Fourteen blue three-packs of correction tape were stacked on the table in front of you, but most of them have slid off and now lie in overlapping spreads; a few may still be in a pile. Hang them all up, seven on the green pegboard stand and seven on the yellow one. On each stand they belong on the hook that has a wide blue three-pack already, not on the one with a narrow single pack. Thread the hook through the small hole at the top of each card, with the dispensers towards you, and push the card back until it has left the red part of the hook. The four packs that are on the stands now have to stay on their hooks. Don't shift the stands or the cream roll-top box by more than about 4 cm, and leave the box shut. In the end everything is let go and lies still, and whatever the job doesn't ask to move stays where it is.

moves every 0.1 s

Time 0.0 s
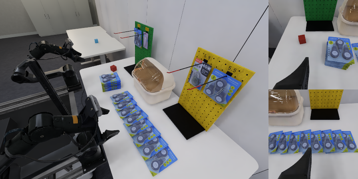C542 R477607323571556542548505412100 L402604463570554546554502416100

L505502500498501501492
L509504500496502502491
L520510499492505505487
L530514498489507506491
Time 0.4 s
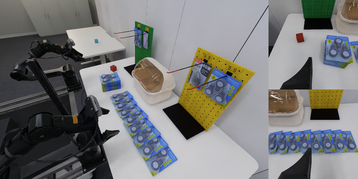C542 R477607323571556542548505412100 L404605463570557543553500415088

L538518496487507508487
L541519493486507508491
L536516493488506507495
L536516490488506507491
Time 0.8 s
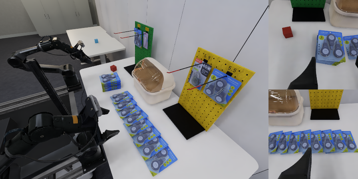C542 R477607323571556542548505412100 L417612461566571527546491411074

L537517487489506507491
L539516485488505507495
L539515486490504507500
L540514485491504506500
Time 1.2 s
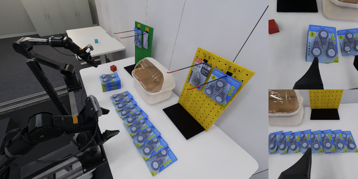C542 R477607323571556542548505412100 L428618457559580514541486410068

L541515482491504506500
L540516480491503505500
L540516478491502505500
L539516478492502505500
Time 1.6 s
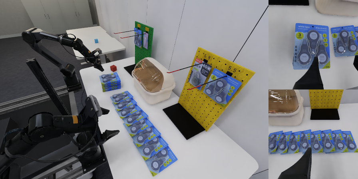C542 R477607323571556542548505412100 L438623452553585505539481410068

L538517477492501505500
L538518476493501505500
L537520476493501505500
L537519476494501504500
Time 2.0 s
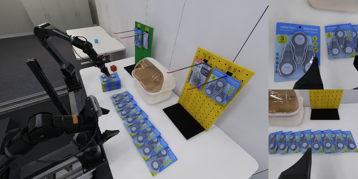C542 R477607323571556542548505412100 L451631444545589497539478411068

L536520475494501504500
L535520475494501504500
L534521475494500504500
L534522474494500504500
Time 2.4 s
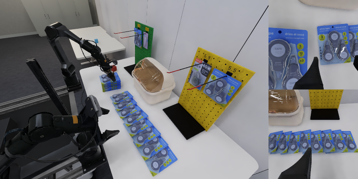C542 R477607323571556542548505412100 L462638437539592492540475412068

L533522474495500504500
L523515481496500502500
L520513484497500501500
L519512485497500501500
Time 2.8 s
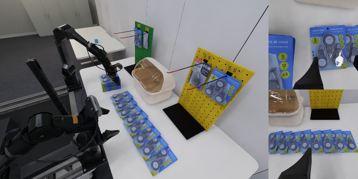C542 R477607323571556542548505412100 L468643432536592489540474412068

L520512484497500501500
L517511485497500501500
L514509487
L511507490498500501500
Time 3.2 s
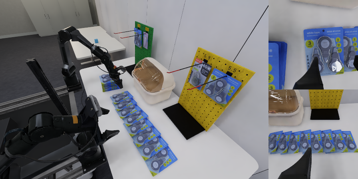C542 R477607323571556542548505412100 L474647427535593486541472413068

L509506491
L508505492
L507506491498500501500
L508506491
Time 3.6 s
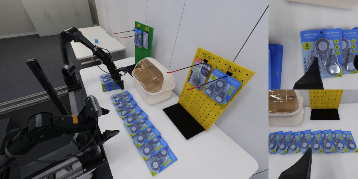C542 R477607323571556542548505412100 L476649426534593486541471413068

L508506491
L506505492
L503503494
L502502496
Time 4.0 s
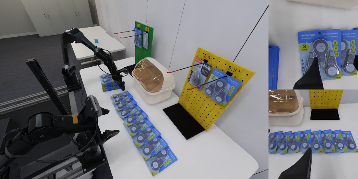C542 R477607323571556542548505412100 L478650425534593485541471413068

L502501496
L502501497
L502501497
L501501497
L501501498
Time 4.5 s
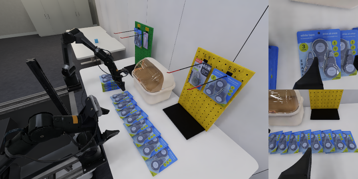C542 R477607323571556542548505412100 L478650424533593485541471413068

hold
hold
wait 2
L503507503499499501500
L506513507498498502500
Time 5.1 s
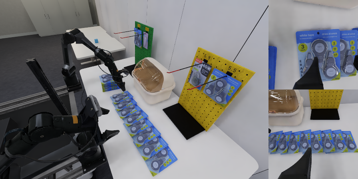C542 R477607323571556542548505412100 L478651424533593484541471414068

L510525510498497503500
L513534513499497504500
L510528511500498503500
L508527506500499503500
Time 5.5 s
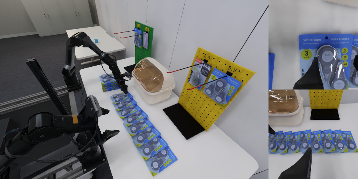C542 R477607323571556542548505412100 L482661426529594484546471416068

L507527503500500504500
L506524501500501504500
L503520501501501503500
L501511501501501502493
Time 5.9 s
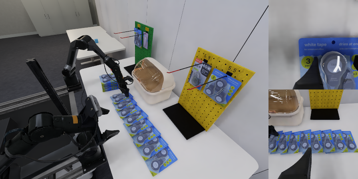C542 R477607323571556542548505412100 L483669426526595483547473416067

L500505502500500501493
L500501502500501500483
L500501502500501500486
L500501502501500500460
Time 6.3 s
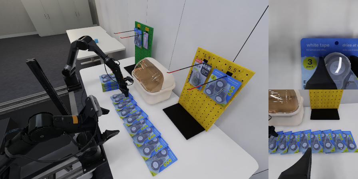C542 R477607323571556542548505412100 L484670425525595483546473416049

L500501502501500500460
L500494503501500500460
L500487502500500499460
L500472504501500497460
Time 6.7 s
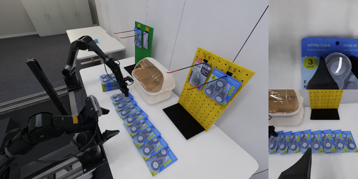C542 R477607323571556542548505412100 L484669426526595484547473416047

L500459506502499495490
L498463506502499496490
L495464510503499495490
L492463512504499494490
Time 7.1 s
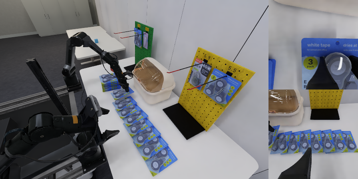C542 R477607323571556542548505412100 L485656428533593486545471416047

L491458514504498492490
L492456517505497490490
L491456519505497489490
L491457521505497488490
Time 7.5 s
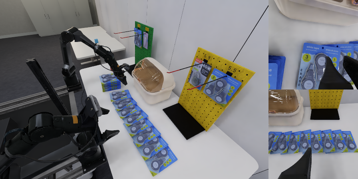C542 R477607323571556542548505412100 L483642432544589491544470415018

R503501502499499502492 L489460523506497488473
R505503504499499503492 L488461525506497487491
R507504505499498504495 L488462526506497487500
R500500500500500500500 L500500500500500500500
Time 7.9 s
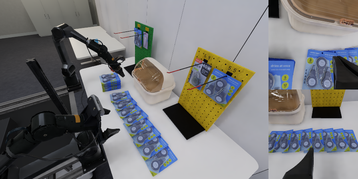C542 R477608324569558543549507413093 L480631438555584497543469415000

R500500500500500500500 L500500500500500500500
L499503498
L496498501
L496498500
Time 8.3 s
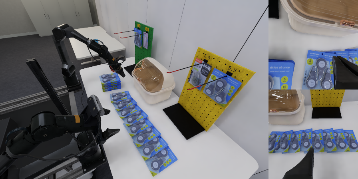C542 R477608324569558543549507413093 L481631439555584497543468415000

L496499500
L497498501
L496501498500502501517
L496505495500503502517
L494513489500506505529
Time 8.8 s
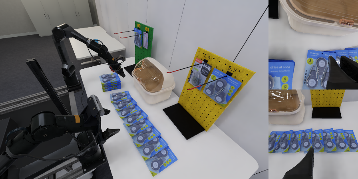C542 R477608324569558543549507413093 L481631438555584496541469414019

L493520483499509507518
L490529477499512510527
L490532476499513511519
L490529478499512510510
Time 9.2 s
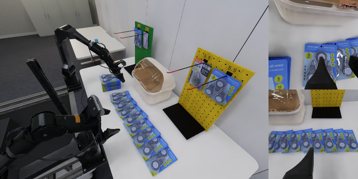C542 R477608324569558543549507413093 L479638433548587490535471411049

L492524481499510508518
L494519484498509506517
L495516486499507505509
L496513488499506505500
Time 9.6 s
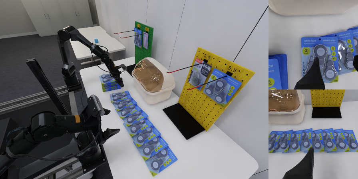C542 R477608324569558543549507413093 L477644428541590485527472408066

L497511490499505505500
L497509492499504504500
L497509492499504503500
L497509491499504503500
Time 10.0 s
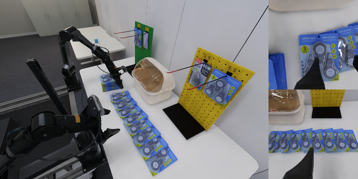C542 R477608324569558543549507413093 L476647426537591483525472407066

L497510491499505503500
L497508493499504503500
L498505494499502502500
L499503496
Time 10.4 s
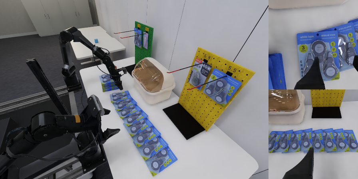C542 R477608324569558543549507413093 L476648425536591481522472407066

L499503497
L499503497
L499503497
L499502497
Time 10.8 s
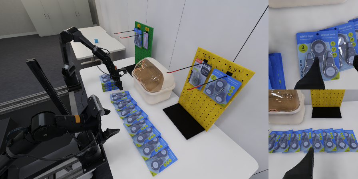C542 R477608324569558543549507413093 L475649424535592481522472407066

L500501498
hold
hold
hold
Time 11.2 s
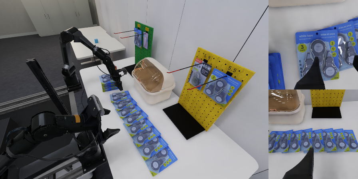C542 R477608324569558543549507413093 L475649424535592480522472407066

hold
L503507503500499502500
L507514506500498504500
L510525508501498506500
L511530509501497507500
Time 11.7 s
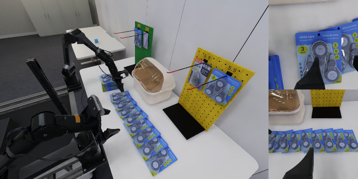C542 R477608324569558543549507413093 L478654424530593481524473407066

L511530510501497507500
L507519509501498504500
L504515507501499503500
L503514505501499503500
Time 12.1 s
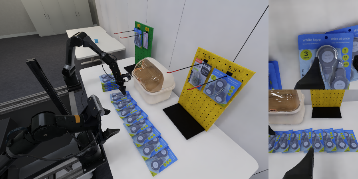C542 R477608324569558543549507413093 L480662425526595481527475407066

L504515504501499503500
L503514504501499503500
L502511505
L501509504
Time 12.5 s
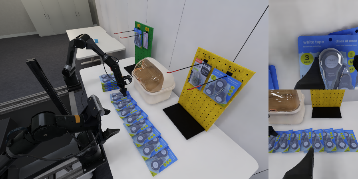C542 R477608324569558543549507413093 L480666425523596482528476407066

L501509504501500502500
L502509504
L502507503
L501504503500499501495
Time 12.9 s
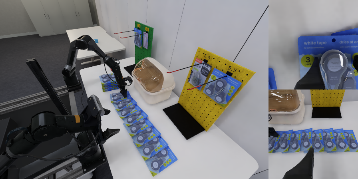C542 R477608324569558543549507413093 L481669425521596482528476407065

L501502504500499500495
L501501504501500500484
L501501504501500500486
L501501504501499500460
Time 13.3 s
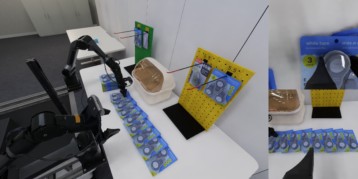C542 R477608324569558543549507413093 L481669425521596482528476407048

L501500503500499500460
L500500503500500500460
L500500502500500500460
L500500501500500500460
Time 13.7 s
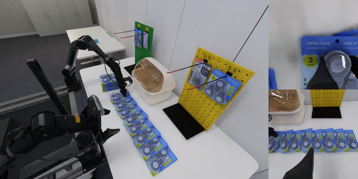C542 R477608324569558543549507413093 L481669425521596482528476407047

hold
hold
R502501502500499501475 L500493500
R504502503499499503475 L501486500501500499490
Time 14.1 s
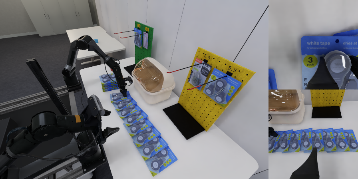C542 R477608324569558543549507413081 L481669425520596482528476407047

R508504507498498505487 L502472501501499496490
R511505510498498506500 L505458503501498493490
R510502509499499504500 L504461502501497494490
R511503511499499504500 L501462504502497493490
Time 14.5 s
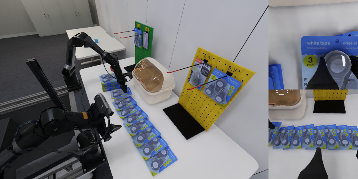C542 R480610327562566543551508414069 L483659427526595484528476407047

R512505514498498506500 L498461506502496492490
R514506518497497507500 L498456507502496490490
R514507522496497507500 L497453510503495488490
R514506524496498506500 L497454512503495486490
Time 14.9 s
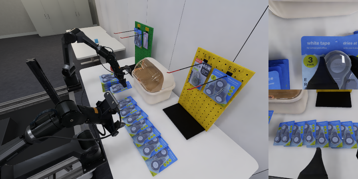C542 R483614333553574541553509416069 L482646430536593488530477408047

R513505526496498506500 L496454514503495485490
R512506528495500505500 L496455517503495484490
R512506528494501505500 L495456520503494483490
R511506529495501505500 L495458522504494483490
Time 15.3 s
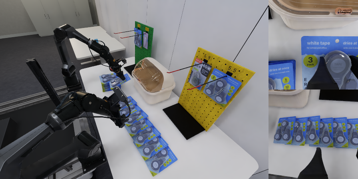C542 R487618341545582535554507416069 L480632436550586494531476408047

R509507531495500504500 L493461526504494483490
R507508533496500504500 L491463528505495483490
R506508533496500504500 L489466529505495484490
R505509533496500503500 L488469531506495484490
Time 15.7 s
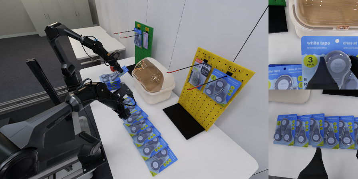C542 R489622350539587529553504416069 L476622445563577502532477408047

R504510534496500503500 L487472533507495483490
R503510533496500502500 L487474533507496484490
R503510533496501502500 L486476534508496484490
R502511533496501502500 L485477535509497484490
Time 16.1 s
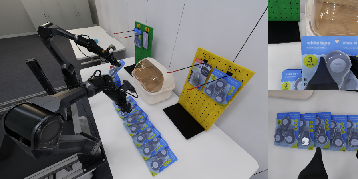C542 R489627360535591521553499415069 L471616458573567513534480408047

R501510532496501502500 L485479534510497485490
R501511532496501501500 L484479534510497485490
R500512533496501501500 L484479534511497485490
R500512531496501501500 L485480533511497486490
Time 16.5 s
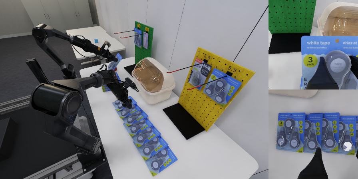C542 R490632371532594515552496415069 L465611470580555524537485408047

R499512531497501500500 L485480534511497486490
R499513530496501500500 L485479535511497486490
R499513529496502500500 L485479534511497486490
R498514528496502500500 L484478532510497486490
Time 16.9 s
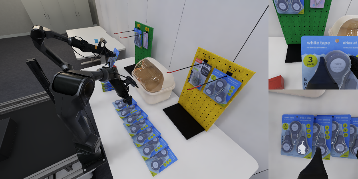C542 R489638381531595510551493414069 L459607483584541534541492409047

R498514528496502500500 L484477532510497486490
R498514527496502500500 L483476532511497486490
R498514527496501500500 L483474531511497486490
R497514527496501501500 L483474530510497486490
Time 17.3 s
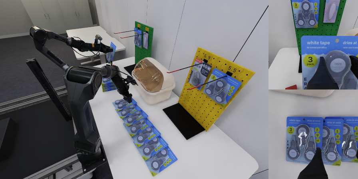C542 R489644390530595505550489414069 L452600496586526544546496411047

R497513525496501501500 L484476527509498487490
R497509517497502500500 L489483518506499490490
R496507514 L493484513506500492490
R496505512498502501500 L495485511505500492490
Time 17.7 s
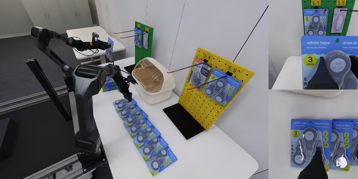C542 R489648397529596502550487414069 L448595504587514548549498413047

R496505512 L496485511505500492490
R496504510 L497484510505500493490
R496503508 L498484508504500493490
R497501506499500500500 L499485507504500494490
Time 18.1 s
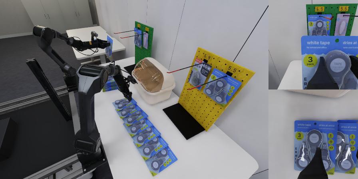C542 R489650400528596500549486414069 L447593507587508549550499413047

R497500506 L501486505503501494490
R497500506499501500500 L503485504503501494490
R496501506 L504484504503500494490
R496501506499501501500 L504484505503500494490
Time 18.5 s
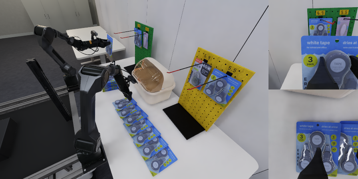C542 R489652402528596499549485414069 L447591509587505550550500413047

R496500504 L503486504502500494490
R496498502 L503489501502501495490
R497497500 L502491500501501496490
R497496499 L502491500501501496490
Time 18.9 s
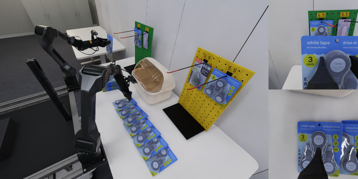C542 R488652403527596499548485414069 L447590510587503550550500413047

R498497500 L501492500501500496490
R499497500 L502492499501501496490
R500497500 L501493500501500497490
R500498500 L501495499
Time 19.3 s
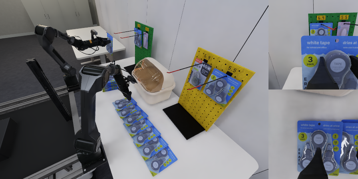C542 R488652403527596498549485414069 L447588510587501550550499413047

R500498500 L501498500
L501499499
hold
hold
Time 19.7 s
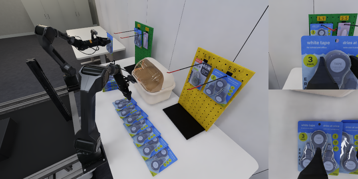C542 R488652403527596499549485414069 L447588510587500550550499413047

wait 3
R500506506498501500500 L505497501
R501511513497502500500 L510495502
R502523519495503500500 L513494504
R502534521493504501500 L513497506
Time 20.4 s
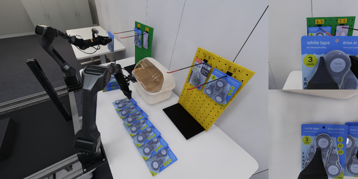C542 R488655407527596496547483414069 L451585510587498549549500413047

R502530515493504501500 L509501506
R502530508493504501500 L508501505
R503531503493503501500 L508501504
R504528500494502501500 L507500503
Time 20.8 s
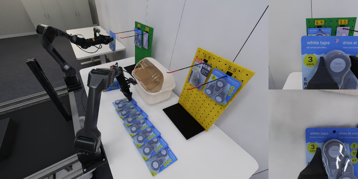C542 R489664411526596488545477414069 L454584510587498549549499413047

R504525497495502501500 L506501503
R504516497497502500493 L503502503
R504509498498502500494 L501504502
R504505499499502500484 L500504502
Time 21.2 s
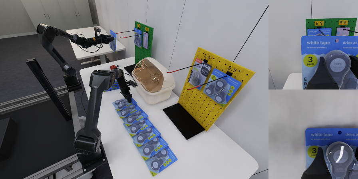C542 R488669410525596485545475414063 L455583511587498549549499413047

R504504499499501500486 L500504502
R504504498499501500460 L500504502
R503505498499501500460 L500504502
R503497497499501500460 L500504502
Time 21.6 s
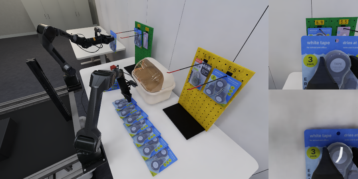C542 R489669410526596485544475414046 L455584511587500550550499413047

R503490497500501499460 L500502501
R508478490502500497460
R512467485504499495490
R512466487505498494490
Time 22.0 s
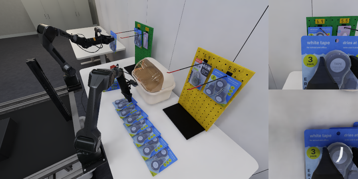C542 R490663407527595485543474414046 L455584511587500550550499413047

R516467485508497492490
R519468481509496491490
R520466477510496491490
R516474486508497493490
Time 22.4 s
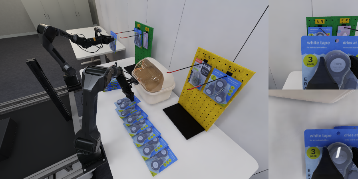C542 R495654400535593493544477413046 L455584511587500550550499413047

R516476484509496493490
R517476479510495493490
R518473473512494492490
R514478482510495494490
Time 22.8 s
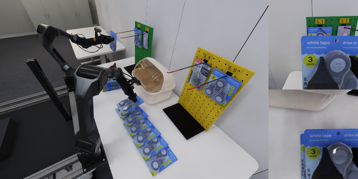C542 R500647391541591502545482413046 L455584511587500550550499413047

R514478482510495494490
R515477479511495493490
R517474473512494492490
R514480481509496494490
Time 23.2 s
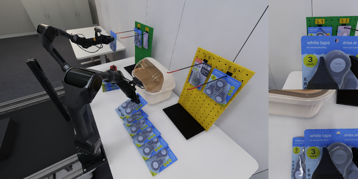C542 R505640383546588513547488413046 L455584511587500550550499413047

R514479482509495494490
R515477480510495493490
R518473474511494491490
R514480482508495493490
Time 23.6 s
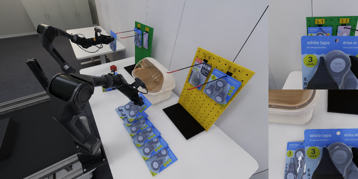C542 R510634375552583522547493412046 L455584511587500550550499413047

R514479482508495492490
R515477480508495491490
R518472475510495489490
R513478483507496491490
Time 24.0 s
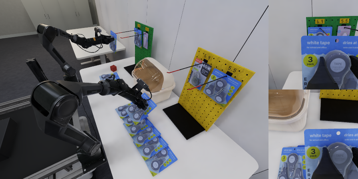C542 R514629368557577528548497412046 L455584511587500550550499413047

R513478484507496490490
R514476481507496488490
R518471475508497486490
R512478484506497489490
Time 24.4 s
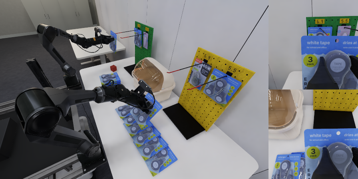C542 R520621359566567534547499412046 L455584511587500550550499413047

R512477484506497488490
R513475481507497487490
R515471478508497485490
R516469477509498483490
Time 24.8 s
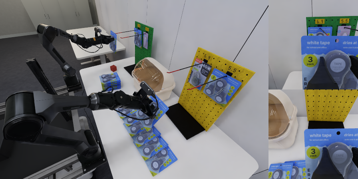C542 R526614350574556538546499411046 L455584511587500550550499413047

R516468477509498482490
R513473482508498484490
R512471483509498482490
R514467480511500480490
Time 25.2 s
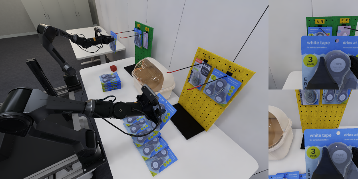C542 R531608342582541540544500410046 L455584511587500550550499413047

R510470485509499483490
R510467487509499482490
R509467487509499483490
R508469488508499484490
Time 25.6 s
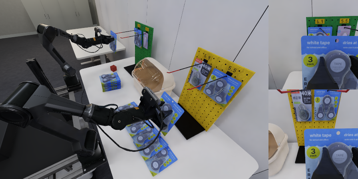C542 R535600336588525541542500409046 L455584511587500550550499413047

R508473491507499486490
R507477495505499488490
R506480496505500489490
R505481497504500490490
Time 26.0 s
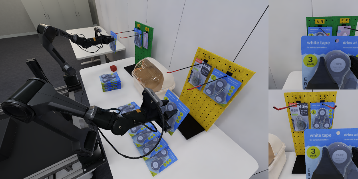C542 R538593332590511541541501409046 L455584511587500550550499413047

R504482498504500491490
R502487499503499493490
R503487501502499493490
R503486502502499493490
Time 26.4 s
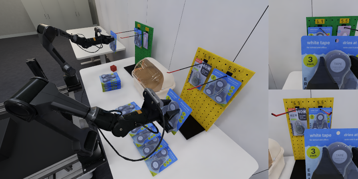C542 R539591331591507540540501409046 L455584511587500550550499413047

R504485502502499493490
R505483503503499493490
R503484503502499494490
R501486503501499494490
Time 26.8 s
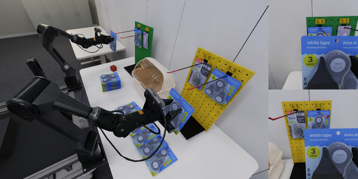C542 R541590330592504539539502408046 L455584511587500550550499413047

R500488504501498495490
R500489504501498495490
R499490505501498496490
R499490504501498496490
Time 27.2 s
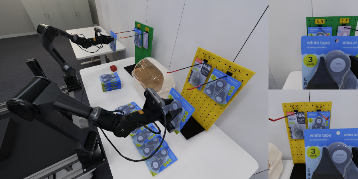C542 R541589330592503540540502408046 L455584511587500550550499413047

R499491504501498496490
R499493503500499497490
R500496501
hold
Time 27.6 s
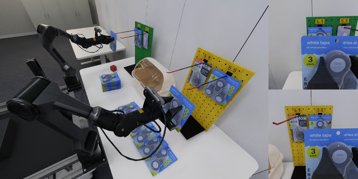C542 R541587331591500541541501409046 L455584511587500550550499413047

hold
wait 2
R503499503 L496502501
R506497506 L492503501
R509496507 L494502501
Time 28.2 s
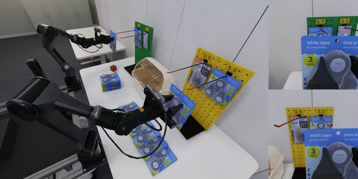C542 R542586333591499541541500409046 L454584512586500550550500414047

R509498506 L498502499
R508500505 L500501498
R507500504 L501501498
R506500504 L502500499
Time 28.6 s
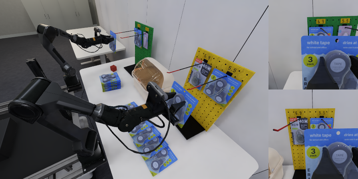C542 R544584334591499541541500409046 L454584512587500550550500413047

R505500504 L502500499
R505501504
R505501503
R504502502
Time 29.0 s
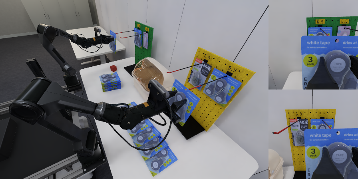C542 R545583336591499541541500409046 L455584511587500550550499413047

R502502501
R501503500
R501503500
R501503500
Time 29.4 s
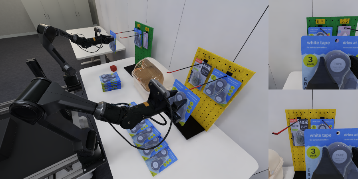C542 R545583336591499541541500409046 L455584511587500550550499413047

R501503500
R501503500
hold
hold
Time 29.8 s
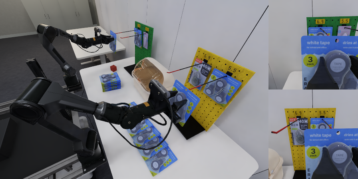C542 R546584336591500541541500409046 L455584511587500550550499413047

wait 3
R501499500 L501500501
R502499501 L502500501
R503499501 L503500502
R503500502 L503501502
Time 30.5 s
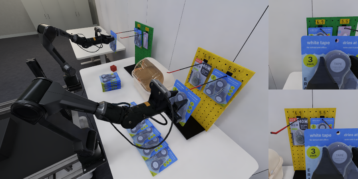C542 R546584336591500541541500409046 L455584512587500550550499413047

R503500501 L503501502
R503500502 L503502502
R504500502 L504502502
R504501502 L504502503
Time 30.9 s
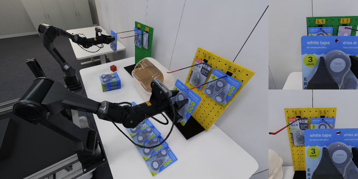C542 R547584337591500541541500409046 L457584512587500550550499413047

R503500501 L503501502
hold
hold
hold
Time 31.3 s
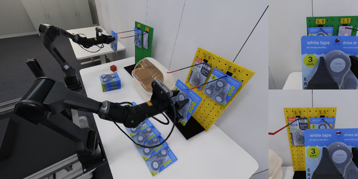C542 R548584337591500541541500409046 L457584513587500550550499413047

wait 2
R503501501 L503502501
R506502502501499500490 L506503503499501500490
R512502505502499499490 L511503506499502499490
R515500508503498497490 L515501507
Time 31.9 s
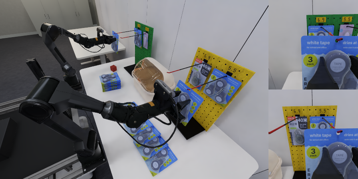C542 R550586337591501541541501409046 L459586514587501550550499413047

R519498510503498495490 L519499508500502497490
R521498511503498494490 L522498510500502496490
R523498512503498493490 L523498512501501495490
R524497512504498493490 L524498512501501495490
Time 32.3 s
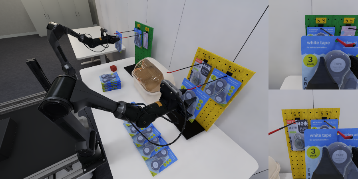C542 R558586341590494543543502410046 L467586518588498548548497412047

R524497512504499493490 L523498512501501495490
R524497512503499493490 L523498512501501496490
R521497510502499494490 L520498510502501497490
R517498509502499495490 L517499509502501497490
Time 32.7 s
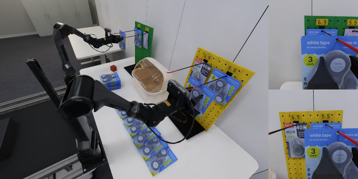C542 R566586345589488544544502410046 L473586522588495548548496412047

R512498507501499497490 L512499506
R508498505 L509499504
R504498503501500499523 L505499502500501499521
R502498501500500499523 L503499500500501499521
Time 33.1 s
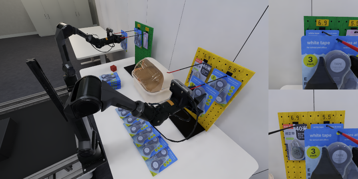C542 R569586347589486544545502411048 L477586524588493547547496412048

R494498497500500499519 L495499496500501500518
R487500494 L489500492
R473504492498498504500 L479502483498502503500
R461506491497496507500 L471503475497503505500
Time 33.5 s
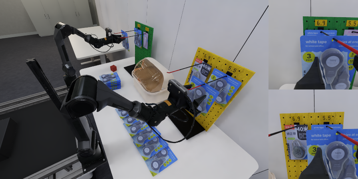C542 R565585345589486544545502411067 L474586521589494546546496411066

R465506492497496508500 L473503478497503505500
R466515499495496513500 L476512475494502510500
R467523504493496517500 L477519471492501515500
R472524504493497516500 L480520475493501515500
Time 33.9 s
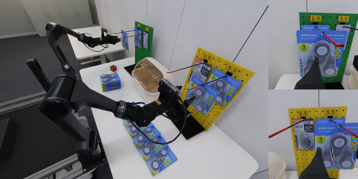C542 R555587345588499548548503413067 L466587513590505544544496410066

R473530509492497517500 L484526473493500517500
R472533514491496519500 L489531469493500518500
R478528512492497516500 L492527474494499515500
R477530512491498516500 L493529474494499516500
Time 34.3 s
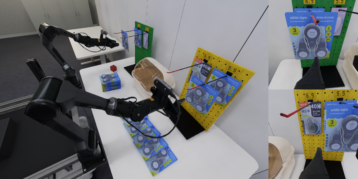C542 R548594349585515551551504414067 L464593505588521543545497411066

R476533515490498517500 L493531471495499518500
R478530512491499515500 L493528474495499516500
R477532513490499515500 L492530473495500517500
R475532514489499516500 L491531471495500518500
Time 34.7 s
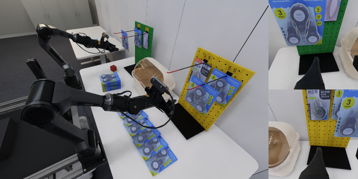C542 R542602354580533551553504415067 L464600497583536542545500411066

R478528512490500514500 L492527475496500516500
R477527511490501514500 L490528475496500517500
R475526513488500513500 L489529474495500517500
R477523512489500512500 L489525477495501515500
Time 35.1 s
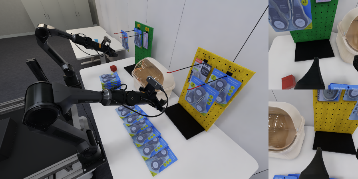C542 R533612361571553547554503416067 L462609487575554538543504410066

R477524512489501512500 L488524478494501516500
R475527514488502513500 L488523477494502516500
R477528513488502512500 L489520478494502515500
R476529513488502512500 L490519479494502514500
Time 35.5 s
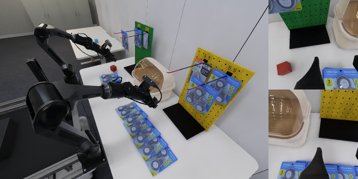C542 R525619368562566541554501416067 L460616480566568533540505409066

R475529513488502512500 L490518480494502515500
R473530514488503513500 L491519480493502515500
R473530515488504513500 L491520481493502515500
R472531515488504513500 L491520481493502515500
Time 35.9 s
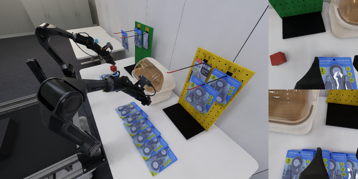C542 R516627375553578533554498416067 L458621473556579526537504407066

R472531515488504512500 L491519481492502515500
R480523508491504509500 L492514486495501511500
R480523508491505508500 L492513487494502511500
R478524510490505509500 L492514486494502512500
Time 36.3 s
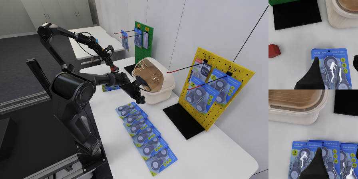C542 R508635381545586524553496415067 L457625468547586519535501406066

R473528514488505510500 L492515483493503514500
R480522508490504507500 L492513486494502511500
R481520506491504506500 L492512488495502510500
R483518505491504506500 L492511490495502510500
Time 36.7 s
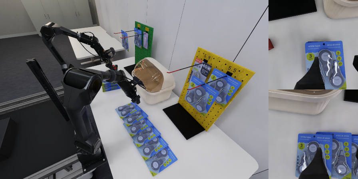C542 R501642386537591515552493415067 L455628463538592512533499406066

R483518506491504506500 L493510490496502510500
R484517504492504505500 L493509491496502509500
R487514501493504504500 L493508492497502508500
R492510498494503502500 L493507495498501506500
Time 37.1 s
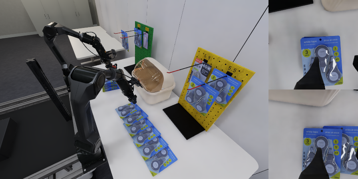C542 R496646390532594509551491414067 L455630461531595507532497405066

R494508498494503502500 L494507496498501505500
R495507497495502502500 L494506496499501505500
R494508497495502502500 L494506496499501505500
R494508497495502502500 L494505497499501505500
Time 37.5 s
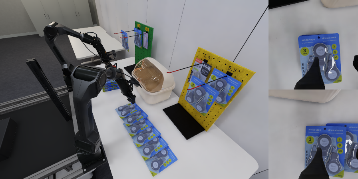C542 R494648392530595507550490414067 L454631459528596506531497405066

R494508497495502501500 L494506497499501505500
R494507497495502501500 L494505497498501505500
R497505495495502501500 L494505498499501504500
R499503494496502500500 L494504499499501503500
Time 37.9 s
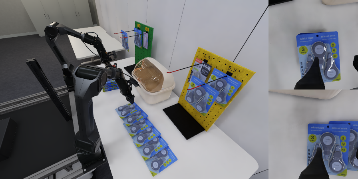C542 R493650393529596504550489414067 L454631458526596504530496405066

R500502493497502500500 L495504500
R500502493497502500500 L495504501
R501502493497501500500 L495504501
R501502492497501500500 L495503501
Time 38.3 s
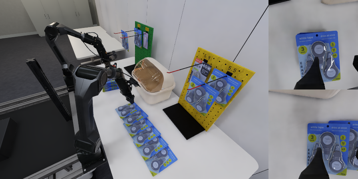C542 R492650393529596503549488414067 L454632458526597504529496404066

R501502494 L496503501
R501502495 L497502501
R501502496 L497502501
R500502497 L498502501
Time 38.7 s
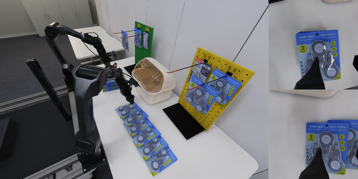C542 R492650392529596502549487414067 L453632458525597503529496404066

R500501497
R501501498
hold
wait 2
R502507503498501499500 L503506505500498502500
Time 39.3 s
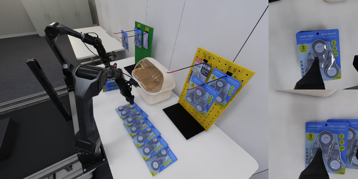C542 R492650392529596501549487414067 L453632458524597503529496405066

R504514507497502499500 L506512509500496504500
R508526510495503500500 L509523514499494507500
R511532513494504500500 L513529517499493508500
R509526511495503500500 L512524514499495506500
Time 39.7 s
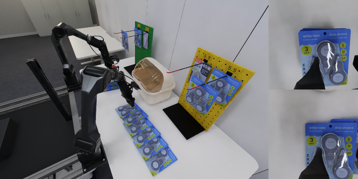C542 R494660393527596493546481413067 L454641462513599502535498406066

R509525507495502500500 L510523510499496506500
R509524503495502500500 L510524508499497505500
R508521502496502500500 L509521506499498505500
R506517501496501500500 L507517504499499503500
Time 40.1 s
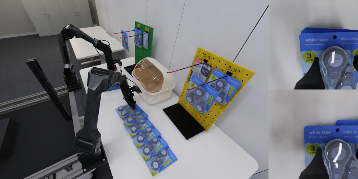C542 R495669393526596486544476414067 L454650464504600501537499407066

R505508502498501500495 L507508503500499501495
R504502503500500499495 L507502502501500499495
R503500503501500499483 L508499502501500498484
R502500503501500499486 L506499502501499498486
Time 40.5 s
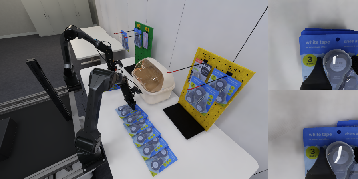C542 R496670393526595485544474414057 L455652464502600500537499407056

R502500503501500499460 L506499502501499498460
R502501503501500500460 L506499502501499498460
R503493502501499499460 L506491502501499497460
R503486501501499499460 L506484503501499496460
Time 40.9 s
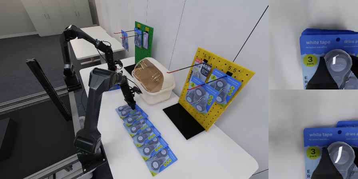C542 R496670393526595485544474414047 L455652464503600501538500407047

R509471495504498496460 L505473508504499491460
R515455489508497493490 L505462513507499486490
R519451482510495491490 L503463515508498484490
R520455480512494491490 L501470515508498484490
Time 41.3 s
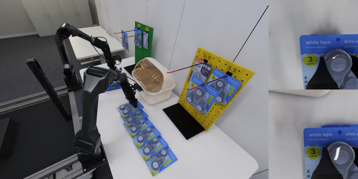C542 R500658389533594492545477413047 L457642468516599507539500408047

R519460479513494491490 L500475515508498485490
R513471486510496493490 L500482511506498489490
R513472485510496493490 L501482511506498488490
R514471482512495492490 L500481511507498486490
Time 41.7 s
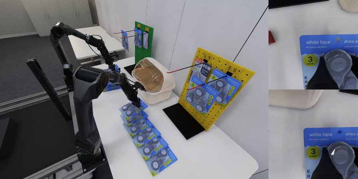C542 R505649382540592503547482413047 L456637471527595513541501409047

R516468477514494492490 L500479513508498484490
R518466475515494491490 L501477514509498484490
R518466475515495490490 L501476515509499484490
R518466475514494489490 L500476515508499483490
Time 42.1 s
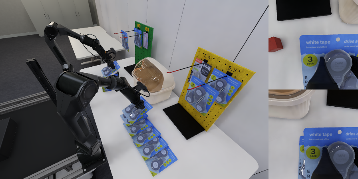C542 R511640372548586518548491413047 L456632475541588522543502410047

R513475485510495492490 L501482510506499487490
R513474485509496491490 L501481510506499487490
R515472482510496490490 L500479512507499487490
R518467477511496488490 L499476514508499485490
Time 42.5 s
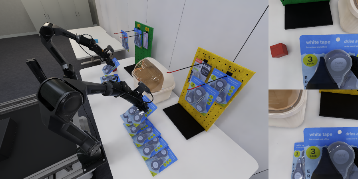C542 R516632365555579527549495413047 L455628479551581528545502410047

R514474484509497490490 L500480511507499488490
R514473485508497489490 L500479511507499487490
R515470483509498488490 L499477513508499486490
R518465478510498486490 L499473516509499483490
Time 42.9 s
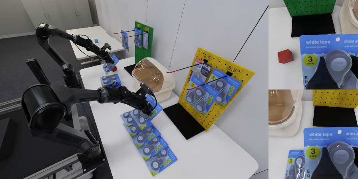C542 R521626359562571533549497413047 L454624483559574533546503411047

R521460474511498482490 L499467521511499480490
R524456472512499479490 L499463525512499478490
R523454474514499477490 L499459528513499476490
R522454476514499476490 L499457529514500476490
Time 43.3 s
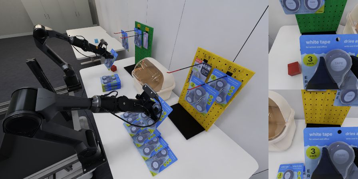C542 R530614347576552540547499412047 L453614492572554544550503414047

R520454479514499475490 L498455528513501475490
R519454480515501475490 L498454526512502474490
R518452481515502475490 L497452523512502474490
R517451481514502475490 L497452522511503474490
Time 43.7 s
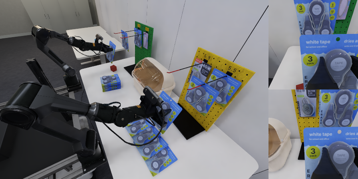C542 R536602339586526543545501411047 L451601502582527550551501414047

R517453483513503476490 L499455520510503476490
R517456486511503478490 L501457517510503478490
R514463492509502482490 L505463513508502483490
R513468496507502486490 L507466510508501487490
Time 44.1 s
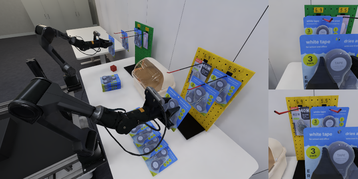C542 R541593335590506542542502409047 L452591508587507549549498413047

R508475499504501490490 L505475507506500491490
R505480499503501492490 L502482504504500494490
R502485500502500494490 L501487502502500496490
R501487500501500495490 L501489501502500497490
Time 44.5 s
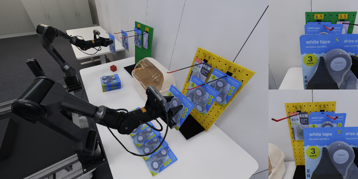C542 R543590335591501542541502409047 L452589509587502549549498413047

R501487501501500495490 L501489501502500497490
R500487501501500495490 L500490501502500497490
R500488500501500496490 L500491500502500497490
R500492500501500497490 L500494500
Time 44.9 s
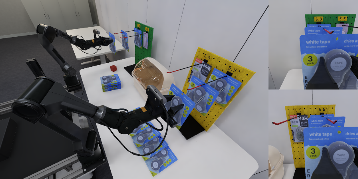C542 R543588335591499541541502409047 L453587509587500549549498413047

R500495500 L500496500
R499497500 L500498500
hold
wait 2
R502497502 L503499502
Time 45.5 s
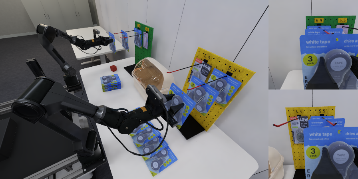C542 R543587335591497541541502409047 L453586509587499549549498413047

R505495503 L506499503
R506495503 L507499504
R507498503 L508501504
R508501503 L508502504
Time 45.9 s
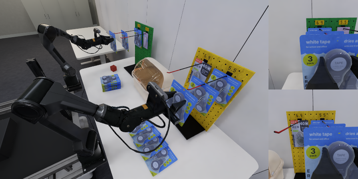C542 R545584335591495541542501409047 L454585511587497549549498413047

R507504502 L506503503
R506505502 L505503502
R506506502 L505504502
R505506502 L504505501
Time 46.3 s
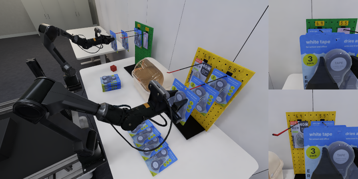C542 R546583336591495541542501409047 L456584512587497549549498413047

R504507501 L503505501
R503507501 L502505500
R503507501 L502505500
R502507501 L502505500
R502507500 L502505500
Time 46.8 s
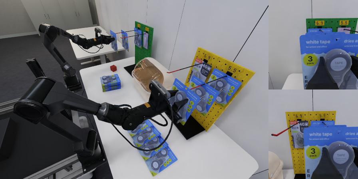C542 R546583336591496541541501409047 L456584512587497549549498413047

R502506500 L501504500
R501504500 L501503500
R501502500
hold
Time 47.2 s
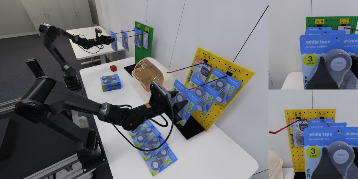C542 R547585336591497541541501409047 L456585512587499549549498413047

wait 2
R501500502 L501499500
R502500502 L502499501
R503500502 L503499502
R503500501 L503500502
R504500501 L503500502
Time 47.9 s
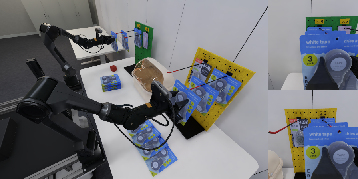C542 R548585337591497542542502409047 L457585512587499549549498413047

R504500501 L503501502
R504500502 L503501502
R504500502 L503501502
R503500501 L503500501
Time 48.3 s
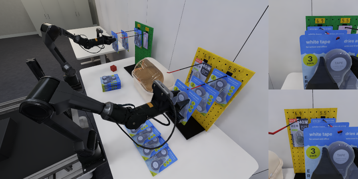C542 R549585338591498542542502409047 L458586513587499549549498413047

hold
hold
hold
hold
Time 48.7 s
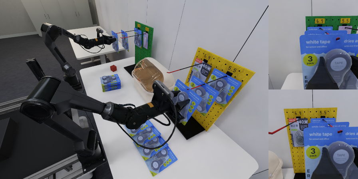C542 R549585338591498541541502409047 L459586513587499549549498413047

R503500501 L503501502499501500490
R506502502 L506502503
R511502505501499500490 L510503506
R514501507 L514503507
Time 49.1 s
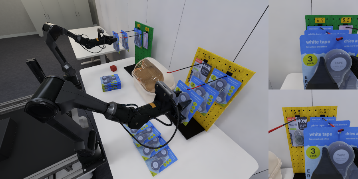C542 R552587338591499541541502409047 L461586514587499548548498413047

R518498510502498497490 L518501510
R521497511502499496490 L520500511
R523497512502499495490 L521499513501501500490
R524497512502499495490 L522500514
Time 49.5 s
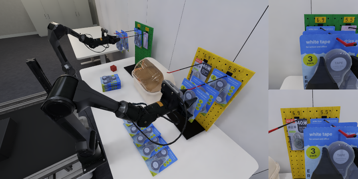C542 R559587342590495542543502410047 L468587518588499548548498412047

R524497512502499495490 L522500513
R523497511502499495490 L522500513501501499490
R520497510501499496490 L519500511
R516497509501499497490 L517499510
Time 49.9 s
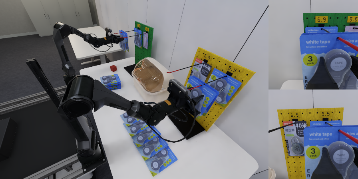C542 R567587345590491543543502410047 L475587523588498547547498412047

R512497507 L512499506
R508498505 L509499505
R504498503501500498522 L505500503501500500521
R502498501500500498522 L502499502501500500521
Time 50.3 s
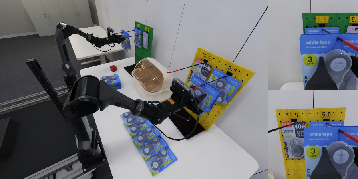C542 R570587347590490543544502410057 L478587524588498547547498412057

R494498498500500499518 L494499497501500500518
R487499495 L488500492
R474503492499498504500 L477503482498502503500
R463505490497497507500 L469504474496503506500
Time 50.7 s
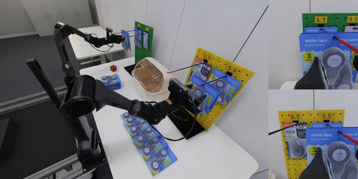C542 R566586346589490544544502410067 L474587521589499546546498411066

R465506491497496508500 L471504476496503506500
R466516496495496512500 L475514474493502511500
R467524500493496516500 L477522471491500515500
R471525501493497516500 L480523474491499515500
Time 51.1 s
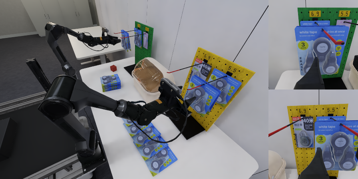C542 R555588345588502548548502412067 L467589513589511544544498410066

R473528504492498516500 L484528472492499516500
R473532507491499517500 L488532469492499517500
R476530507492499516500 L491531472493499516500
R477532508491499516500 L491533472493498517500
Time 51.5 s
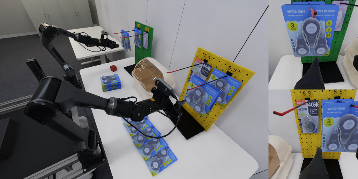C542 R548595348585519549549503413067 L464596504586529543545498411066

R477533509490499516500 L492534470493498517500
R478532509490499515500 L492532471493498516500
R477533509489500515500 L491533471493499517500
R475535510489500516500 L490534470493499518500
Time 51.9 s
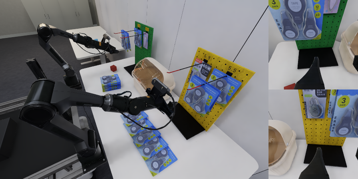C542 R543603352581535548550502414067 L464604496580543541546500411066

R477532509490500514500 L489531473493499516500
R476533509489501515500 L487532473493500517500
R474535510487501515500 L486532472492500518500
R478530508489501513500 L487528475493501516500
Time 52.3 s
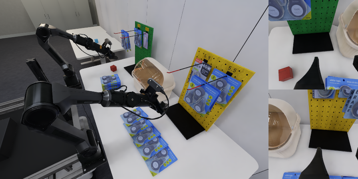C542 R534613357572554544552501414067 L461615485570562537546501411066

R478530509489502513500 L488526476492501516500
R477532511488502513500 L489523477492501516500
R478532510488502513500 L490521478493501515500
R478533509488502512500 L490523478492501515500
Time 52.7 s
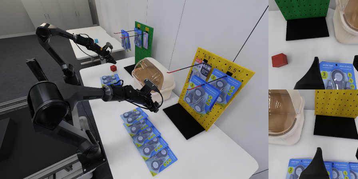C542 R527622363563568537552498415067 L459621477560575530544501410066

R476533510488503513500 L490522478491501515500
R475534512489504513500 L491521479491501515500
R474534512489504513500 L491521478491501515500
R474535511489505513500 L491520479491501515500
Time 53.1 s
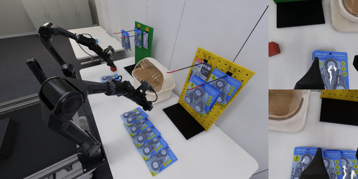C542 R518632369553580528552496415067 L457627470548585521543498410066

R473535511488505512500 L491519479491501515500
R481525505491505508500 L492514485494501511500
R483522504491504507500 L492513487494501511500
R485520504491504506500 L492512488495502510500
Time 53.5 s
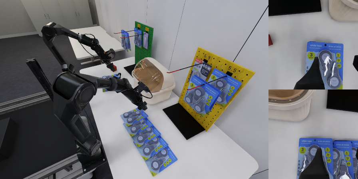C542 R512640373547586521551493414067 L456631466539591515542496409066

R484520504491504506500 L492512488495502510500
R485519502492504506500 L492511489495502509500
R488516500493504505500 L493510491496501508500
R492512498494503503500 L494508494497501506500
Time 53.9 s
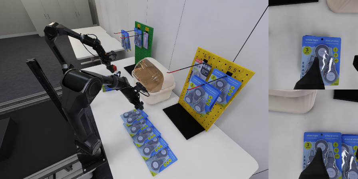C542 R507646377541590514550491414067 L455633462532594509541495409066

R494510497495503502500 L494507495498501506500
R494508496495503502500 L494506496498501505500
R494508496495503502500 L493506496498501505500
R494508496495503502500 L493506496498501505500
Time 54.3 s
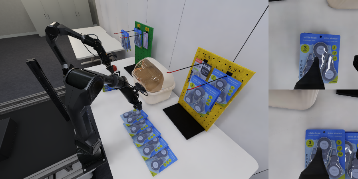C542 R505647378539591511549490414067 L454634460529595506541494409066

R494509496495503502500 L494506496499501505500
R495508496495503502500 L494506496499501505500
R497506495496502501500 L495505497499500504500
R499504494497502500500 L495504499500500504500
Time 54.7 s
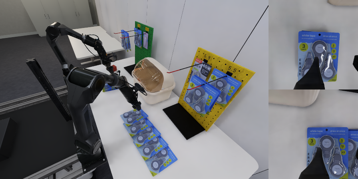C542 R504649379537592509549488413067 L454635459526596505540494409066

R500503493497502500500 L495504500
R500502493497502500500 L495503500
R500502493497501500500 L495503501
R500502493497501500500 L495503501
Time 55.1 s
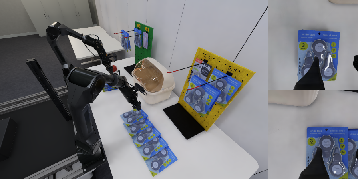C542 R504649379537592508548488413067 L454636459525597505540494409066

R500502494 L497502501
R500502495 L498502501
R500502497 L498502501
R500501498
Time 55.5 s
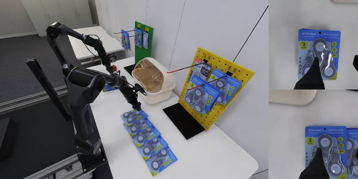C542 R504650378537593506548487413067 L453636459524597505540495409066

R500501498
R500501498
hold
hold
hold
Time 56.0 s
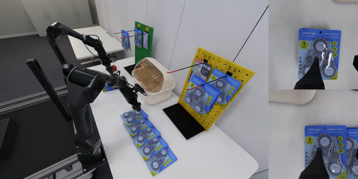C542 R503650377537593506548486413067 L453636459524597505540495409066

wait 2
R502507504499501500500 L504506504500501501500
R504514508497501500500 L507513509500503504500
R507525511494501501500 L511524513499504507500
R509532514492501501500 L515530517499505508500
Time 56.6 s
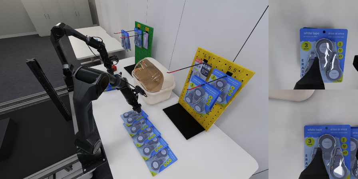C542 R504656379536593500547482413067 L454642461516599504538498407066

R508527512494501501500 L514525514499504506500
R507526507494502501500 L511525509498502505500
R507526504494502502500 L510525507498501505500
R507523501495502502500 L509523505498500505500
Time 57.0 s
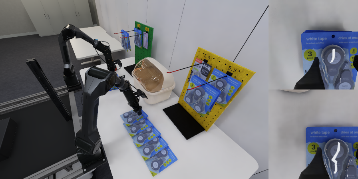C542 R505665380534594493546477414067 L455651464507600502535500406066

R506518500496502501500 L508518503498500503500
R505509500498501500495 L507509502499499501495
R504503502499501500495 L507502502499499499495
R504500502500500500484 L507499502500499498483
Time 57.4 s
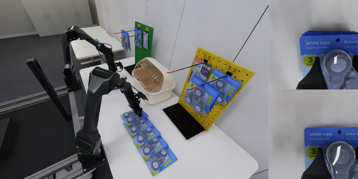C542 R506670380532594489546474415060 L456656465503600501534500406059

R503500502500500500486 L506499501500500498486
R502500502500500500460 L505499501500499498460
R502500502501500500460 L505499501500499498460
R502493501501500500460 L505492502500499498460
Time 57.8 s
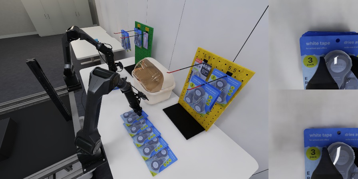C542 R507670380532594489545474415047 L456656465503600501535500406047

R503487500501500499460 L505484503501499497460
R506472494504498498460 L504474508503499492460
R509457489507497496490 L502464512506498487490
R511453482510496495490 L500465515508497484490
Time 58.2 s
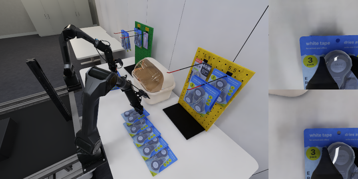C542 R509662378535594493546477414047 L458649467512599504536500407047

R511456479512495494490 L498472516509497485490
R511461478513494493490 L498477516509498485490
R512462478514493491490 L498478516509498484490
R512463477515493490490 L498477516509498483490
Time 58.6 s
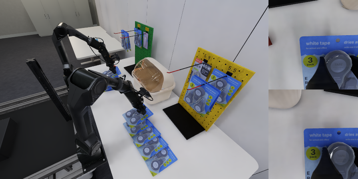C542 R512651370540592504547484413047 L457643471526596512539501408047

R511467480514494490490 L498479515508498484490
R512467480514494489490 L499477515508499484490
R513465480514494487490 L498476516509499483490
R512468483512495488490 L498477514508499484490
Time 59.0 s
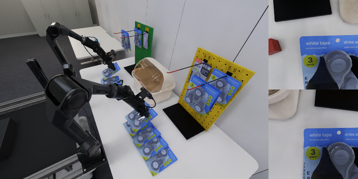C542 R517640360551584521549492413047 L456636476543588521541502409047

R515463481513496485490 L498474516510499482490
R518458479514496483490 L497469519511498480490
R521452476515497480490 L496464523512498478490
R523450477514498478490 L496460525513498476490
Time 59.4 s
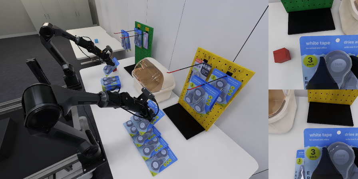C542 R523628351564570531548496412047 L455628483559574532544503410047

R522450479514498478490 L496458526513498476490
R521450480513498477490 L496456527514498476490
R519452483514499477490 L496455528513499476490
R517452485514499477490 L496454529513499476490
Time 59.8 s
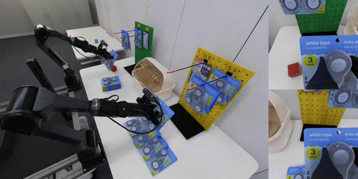C542 R531614343578549539546497411047 L453616493573553544549504413047

R516452486515500477490 L497453526511501476490
R515452486515500477490 L497453524512501476490
R514452488514500476490 L496451522511501475490
R514451488514500476490 L495451521511502474490
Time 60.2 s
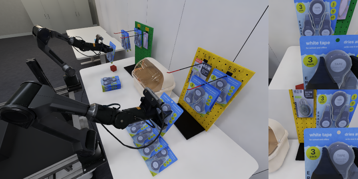C542 R536602337587525542543499410047 L451602503583527549551501414047

R514453490513501477490 L498454519510502477490
R514456491512501479490 L501457516510503479490
R512464496509501483490 L505465511508502484490
R511469499507501486490 L507468509507501487490
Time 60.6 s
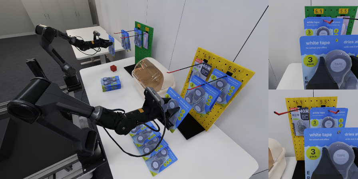C542 R541592334591505542542502409047 L452591508587505549549498413047

R507476501504500490490 L505478506505500492490
R504481501503500493490 L502485504503500495490
R501485502502499495490 L501490501502501497490
R500487502502499495490 L501492500
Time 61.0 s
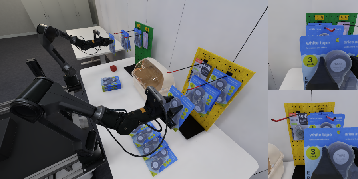C542 R542590334591501541541502409047 L452588510587501549549498413047

R500488502502499495490 L501493499
R499488503502499496490 L501493499
R500490502501499496490 L501494499
R500493501 L501496499
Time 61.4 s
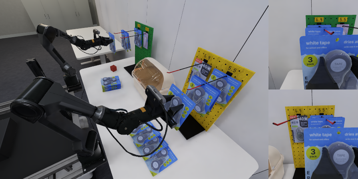C542 R543588334591498541541502409047 L453587509587499549549498413047

R499495501 L500498499
R499498501
hold
hold
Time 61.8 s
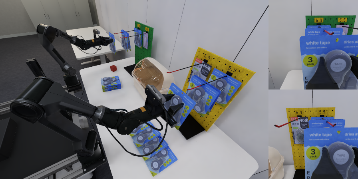C542 R542587334591497542542501409047 L453587509587499549549498413047

R503498501 L503498502
R505496503 L505497503
R506496503 L506497504
R508499503 L507500505
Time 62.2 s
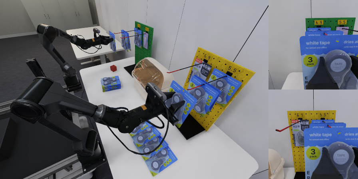C542 R543584335591495542542501409047 L454584510588497548548499412047

R509502503 L508502505
R507503502 L506503505
R506503501 L505503504
R505503501 L505503504
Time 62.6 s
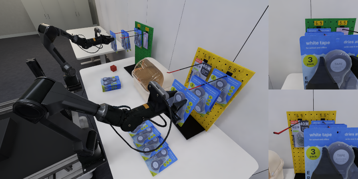C542 R545583336591495542542501409047 L455584511588497548548498412047

R504504500 L504503503
R503504500 L502504503
R502505500 L501504502
R502505500 L501505502
R502505500 L501504502
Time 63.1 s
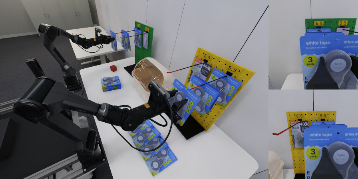C542 R546583336591495542542501409047 L456584511588497548548498412047

R502505499 L501504502
R501504499 L501503501
R501502500 L500502501
hold
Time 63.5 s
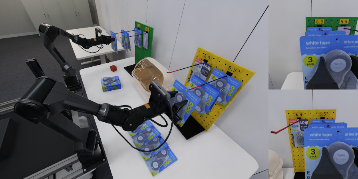C542 R546584336591497542542501409047 L456585512587499549549498413047

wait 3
R501500501 L501500500
R502499501 L502500501
R503499501 L503500502
R503500501 L504500502
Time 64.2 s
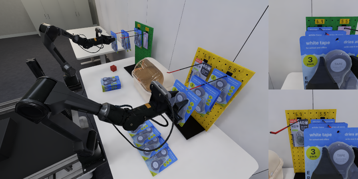C542 R547584336591497542542501409047 L457585512587499549549498413047

R504500502 L504500502
R504501502 L504500501
R504501501 L504501501
R503501501 L504501501
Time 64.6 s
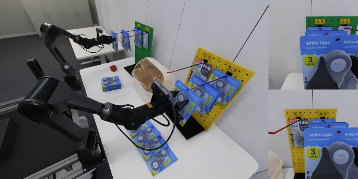C542 R548585337591497542542501409047 L458585513587499549549498413047

R502500501 L503500501
hold
hold
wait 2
R503501502 L503501501
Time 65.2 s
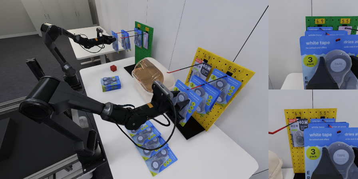C542 R549585337591497542542501409047 L459585513587499549549498413047

R506502503 L506502503
R511502506501499500490 L511502506
R514500507502499499490 L514501508
R518498510502499497490 L517500510
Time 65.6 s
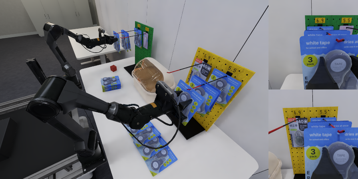C542 R553586339591497542542502409047 L462586515587499549549498413047

R521498511502499496490 L520500512501501499490
R523498512502499495490 L521500513
R524498512502499495490 L522499513
R524498512502499495490 L523498513502501498490
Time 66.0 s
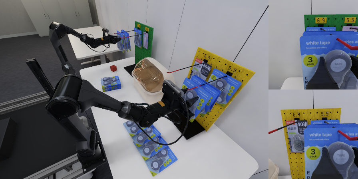C542 R561586343590493543543502410047 L470586520588498548548498412047

R523497511502500495490 L523499513
R520498510502500496490 L519499511
R517498508501500496490 L516498509502501498490
R512498506501499497490 L512499507
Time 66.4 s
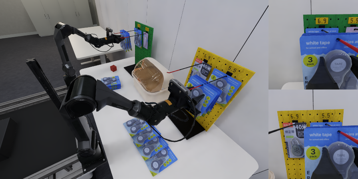C542 R568586346590489543543502410047 L476587523588497547547499412047

R509498504 L509499505
R505498503501499499522 L506499502501501499521
R502498502500499499522 L503499500500501499521
R493498499500499499518 L496499496500501500518
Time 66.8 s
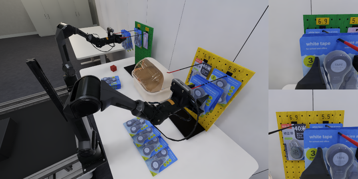C542 R570586346589487543543501410066 L478587525588496547547499412065

R486500495 L490499492
R472504492499498504500 L480501484499501503500
R461506490497497508500 L472502476497502505500
R465507490497497508500 L474503479497502505500
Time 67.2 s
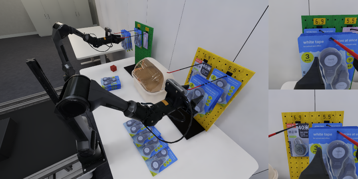C542 R562585345589490545545501411067 L473586520589498546546499411066

R468516494494497513500 L475512476494502509500
R468525497492498516500 L476520472492502513500
R473526498493499516500 L479521475492501513500
R475531500491500517500 L482527474491500515500
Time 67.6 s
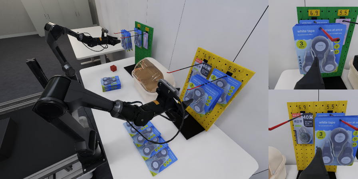C542 R553590344588505547547502412067 L466589512589511544544498410066

R476535502490500519500 L485532472491499517500
R479530502491500516500 L489528476493498515500
R480532503491500516500 L492530475493499516500
R480534504490501516500 L493533473493499516500
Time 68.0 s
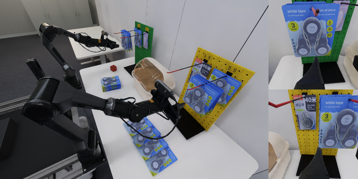C542 R547598345586523546547501412067 L464597504586528543546498411066

R481531504491501514500 L493530475493499515500
R480534503489501515500 L492533473494499516500
R479535504489501516500 L491534472493499516500
R481532502490502515500 L491531474494499515500
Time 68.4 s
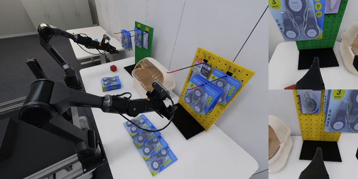C542 R543606348582539543547500411067 L464605497581542541545500411066

R480532502489502515500 L490532474493499516500
R479533503488502515500 L489533472493499517500
R482527502490502513500 L489528477493499514500
R480528502489502514500 L487530476492500515500
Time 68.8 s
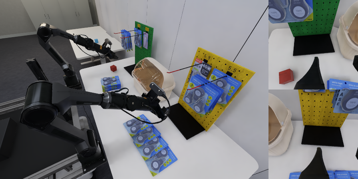C542 R536616350573557537547497412067 L462615487572559537545501411066

R478533503487502516500 L486531473492501517500
R482528502489502513500 L488526477493501515500
R480531501489503514500 L488526477492501516500
R478533503488503516500 L490527476492501517500
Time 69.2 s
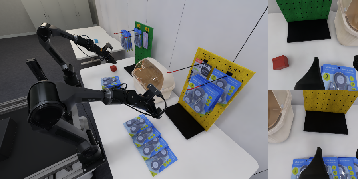C542 R529625353564571529547494412067 L459623479562572531544501410066

R482527501490502513500 L491522481493501514500
R480529502489503514500 L490523480492500514500
R477533503488504516500 L491524478491501515500
R481528502490503513500 L492520481492501513500
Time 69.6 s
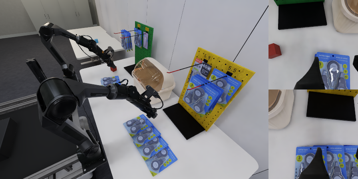C542 R523633356552583520547491412067 L457629472550583523543499410066

R479529501489504514500 L491521480491501514500
R478528502489504515500 L491520479491501515500
R480525502489504513500 L492518481492502514500
R481523500490504512500 L491516483493502512500
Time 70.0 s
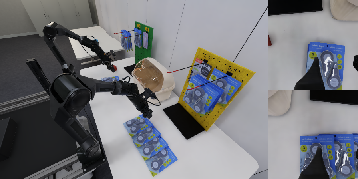C542 R517641359540591511547490412067 L456634466539591514542496409066

R483520499491503510500 L492514486494502511500
R485518498491503509500 L492513488495501510500
R487515497492503507500 L493511490496501509500
R489512497493503506500 L493510492497501507500
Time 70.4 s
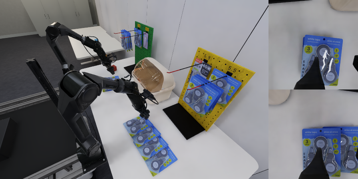C542 R513646360532595504547487413067 L455638462531595509542495409066

R492509496495503505500 L494507495498501505500
R493508495495503504500 L494507495498501505500
R493509495495502504500 L494507495498501506500
R492509495494502504500 L494507494498501506500
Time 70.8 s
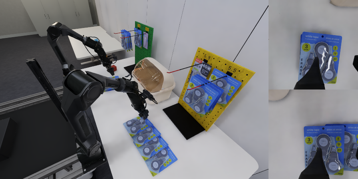C542 R512648362529596501547487413067 L454639460528596506541494409066

R492509495494502505500 L493508494498501506500
R493507495495502504500 L493506496499501505500
R495505494496502502500 L494505498499501504500
R496503493497501501500 L495503500
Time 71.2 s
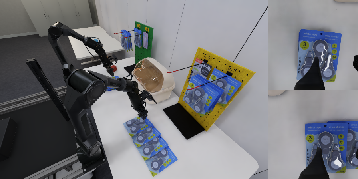C542 R510650362526597499546486412067 L454640459525597505541494409066

R497502493497501501500 L495503500
R498502492497501501500 L495503501
R498502492497501501500 L495503501
R498502493497501501500 L496503501
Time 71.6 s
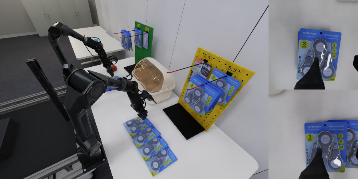C542 R510650361526597498546486412067 L454640459524597504540494409066

R499502495 L497502501
R499502496 L498501501
R500501498 L498501501
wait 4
R502508503498500500500 L502506504501502502500
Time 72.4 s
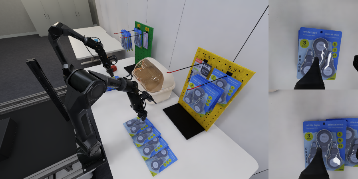C542 R509650360525597496546484412067 L453641459523597504540494409066

R504515507497500500500 L506512507501505504500
R506526511495500501500 L511523512501507506500
R509532515494500502500 L516530515500509508500
R508527514495500501500 L515526513500508506500
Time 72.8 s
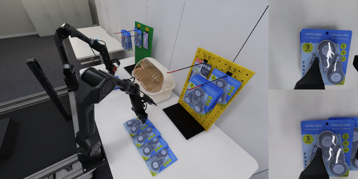C542 R511660361522597487545478414067 L455649462513599503533498406066

R508526511496500502500 L513526510499505506500
R507527508496501502500 L511528507498503506500
R507523506497501502500 L509525504498501505500
R506518504498501502500 L507520502499500504500
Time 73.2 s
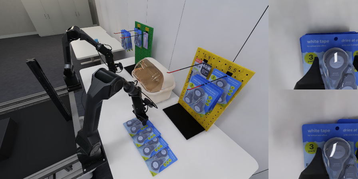C542 R511669362518596480546474415067 L456659464504600501529500404066

R506509504500500501495 L507510501499499501495
R505504505501500500495 L507503501500499499495
R504501504502500500484 L506499501500499498483
R503501504501500500486 L506499501500499498486
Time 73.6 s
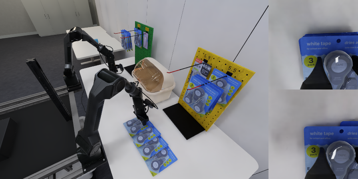C542 R512670363517596480545474415054 L456661464503600500529500404053

R503501503501500500460 L506499501500499498460
R502501503501500500460 L506499501500499498460
R503494502502500499460 L505492501500499497460
R504486502502500499460 L505485502501499497460
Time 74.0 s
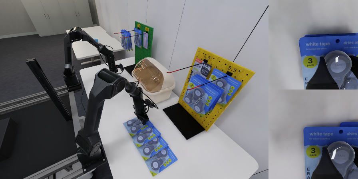C542 R513670363517596480545474415047 L457661464503600500529499404047

R510471497507499495460 L504473508504498492460
R515457494511498491490 L503463513507497487490
R519450488515497486490 L500461519509496482490
R521451485517495484490 L497465521511496480490
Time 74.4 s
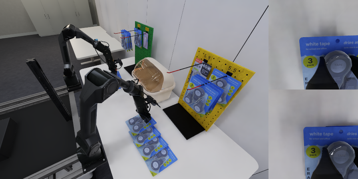C542 R517658360526596491543479412047 L458650468518598507533501405047

R521455484518494482490 L497468522511497478490
R519456485519494481490 L497468522512497477490
R517456485518494481490 L497468522512497477490
R516455485518494480490 L497467522512497476490
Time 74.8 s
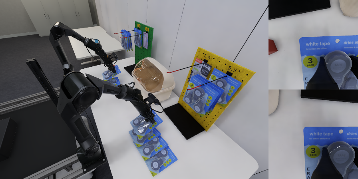C542 R523645353544589510544488411047 L457641475540590519537504407047

R516453485517495479490 L497464522512498476490
R515452485516495478490 L497462522512498476490
R516450485515496477490 L496459523512498476490
R516448485515497477490 L496458524512497476490
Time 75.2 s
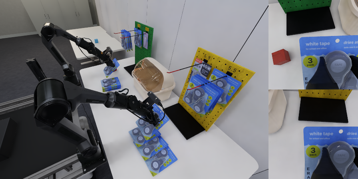C542 R528632347562574525544493410047 L455630483560574531541505409047

R517447486514498476490 L495456526512497476490
R517447486514498476490 L496454528513498476490
R516449488514498476490 L496452528512498476490
R515450489514498475490 L496451527511499476490
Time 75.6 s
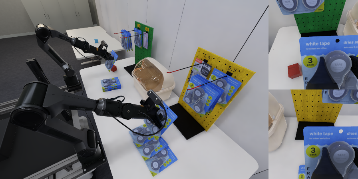C542 R534618341577553534543496410047 L453617493574552543547505412047

R513450491515499475490 L496451525510500475490
R512448491515500475490 L496451524510500475490
R511447491515499475490 L495449522510501475490
R510446491515499475490 L495448521510501475490
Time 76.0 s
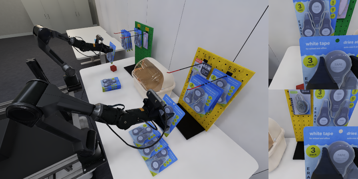C542 R539605336588528540541499409047 L451602503583527549550502414047

R510447494514499475490 L498451518510502476490
R510450497512499477490 L501454516509502478490
R511460499510500482490 L505461513508502483490
R510467500508501486490 L507467511507501487490
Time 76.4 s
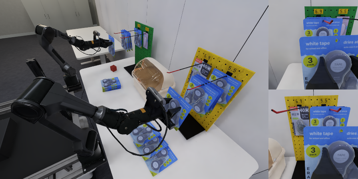C542 R542593335591505542542502409047 L452591508587505549549498413047

R507475501505501490490 L505478506505500492490
R504481501503500493490 L502487503503500495490
R501485502502499495490 L501491501502500497490
R500487503501499496490 L501493500
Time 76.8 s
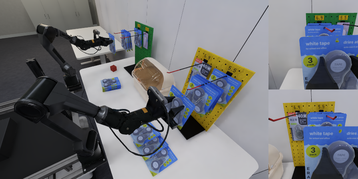C542 R544591334591501540540502409047 L452588510587501549549498413047

R499488503501499496490 L501493500
R499488503501499496490 L501493500
R499490502501499496490 L501493500
R499492502501499497490 L500496500
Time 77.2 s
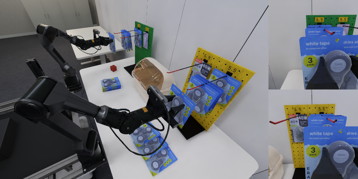C542 R544589335591499541541502409047 L452587510587499549549498413047

R499494501 L500498499
R499497501
hold
hold
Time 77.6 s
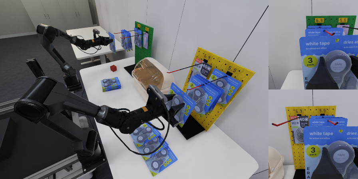C542 R544588335591498542542501409047 L452586510587499549549498413047

hold
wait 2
R503498500 L503499501
R504497501 L506497503
R505496502 L507497504
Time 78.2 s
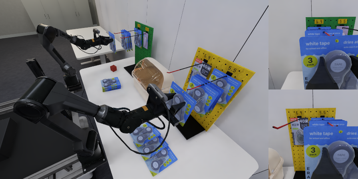C542 R545586335591496542542501409047 L453585510587498549549498413047

R507499503 L508499505
R508500503 L508502506
R507503502 L506503505
R507505501 L505503504
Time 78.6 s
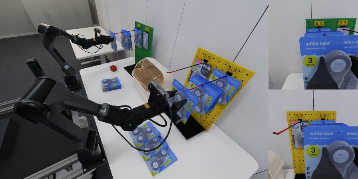C542 R546584337591495542542501409047 L455584511587497549549498413047

R507506501 L505503504
R506506500 L504503503
R505506500 L503504503
R504507500 L502504502
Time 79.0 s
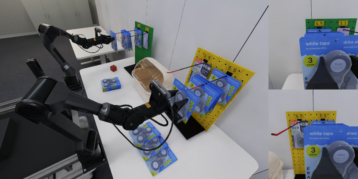C542 R547583337591495542542501409047 L456584511587497549549498413047

R503507500 L501504502
R503507500 L501504501
R503507500 L501504501
R502506499 L501504501
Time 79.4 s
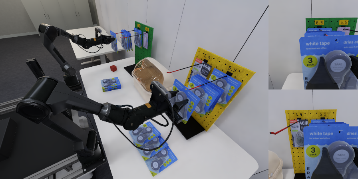C542 R547585337591496542542501409047 L456584512587498549549498413047

R501504499 L501502501
hold
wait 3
R502500501 L501500501
R503500502 L502500501
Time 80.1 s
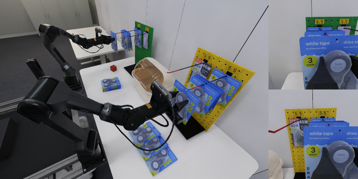C542 R548585337591497541541501409047 L456585512587499549549498413047

R504500502 L503499501
R504499502 L503499502
R503498502 L503500502
R503498503 L503500502
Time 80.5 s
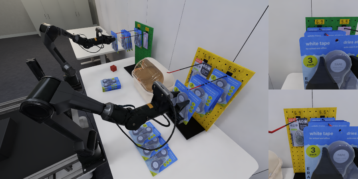C542 R549586337591498541541502409047 L458585512587499549549498413047

R504499503 L503501502
R504500503 L503501502
R503499502 L502501502
R501498502
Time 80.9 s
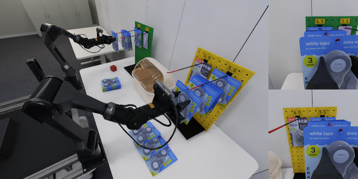C542 R550586338591498541541502409047 L458585513587499549549498413047

R500498501
R500498501
R500498501
R500498501
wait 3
R502501502 L503501501
R505502504 L506502503
R510502506 L511502506
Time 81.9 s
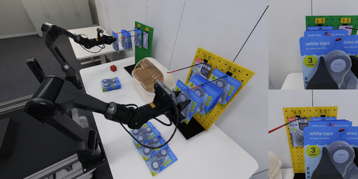C542 R551587339591498541541501409047 L460586514587499549549498413047

R514500507 L515501508
R519499509501499498490 L518500510500501499490
R521498510501499497490 L520499512501501499490
R523498511501499496490 L522500513
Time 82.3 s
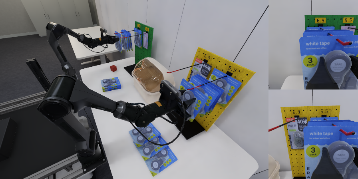C542 R558587341591497542542501409047 L466586517588499548548498412047

R524497511501499496490 L523499513502501499490
R524496511501500496490 L523499513502501498490
R523496511501500496490 L522499513502501498490
R520497510501500497490 L519499511502501498490
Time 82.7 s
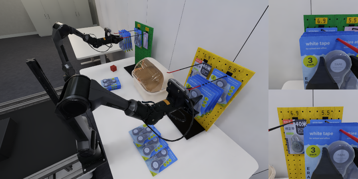C542 R566587345590494542542501409047 L474587522588497547547499412047

R517497508501499497490 L517499509
R512498506 L512499506
R509498505 L509499504501501499490
R504498504500499499522 L505499502501501499521
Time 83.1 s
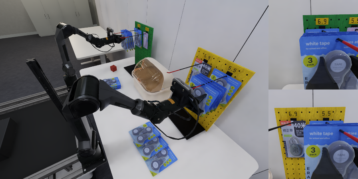C542 R570587347590492543543500410048 L478587524588496547547499412048

R502498503500500499522 L503499501501501500521
R494498499500500500518 L496499496501501500518
R488500495 L490500493
R474504491498498504500 L479503484498502503500
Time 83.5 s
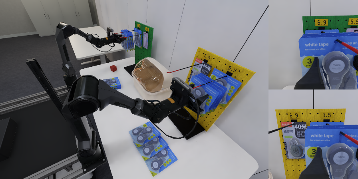C542 R570586347590491543543500410067 L478586524588495547547499412066

R463507488497497507500 L471505476497502506500
R467508489497498507500 L474505479496502506500
R469517491494499512500 L476514476494501510500
R469525492492499516500 L476522474491501514500
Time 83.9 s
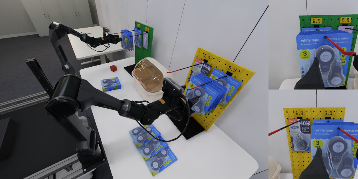C542 R560586345589496545545500411067 L470586517590499544544499410066

R473526492493500516500 L479523476491500514500
R476531494491501517500 L483529475491499516500
R478535494490502518500 L485534474491498518500
R482531494491503516500 L489531477492499515500
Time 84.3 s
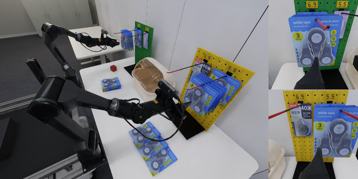C542 R552594343588516544545499410067 L465593508588519544545499411066

R482533497490502515500 L491533476492499516500
R482536498489502516500 L492536473492499516500
R484533498491502515500 L492534475493499515500
R483535497490503515500 L491536474493499517500
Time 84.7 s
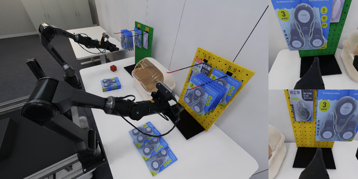C542 R548602343585533540543497410067 L464602500584535541545499410066

R482536497489503515500 L491537473493499517500
R483534497489503514500 L491533475494499516500
R482535496489503515500 L489535475494499517500
R480536497488502516500 L488536473493499517500
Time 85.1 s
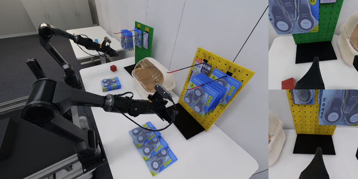C542 R543612344580549534542494410067 L463612492577551538544501410066

R482532497489502514500 L488532477493499515500
R481534496488502515500 L487532476493499516500
R481536496488503516500 L486534474491499518500
R484530496490503514500 L487530479493500516500
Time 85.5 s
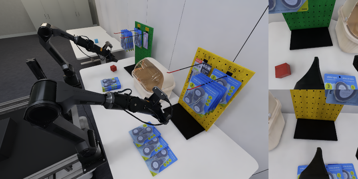C542 R537621345571564528543491410067 L461621483568565534544501410066

R483532495489503515500 L487531477492501517500
R481535496487503517500 L488533474490501518500
R484529496490503514500 L490525480493501515500
R482531495489503515500 L489526479492500516500
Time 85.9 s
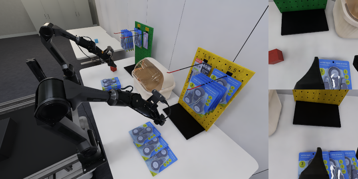C542 R532630345561577519543488411067 L458629476557578527543500410066

R479534495488504517500 L489528476490500517500
R476537496487504519500 L488531472489501520500
R476536495487504519500 L488530473489501519500
R481529494489504515500 L489524478491501516500
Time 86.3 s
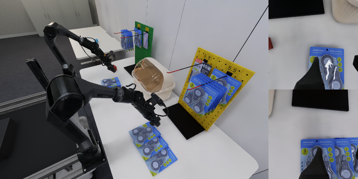C542 R526640346547588509544486411067 L457637468542589517542497409066

R484523494490504513500 L490519482492501513500
R486519494491503511500 L490516485494501512500
R487517494492503509500 L491514487495502511500
R488515494493503508500 L491513490496502510500
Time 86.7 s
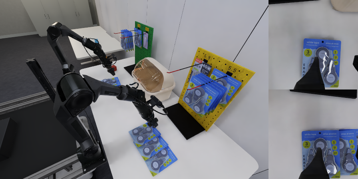C542 R523645346537593502544484412067 L455641463533594510542495409066

R489513494494502507500 L491511492496501508500
R491509493495502506500 L492509494497501507500
R491509493495502505500 L492509494498501506500
R491509493494502505500 L492509493498501507500
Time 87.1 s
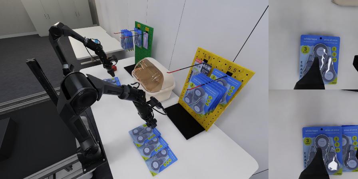C542 R521648346533594499544483412067 L455643461529596507541494409066

R491511494493502506500 L491509493498501507500
R492509493494502505500 L492508495498501507500
R494506493496502504500 L492506497499500505500
R495504493497502503500 L493504498499501504500
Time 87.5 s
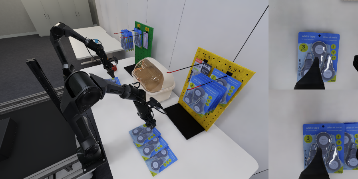C542 R520649346530595496544482412067 L454644460525597505541494409066

R495503493497502502500 L493504499500500503500
R496503492497502502500 L493504499500500503500
R496503492497502502500 L494504500500500503500
R496503493497501502500 L494504500500500503500
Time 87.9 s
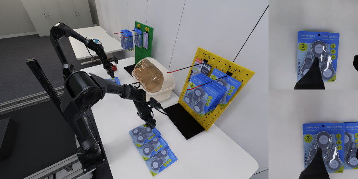C542 R520650346529596495544482412067 L454644459524597505541494409066

R497502495 L495503500
R498501497 L496502500
R499501498 L497501500
L498501500
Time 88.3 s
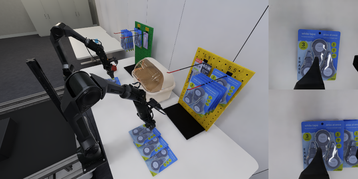C542 R519650345528596493544481412067 L453645459523597504541494409066

hold
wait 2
R502508503499500501500 L503507505500502502500
R504515507498500502500 L506513509500504504500
R507526511496500503500 L510524514500505507500
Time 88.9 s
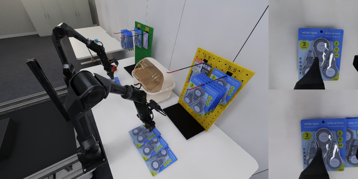C542 R519654345525596490543480412067 L453649460519598504539497408066

R511532515495500504500 L514530518500505508500
R511527514496500503500 L513526515499504506500
R510526511497500503500 L510526512499502506500
R509527507497500503500 L509527509498501506500
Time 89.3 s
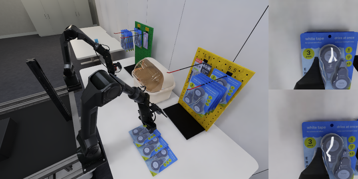C542 R521664347519597483544477413067 L455659464509600503534500406066

R508524505498501503500 L508524507498500505500
R508519503498501502500 L506518505498500503500
R507509503500500501495 L505509504499499501495
R507503503501500499495 L506503503499499500495
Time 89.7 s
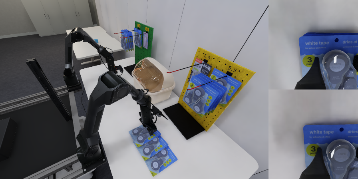C542 R521671347515597480544475414064 L455665465503600501534500406064

R506500503501500499484 L506500503500499499483
R505500503501500499486 L506499503500499498486
R504500502501500499460 L505499502500499498460
R504500502501500499460 L504499503500499498460
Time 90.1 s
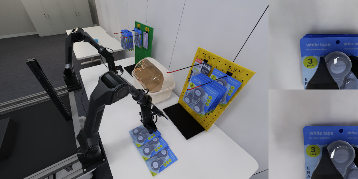C542 R522670348515597480544475414047 L456665465503600501534500406047

R504493502501500499460 L504492503500499498460
R504486501502499498460 L504485504500499497460
R509472499506499494460 L504473508503498492460
R513458498510498489490 L503462513506498487490
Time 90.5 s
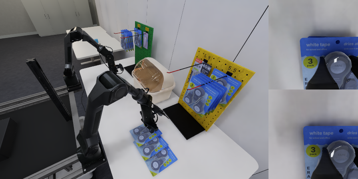C542 R524666347519597483543476413047 L457661466508600502535500406047

R514453495514498485490 L501459518509498482490
R513454493516497482490 L498462521511497479490
R513457493517495481490 L499465523512497477490
R512458493516495480490 L499466523512497476490
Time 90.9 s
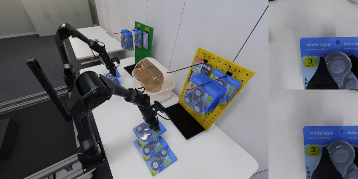C542 R527653344536593499541484410047 L456649473528595513539501408047

R511458494516495479490 L500465522512498476490
R511457495516495479490 L500463521512498476490
R510455495516495478490 L499461521512499476490
R510452495516496477490 L498459522512499475490
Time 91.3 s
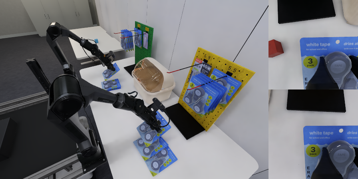C542 R530642342553584514541489409047 L455640479547585524541503409047

R511450495514496476490 L498456524513499475490
R512448495514497476490 L498454525513499476490
R512447495514498476490 L498451526513498476490
R512447495514498476490 L498450527513498475490
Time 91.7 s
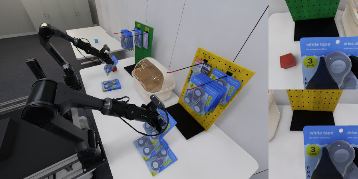C542 R534626338572563527541493409047 L453626489566565538546504411047

R512447496514498476490 L498448527513499475490
R512447496514499476490 L498448526512500475490
R511447496515499475490 L498447524511500475490
R509447496515498475490 L498447523511500474490
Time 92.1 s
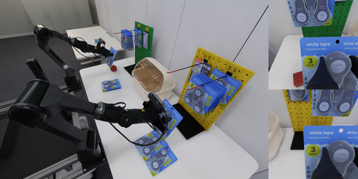C542 R538612336584541535540497408047 L452611499578541547550503413047

R508445497515498475490 L497446520511501474490
R507444498515497475490 L497445519511502474490
R508445499514498476490 L499447516511503476490
R509447499513498477490 L503451515510503478490
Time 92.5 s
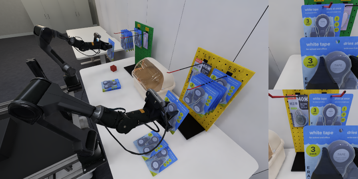C542 R541598335590514541541501409047 L450596507585515550551499414047

R510457501510499481490 L507459512509503483490
R511465502507500485490 L509466509507502487490
R508474501504501490490 L506477505505501491490
R504481500502501493490 L503484502503500494490
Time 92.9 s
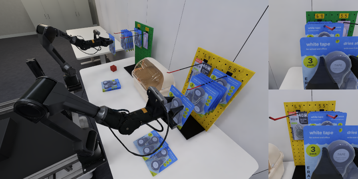C542 R544591335591502541541502409047 L452589510587503549549498413047

R501486501502500495490 L501489500502500496490
R500487502501499495490 L501491499502501497490
R500487502501499496490 L502491499502501497490
R500488502501499496490 L502491498502501497490
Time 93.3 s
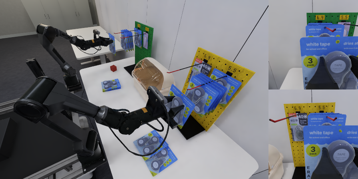C542 R544590334591500541541502409047 L452588510587501550550498413047

R500490502501500497490 L501492499502501498490
R500493501 L501495499
R500495501 L501497499
R500496500 L500498499
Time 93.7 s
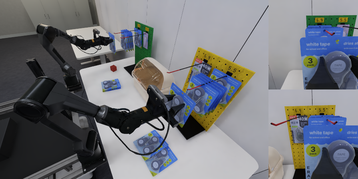C542 R544588335591498541541502409047 L452586510587499549549498413047

R499498500
hold
hold
hold
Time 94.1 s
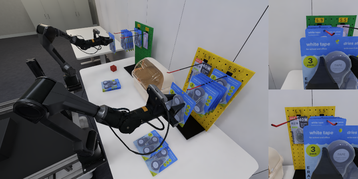C542 R544588335591497541541501409047 L452586510587499549549498413047

hold
hold
hold
R503499501 L503498502
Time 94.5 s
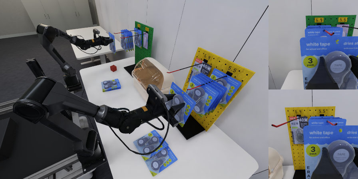C542 R544587335591497541541501409047 L452586510587499549549499413047

R505498502 L505496503
R506498503 L506496504
R508499503 L507499505
R510501503 L508502506
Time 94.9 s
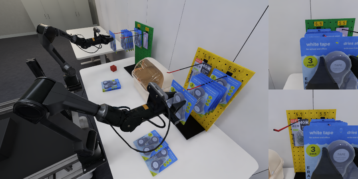C542 R545585336591495541542501409047 L454583510588497548548500412047

R509504501 L506505505497499501490
R508504501 L505505505497499501490
R507505501 L505505505
R506505501 L504505504
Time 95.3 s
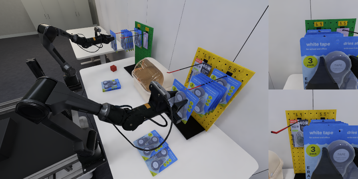C542 R547585337591496541541501409047 L456583511588497548548500412047

R505505500 L503506503
R504505500 L502507503
R503505500 L501507503
R503506500 L501506503
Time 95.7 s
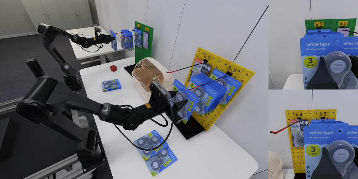C542 R547585337591496541541501409047 L456583511588498548548500412047

R503505499 L501506502
R502503499 L501505502
L500503501
L500502500
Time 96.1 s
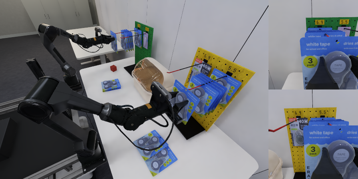C542 R548586337591497541541501409047 L456584512587499549549499413047

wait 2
R501500501 L501501500
R503499502 L502501501
R504499502 L503500502
R504500502 L503499502
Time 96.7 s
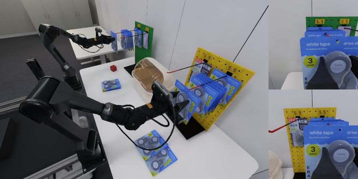C542 R549586337591498541541501409047 L457585512587500549549498413047

R503500502 L504499502
R503500502 L504499502
R503500503 L504500502
R503500503 L503500502
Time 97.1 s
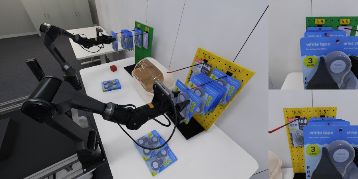C542 R550586338591498541541501409047 L458585513587500549549498413047

R502500502 L502499502
L501499501
hold
hold
hold
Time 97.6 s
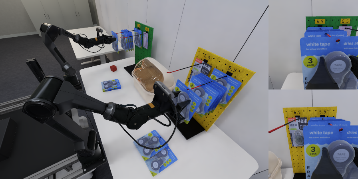C542 R550586338591498541541501409047 L458585513587500549549498413047

R503500502 L504500502
R506502504 L507501504
R511502506500499499490 L511502506500501499490
R514500507 L514501508
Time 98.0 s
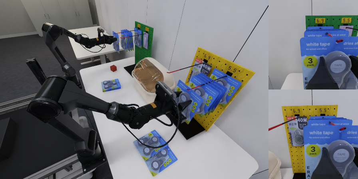C542 R553588339591499541541501409047 L461586515587500549549498413047

R518498509 L518499510501501498490
R520497511501499498490 L521497511502501497490
R523497512501499497490 L523497512502501496490
R524496512501499496490 L523498513502501496490
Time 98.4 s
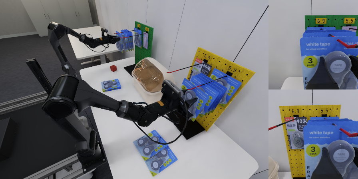C542 R560588342591497542542501409047 L468586519588498548548497412047

R523497512501499496490 L523497512502501496490
R523497511501499497490 L523497512503501497490
R519496510501499497490 L520498510502501497490
R517497509 L517498509502501498490
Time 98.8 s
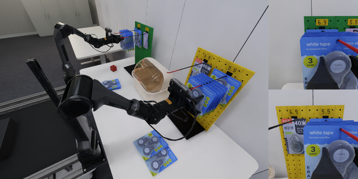C542 R568588346590495543543501410047 L475586523588495548548498412047

R512497507 L512498506
R509497505 L509498504
R504498503500499498522 L506499502501501499521
R502498502500499498522 L503499501501501499521
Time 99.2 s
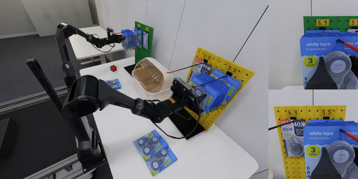C542 R571587347590494543543501410049 L478586525588494547547498412048

R493498498500499499518 L495498496501501499518
R486500495 L488499491
R473504490498499504500 L477503482498502504500
R462507488497498508500 L469505474496503507500
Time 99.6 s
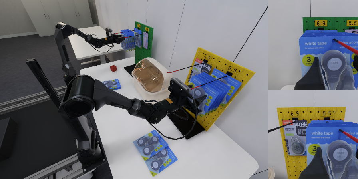C542 R566587346590494544544500410067 L474586522589494546546498411066

R463509488496498509500 L470506475495503508500
R467519488494499513500 L474516473493502512500
R469527488491500516500 L477525471491501515500
R474528489491501516500 L481527474491500515500
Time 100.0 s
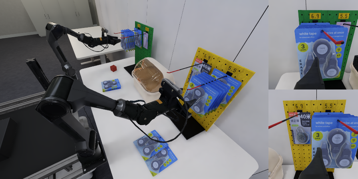C542 R556590343589507545545500411067 L467589513590507544544497410066

R478532489490503516500 L485532474491499516500
R481536489489504516500 L489536472491499518500
R484534489490505515500 L491534473492500517500
R484536491489504515500 L492536473492500517500
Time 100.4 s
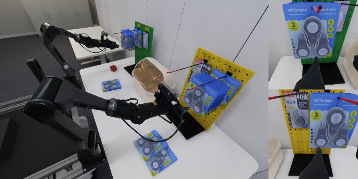C542 R551597340589523540542498409067 L464597506587524543545497411066

R484536492489504515500 L492538472493500517500
R484535493489503515500 L493538472493500517500
R484536493489503515500 L491539472493500517500
R484537492488503515500 L490538472493499517500
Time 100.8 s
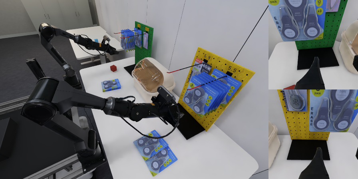C542 R547608338584542533539493408067 L463609496581544539544499410066

R484536493488503515500 L490536474493499517500
R483537492488503515500 L489536473493499517500
R482539491488503516500 L488537472493500518500
R483536492488503515500 L488534475493500517500
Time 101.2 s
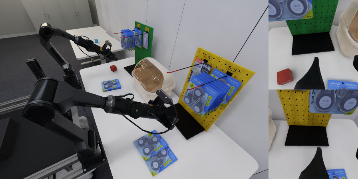C542 R543617337578557525538489408067 L462618487572560535544501410066

R482539491488503517500 L487536474491500518500
R481540490487503518500 L486539473490500519500
R484534490489502515500 L488534476491501517500
R483533490489503516500 L489532475491501517500
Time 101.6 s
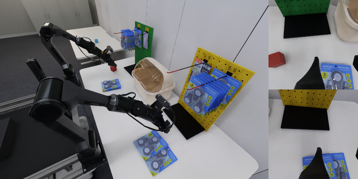C542 R538628335567572516539484409067 L459629478560575528543500410066

R482535489488503518500 L490533473490501518500
R485529490490503515500 L491527478492501515500
R484530489490503516500 L490527477491501516500
R483529490490503516500 L490527477491501516500
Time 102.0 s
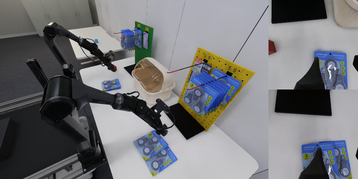C542 R534637333555583507539482410067 L457637471547586520542498409066

R484527491491503515500 L491524479492501515500
R485524491491503514500 L491522481493501514500
R487521491492502512500 L491519484494501513500
R488518492492501511500 L492517486494501511500
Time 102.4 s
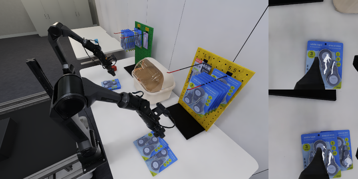C542 R530644332543590499539480410067 L456644465535593512542496409066

R489516492493501510500 L492514488495501510500
R490513493494501508500 L493512490496501508500
R491510494496501506500 L493509493497501507500
R492509494496501505500 L493509494498501506500
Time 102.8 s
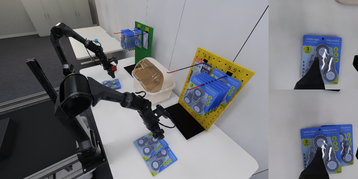C542 R528647331537593495540479411067 L455646462529595508542495409066

R492509494496501506500 L493509494498501506500
R492510494495501506500 L493509493498501507500
R491510494495501506500 L493509493498501507500
R492508494496501505500 L493507495498501506500
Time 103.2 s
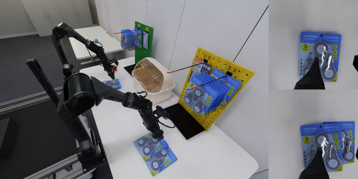C542 R527649330533594492541478412067 L454648460524597505541495409066

R494505494497501504500 L494505498499501504500
R495503495497501503500 L494504499
R496503495498501502500 L495503500
R495503495498501502500 L495503500
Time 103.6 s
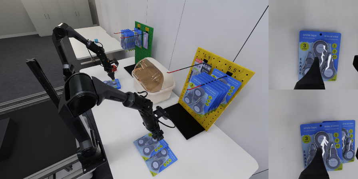C542 R527649330532594492541478411067 L454649459524597505541495409066

R495503495 L495503500
R496503495 L495503500
R496503496 L496502500
R497502497 L497502500
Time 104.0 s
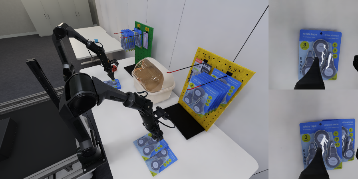C542 R526650330531595490541478412067 L454649459522597505541495409066

R498502498 L497502500
R499501498 L498501500
L498501500
hold
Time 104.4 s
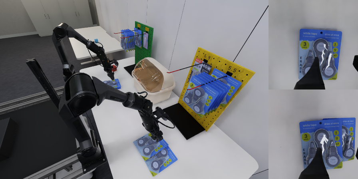C542 R526650329530595490541478412067 L453649459522597504541495409066

hold
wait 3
R503507504500499501500 L503507504500502502500
R505515508499498503500 L507513508500504504500
R509527512499497505500 L511524513500505506500
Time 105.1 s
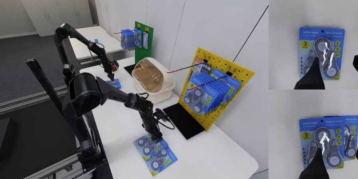C542 R525654329526596488543477412067 L453653460518598504538497407066

R515533515499497505500 L515530516500505507500
R515527515500497504500 L514526513499504505500
R514526512499498504500 L512525510499502505500
R513527508499499504500 L511526508498501505500
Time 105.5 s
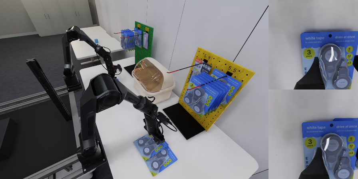C542 R528665331519597486546478414067 L455663463508600502533499405066

R510524506499500504500 L509523506498499504500
R509519504 L507519505499499503500
R508510503500500501495 L506510503499498501495
R507504504501500499495 L507503503500498499495
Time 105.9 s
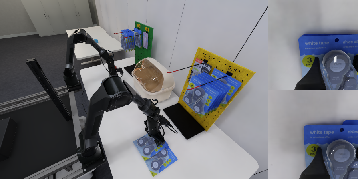C542 R529671332515598484547479414064 L456670464502600501532500405064

R507500503501500498484 L507499503500499498484
R505500502501500499486 L506499503500499498486
R505500502501500499460 L506499503500499498460
R504500502501500499460 L506499503500498498460
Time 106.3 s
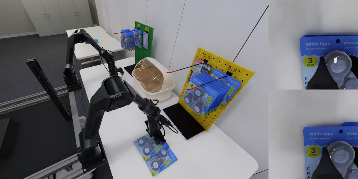C542 R530671332515598484547479414047 L456670464503600501533500405047

R505493503502500498460 L505492503500499497460
R505486503502500498460 L505484504501499497460
R507472502505500493460 L504472509504498492460
R510458502509500488490 L503460514506498487490
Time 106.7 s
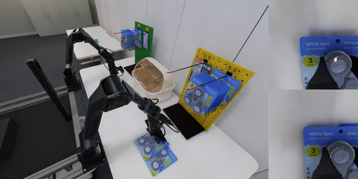C542 R531669333517597485547479414047 L458667465506600501534499406047

R510453501512499483490 L500457520509497482490
R509456501514498480490 L498459523511497479490
R508459503515498479490 L498462524511497477490
R508459503515498478490 L498462523511498477490
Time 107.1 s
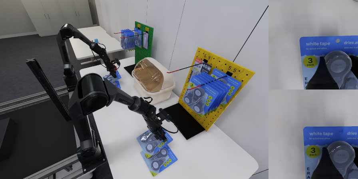C542 R533656332535594498543482411047 L457654471526596511537501407047

R508458504514498477490 L498462522511498476490
R507457504515498477490 L498461522512498476490
R507454505515498477490 L497459522512498476490
R507452505515497477490 L497456523512498476490
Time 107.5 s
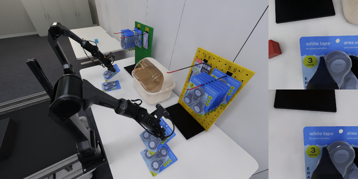C542 R534642333557581514541486410047 L455641479550583525541503409047

R507449505514498476490 L497453524512498476490
R507447504514498476490 L497452525513498476490
R508446503514498476490 L497450526513499476490
R509445503514498476490 L496448527514499476490
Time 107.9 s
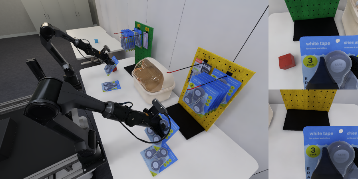C542 R536629333572565524539490409047 L454629487565567535545503411047

R509444503515498476490 L497446527512499476490
R508444503515498476490 L497446526512499476490
R507444504515498476490 L497446524511499475490
R506444503516497476490 L496446523511500474490
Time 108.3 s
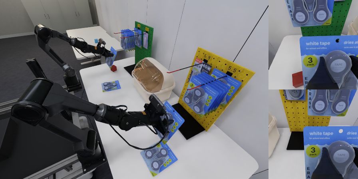C542 R539613333586539533539494408047 L452612499579541546549503413047

R505443503516497476490 L496445521511500474490
R504442503516497476490 L496443519511501474490
R505444504515497477490 L499446517511502477490
R506446504514497478490 L501449516510502478490
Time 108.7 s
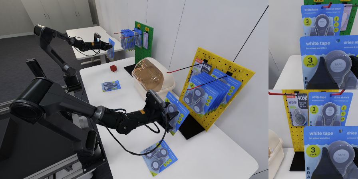C542 R541598334590514540541500409047 L450596506586514550550499414047

R508454503511498482490 L506458512508502483490
R510463503508500486490 L508466508507501487490
R508473501504500490490 L506478505504501492490
R505481499502501493490 L503486502503501495490
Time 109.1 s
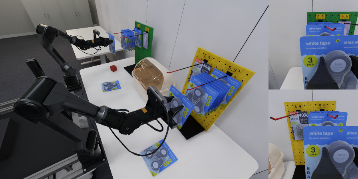C542 R544591335591501541541502409047 L452588510587502550550498413047

R502486500502500495490 L503490499502501497490
R501487501501500495490 L502492498502501497490
R501487500501500495490 L501492499502501497490
R501487500501500495490 L502492498501501497490
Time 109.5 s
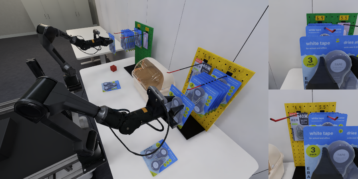C542 R544590335591501541541502409047 L452588510587501550550498413047

R500489500502500496490 L501493499
R500493500 L501495499
R500496500 L501497499
L500498499
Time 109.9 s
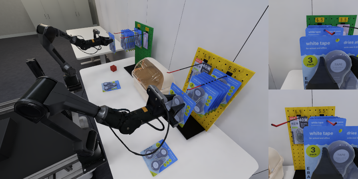C542 R544588335591497541541502409047 L452587510587499549549498413047

hold
hold
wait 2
R502498502 L503498501
R504497503 L505497503
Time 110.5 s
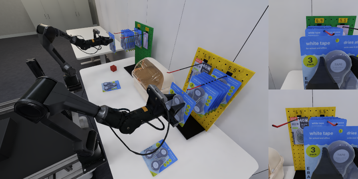C542 R544587335591496542542502409047 L453586510587498549549498413047

R506497503 L507497504
R507499502 L507500506
R508502502 L507503507
R507504501 L505504506
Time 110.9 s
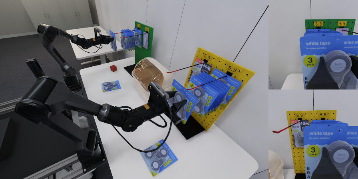C542 R546585337591495542542501409047 L455583510588497548548498412047

R506504501 L504505505
R506504501 L504505505
R504504500 L503505504
R503505499 L501506504
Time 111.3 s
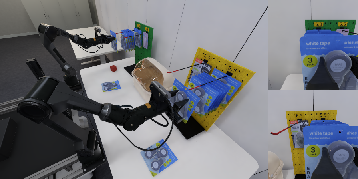C542 R547584337591495542542501409047 L456583511588497548548497412047

R502506499 L500506503
R502506499 L500506503
R502506499 L500506503
R502504499 L500506503
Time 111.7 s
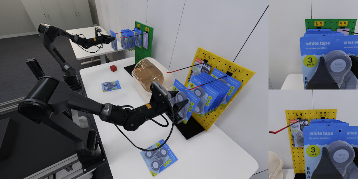C542 R547585337591496542542502409047 L456583511587498549548497413047

R501503499 L500505503
L500503502
hold
hold
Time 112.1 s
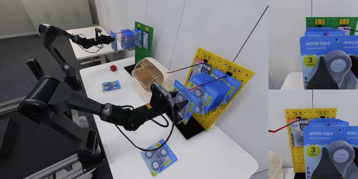C542 R548586337591497541542502409047 L456585512587499549549498413047

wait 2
R501500501 L501500501
R503499501 L502500501
R504499502 L503500502
R504499502 L503500501
R503499503 L504500501
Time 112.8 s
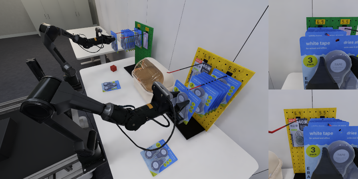C542 R549586337591497541541502409047 L457585513587499549549498413047

R503500503 L504501501
R503500503 L504501501
R504500503 L504501501
R502499502 L503500500
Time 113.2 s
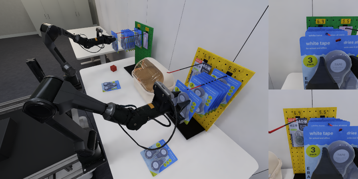C542 R550586338591497541541502409047 L458585513587499549549498413047

R501499502 L502500499
R500498501
R500498501 L502500499
R500498501
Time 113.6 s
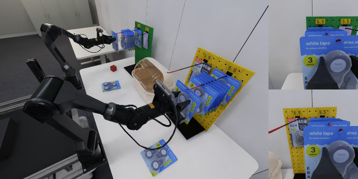C542 R550586338591497541541502409047 L458585513587499549549498413047

R500498501
R500499501
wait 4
R502500503 L503500501
R505502504 L506502503
R510501506 L511502506
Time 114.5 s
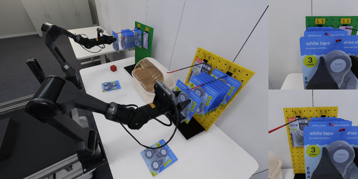C542 R551587339591497542542502409047 L460585514587499549549498413047

R514500507 L514501508500501500490
R519499508500499499490 L518500510
R522498509500499498490 L520500512501501499490
R524498510500500497490 L522500513
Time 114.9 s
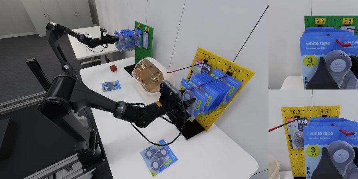C542 R558587342590497542543501409047 L466586517588499548548498412047

R524498512500500497490 L522500514502501498490
R524498511501500496490 L522499513
R524497510501500496490 L522499513502501498490
R520497508501500497490 L520497510502501498490
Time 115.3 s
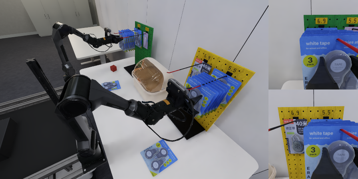C542 R566587345590494543543501410047 L474586522588497547547498412047

R517497507 L517498509
R513498505 L513498506
R510498504500500498490 L509498505501501499490
R506499502500500499522 L505499502501501499521
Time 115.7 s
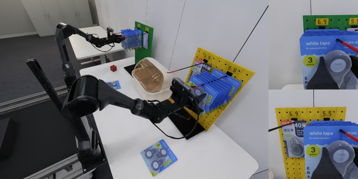C542 R570587347590492543543500410048 L478586524588496547547499412048

R503499501500500499522 L503499501501500499521
R494499497500500500518 L496499496501500500518
R487501494 L490500493
R475505489498500505500 L480503484498502503500
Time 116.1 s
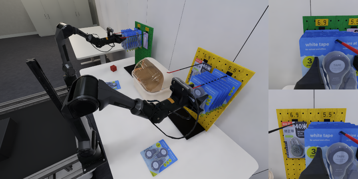C542 R569586347590491543543500410067 L477586523588495547547499412066

R464508485497499508500 L471504477496502505500
R467509485496499508500 L472505479496502505500
R471519484494501512500 L475515476494502510500
R474527482491503516500 L476524474491501514500
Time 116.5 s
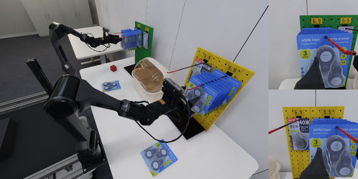C542 R559587343590499544544500410067 L469586516590501544544498410066

R478528483491504516500 L479525476491501515500
R483533482490506516500 L482531476491500516500
R486537482490507517500 L485536474491499517500
R489533483491507515500 L488534478492499515500
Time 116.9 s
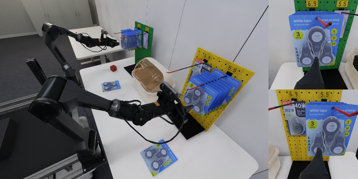C542 R554595338591517539540498408067 L465594508588519543544497410066

R490535484491507515500 L491536476492499516500
R490536485490506515500 L492537475492499517500
R490535487490506515500 L492536475493499516500
R490536487490506516500 L491538475493499517500
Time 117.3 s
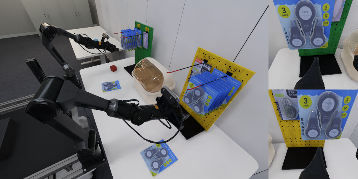C542 R552604335589534531535494406067 L464604501584536541544498410066

R489538487490505516500 L491540474493500517500
R490535487491504515500 L491537476493499516500
R489536487490504516500 L489538475494500516500
R488540488490504518500 L488539474494500517500
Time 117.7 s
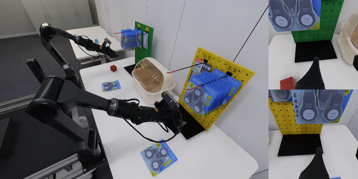C542 R550612332585547524532491406067 L463613494578550538544499410066

R489537489490503516500 L488535476494500516500
R489537488490503517500 L488536476493499517500
R488537486490502518500 L487539475492499518500
R489533488492502516500 L487536478493499516500
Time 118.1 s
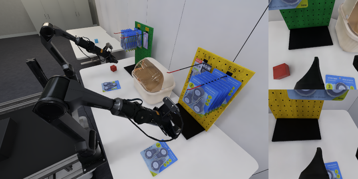C542 R547624328575564516531487406067 L461624484569565533543500410066

R488534485492502518500 L486538477492500518500
R487536482492502520500 L485539475491501519500
R488530484493501517500 L487533479492501517500
R487533480493501519500 L488532478491500517500
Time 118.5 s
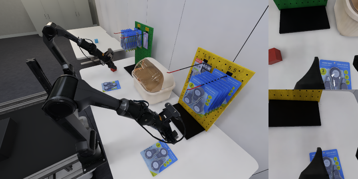C542 R544632325564576511533486407067 L458633477558577526542500409066

R487535477493501521500 L489533475490500518500
R488528481495501517500 L490526480492500514500
R487529480496501518500 L489527479492500515500
R488528479496501519500 L490526479492501515500
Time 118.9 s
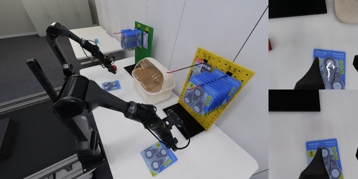C542 R542642319548587506535486408067 L457642470544588518542497409066

R488526480496501518500 L491525481493501515500
R487524482497500517500 L490522483493501514500
R488521484498500515500 L490519485494501512500
R489519485498499513500 L490517486495501511500
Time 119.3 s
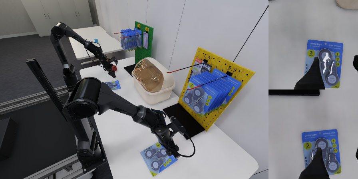C542 R541648314535594503538489408067 L456648464533594511542495409066

R489516488499500512500 L490515488496501510500
R489514490499500510500 L491512491497501508500
R490511492499500508500 L492509494498501507500
R490510492499500508500 L492509495498501506500
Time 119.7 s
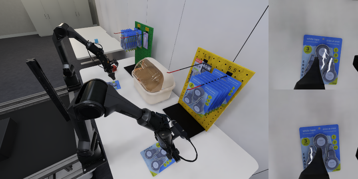C542 R540651312528596502539491408067 L455651461528596507541495409066

R490509492499500508500 L492509494498501507500
R490510492499500509500 L491510493498501507500
R489510492499500508500 L491509494498501507500
R490508494499500507500 L492507496498501506500
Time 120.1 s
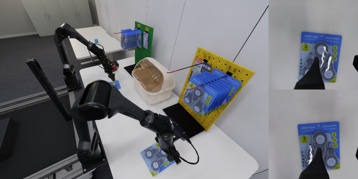C542 R539653310523597502540492409067 L455653460524597505541495409066

R491506495500500505500 L493505498499501504500
R492504496500500504500 L493504499500501503500
R492503496500501504500 L493504500500500503500
R492503497500501504500 L493504500500500503500
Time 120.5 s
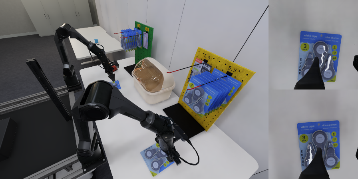C542 R539654310522597502541492409067 L455653459523597505541494409066

R492503497500501504500 L493504500500500503500
R493503498500501503500 L494503500
R495502499 L495502500
R497502499 L496502500
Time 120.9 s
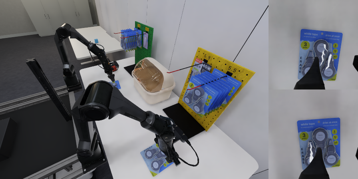C542 R538654309520598502540493409067 L454654459521598504541495409066

R498502500 L497501500
R498501500
R498501500
R498501500
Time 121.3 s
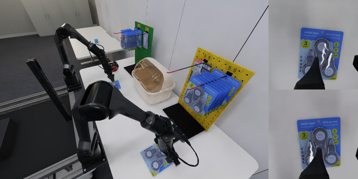C542 R537654309519598502540493409067 L453654459521598504541495409066

hold
hold
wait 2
R503506505500499501500 L504506503500503501500
R506513511500498502500 L507512507501505503500
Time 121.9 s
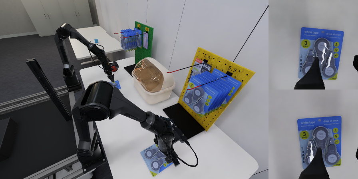C542 R537656310518598502541494409067 L453655459519598504540496408066

R509524516501497504500 L511524511500508506500
R513531520501496504500 L516531514500508507500
R514526517501496503500 L514527513500507506500
R512526514500497503500 L511527509499504505500
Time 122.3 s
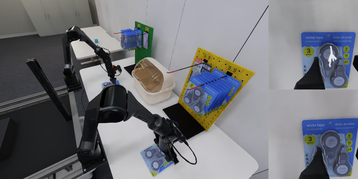C542 R538666314510599503544498410067 L455665462511599503532499405066

R511527511500498503500 L509529507498502505500
R510525508500499503500 L508526505498501505500
R509520506 L507520504498500503500
R508510504500500500495 L507510503499499501495
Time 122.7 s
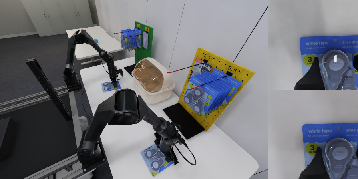C542 R539674316504600503545500411066 L456673463504600501530500405066

R508503504500499499495 L506505502499499500495
R507500503500499498484 L505501502500499499483
R505501503500499499486 L505500502500499498486
R504501503500499499460 L505500502500499498460
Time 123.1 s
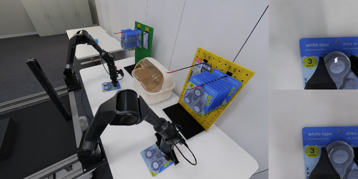C542 R540674316505600503545500411049 L456674463503600501530500405048

R504501503500499499460 L504500502500499499460
R504493503500500498460 L505493502500499498460
R504486503500500497460 L505485503500499497460
R504472507501501491460 L503472509503499492460
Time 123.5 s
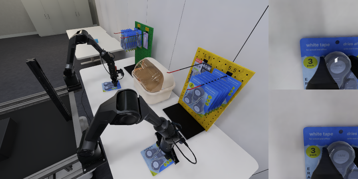C542 R540673317506600503545500411047 L457672464505600501531500405047

R505458509502502485490 L503459515506498487490
R504452512503503480490 L500455520509497482490
R504453514504504476490 L499457523510497479490
R503456514505504475490 L499459524511497477490
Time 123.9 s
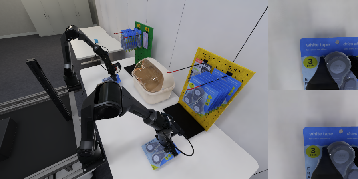C542 R541660321526596505541494409047 L457659470523597509534501406047

R503458513506503474490 L500460523511498476490
R502457513506502474490 L499459522511498476490
R501455513507502473490 L499458522511498475490
R501453513508501473490 L498455522511498475490
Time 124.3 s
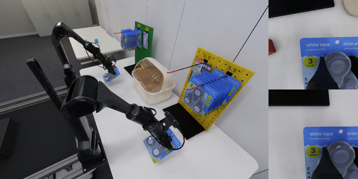C542 R540648325551586510536490407047 L455647477545587521538502407047

R501451513509500473490 L498453523511498475490
R502448513510499474490 L498451524512498476490
R502446513511498474490 L498449526513499476490
R503445511511498474490 L498447527513499476490
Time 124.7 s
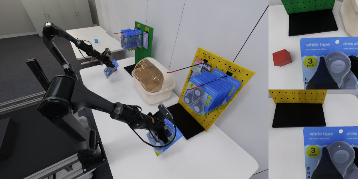C542 R540633328571568518533490406047 L454633486564569533543504410047

R503444511512497474490 L498445527512498475490
R503444510513496475490 L498444526512498475490
R503443508513496475490 L498443525512498475490
R502443506514495476490 L497443525511499475490
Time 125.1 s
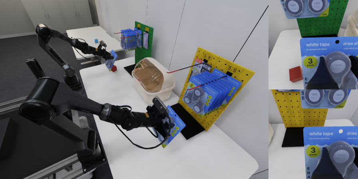C542 R541618331585545527534494406047 L452617496577547544548503412047

R501443506514495476490 L497443524511500475490
R500443506515494476490 L497442521511501475490
R499443507515494476490 L498441519511501474490
R500444507513494477490 L500441518511501475490
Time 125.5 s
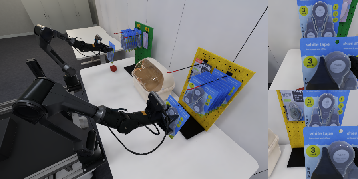C542 R542602333591520537538499407047 L450601505585522549550500413047

R501445507512494478490 L503442517511501477490
R504455506509496482490 L506454513509501482490
R506462505507498485490 L508464510507501486490
R506474503504499490490 L506477506505501491490
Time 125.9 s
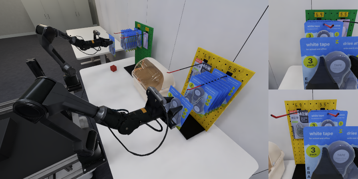C542 R543591335591502541541502409047 L452589509587503549549498413047

R504483500502500494490 L504485503503501495490
R501488500501500496490 L502489500502501496490
R500489500501500496490 L501491500502500497490
R500490500501500496490 L501491500502500497490
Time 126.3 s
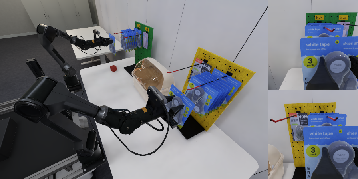C542 R544590335591500541541502409047 L452588510587501549549498413047

R500490500501500496490 L501492500502500497490
R500491501500500497490 L501493500
R500494500 L501495499
R500496500 L501497499
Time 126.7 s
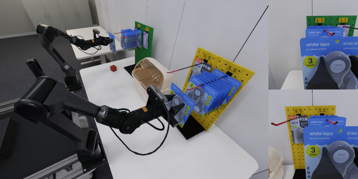C542 R544588335591498541541501409047 L452586510587499550550498413047

R499498500
hold
hold
hold
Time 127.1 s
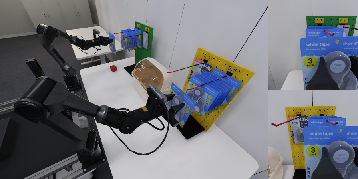C542 R544588335591497541541501409047 L452586510587499550550498413047

hold
hold
R503498501 L503497502
R507496502 L506495504
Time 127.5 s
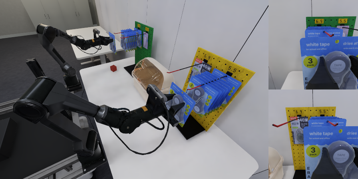C542 R544587335591497541541501409047 L453585510587498549549498413047

R509495503 L507495505
R509497503 L507499506
R507502502 L504503505
R507505502 L503504505
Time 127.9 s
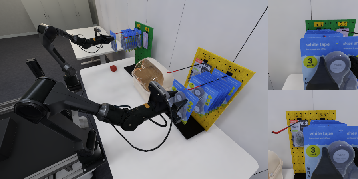C542 R546584336591495541541500409047 L455583511587497549549498413047

R507505502 L503503504
R506505501 L502503504
R504505500 L501504503
R503506500 L500505502
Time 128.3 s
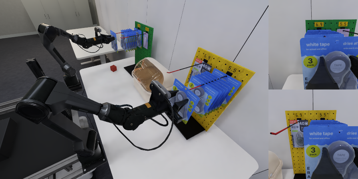C542 R547584337591496541541500409047 L456583511587497549549498413047

R503506500 L500505502
R503506500 L500505502
R502505500 L500505502
R501503500 L500504502
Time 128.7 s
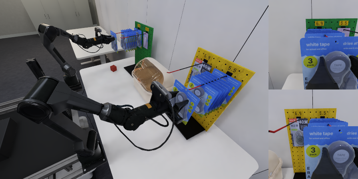C542 R548585337591497541541501409047 L456584512587498549549498413047

L500502501
hold
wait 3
R501499501 L500499500
R503499501 L501499501
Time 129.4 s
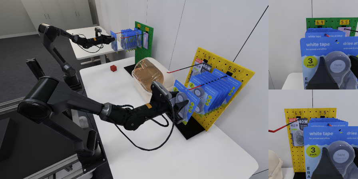C542 R548585337591497541541501409047 L456584512587498549549498413047

R504500502 L502499501
R504500502 L503499502
R503500502 L503500502
R503500501 L503501502
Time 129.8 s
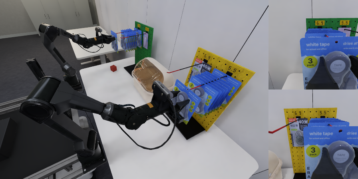C542 R549585337591497541541501409047 L457584512587498549549498413047

R504500501 L503502502
R504501501 L504502502
R502500501 L503501502
hold
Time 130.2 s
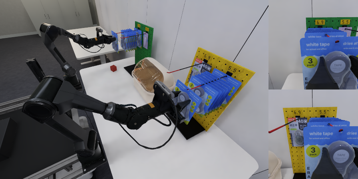C542 R550586338591498541541501409047 L458584513587499549549498413047

hold
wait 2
R503500502 L503501502500501500490
R506502504501499500490 L507502503
R511502506 L511502506
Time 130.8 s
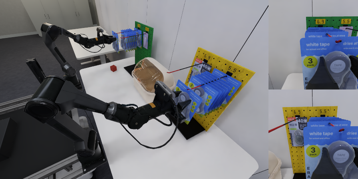C542 R551587338591498541541501409047 L459585514587499549549498413047

R514500508 L515501507500502499490
R518498510501499498490 L518499510
R521497510501499497490 L521498511501501497490
R523497511501499496490 L523497512502501496490
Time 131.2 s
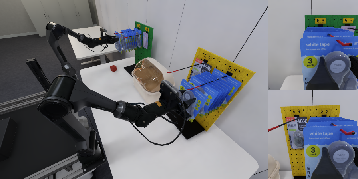C542 R558587341591497542542502409047 L466586517588499548548497412047

R524497512501499496490 L523497513503501496490
R524497512501499496490 L523497513503501496490
R523497511501499496490 L522497512503501497490
R520497510501499497490 L520498510503501497490
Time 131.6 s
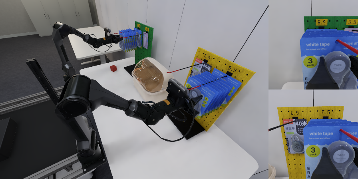C542 R566587345590494543543501410047 L473586522588495547547498412047

R517497509501499497490 L517498509502501497490
R512497507 L513498506502501498490
R509497505 L509498504
R505498503501499499522 L506498502501501499521
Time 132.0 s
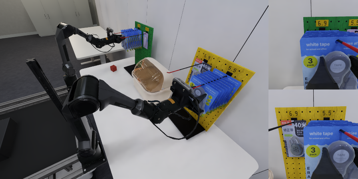C542 R570587347590493543543501410048 L477586524588493547547499412048

R502498502501499499522 L503498500501501499521
R495498498501500499518 L496498497500501499518
R489500495 L490499494
R477501488500500501500 L477499487
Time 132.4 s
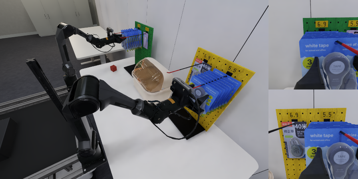C542 R569586347590491543544501410067 L477585524588492547547499412066

R466500482 L466498480500501501500
R459500480499500503500 L460499477499500502500
R458502481499499504500 L460500475498500503500
R461504483498499504500 L464502476497501504500
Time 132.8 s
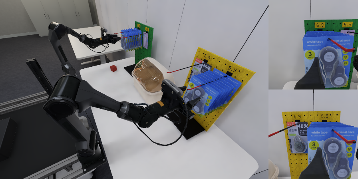C542 R557584341590492543543501410067 L465584517588494547547499412066

R472507488498500504500 L474503483498501503500
R477510490498500505500 L478507486497500504500
R479510490498501506500 L480508488497499505500
R480510490498501506500 L480509489497499505500
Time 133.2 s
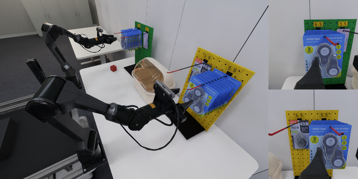C542 R550585338590495543543501410067 L458584513588496547547499412066

R482510492498501505500 L483508490497499504500
R485510493499501505500 L485509492497499504500
R489510494499501504500 L488508493497499503500
R490510494499501504500 L489508495497499504500
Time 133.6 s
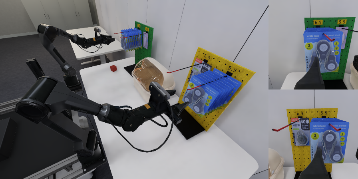C542 R546585337590497543543501410067 L455584510588499547547498412066

R490510493498501504500 L489508495498498504500
R489510493498501505500 L488508495498498504500
R490510494498501505500 L488509495498498504500
R492509496499501504500 L491508496498499503500
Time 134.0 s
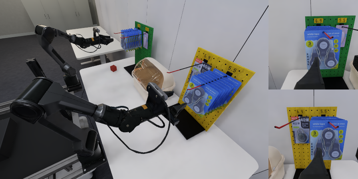C542 R543586335590499543543500410067 L452584509588502548548499412066

R495509496499501503500 L494508497498499502500
R497508497500501503500 L496507498
R497507497 L496506499
R497507497 L496506499
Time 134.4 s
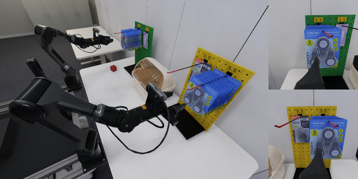C542 R543586335591500542542501409067 L452585509588502548548499412066

R497507497 L495505499
R498506498 L497505499
R499504499 L498503500
R499502500
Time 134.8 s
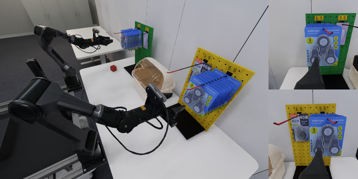C542 R542588335591502542542501409067 L451586509587504549549498413066

hold
hold
hold
hold
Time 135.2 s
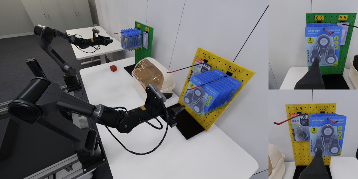C542 R542588335591502542542501409067 L451586509587504549549498413066

hold
hold
hold
hold
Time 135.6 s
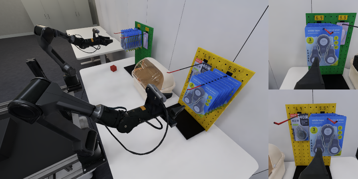C542 R542588335591502542542501409067 L451586509587504549549498413066

hold
hold
hold
hold
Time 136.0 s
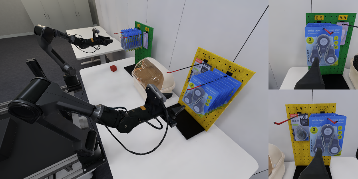C542 R542588335591502542542501409067 L451586509587504549549498413066

done
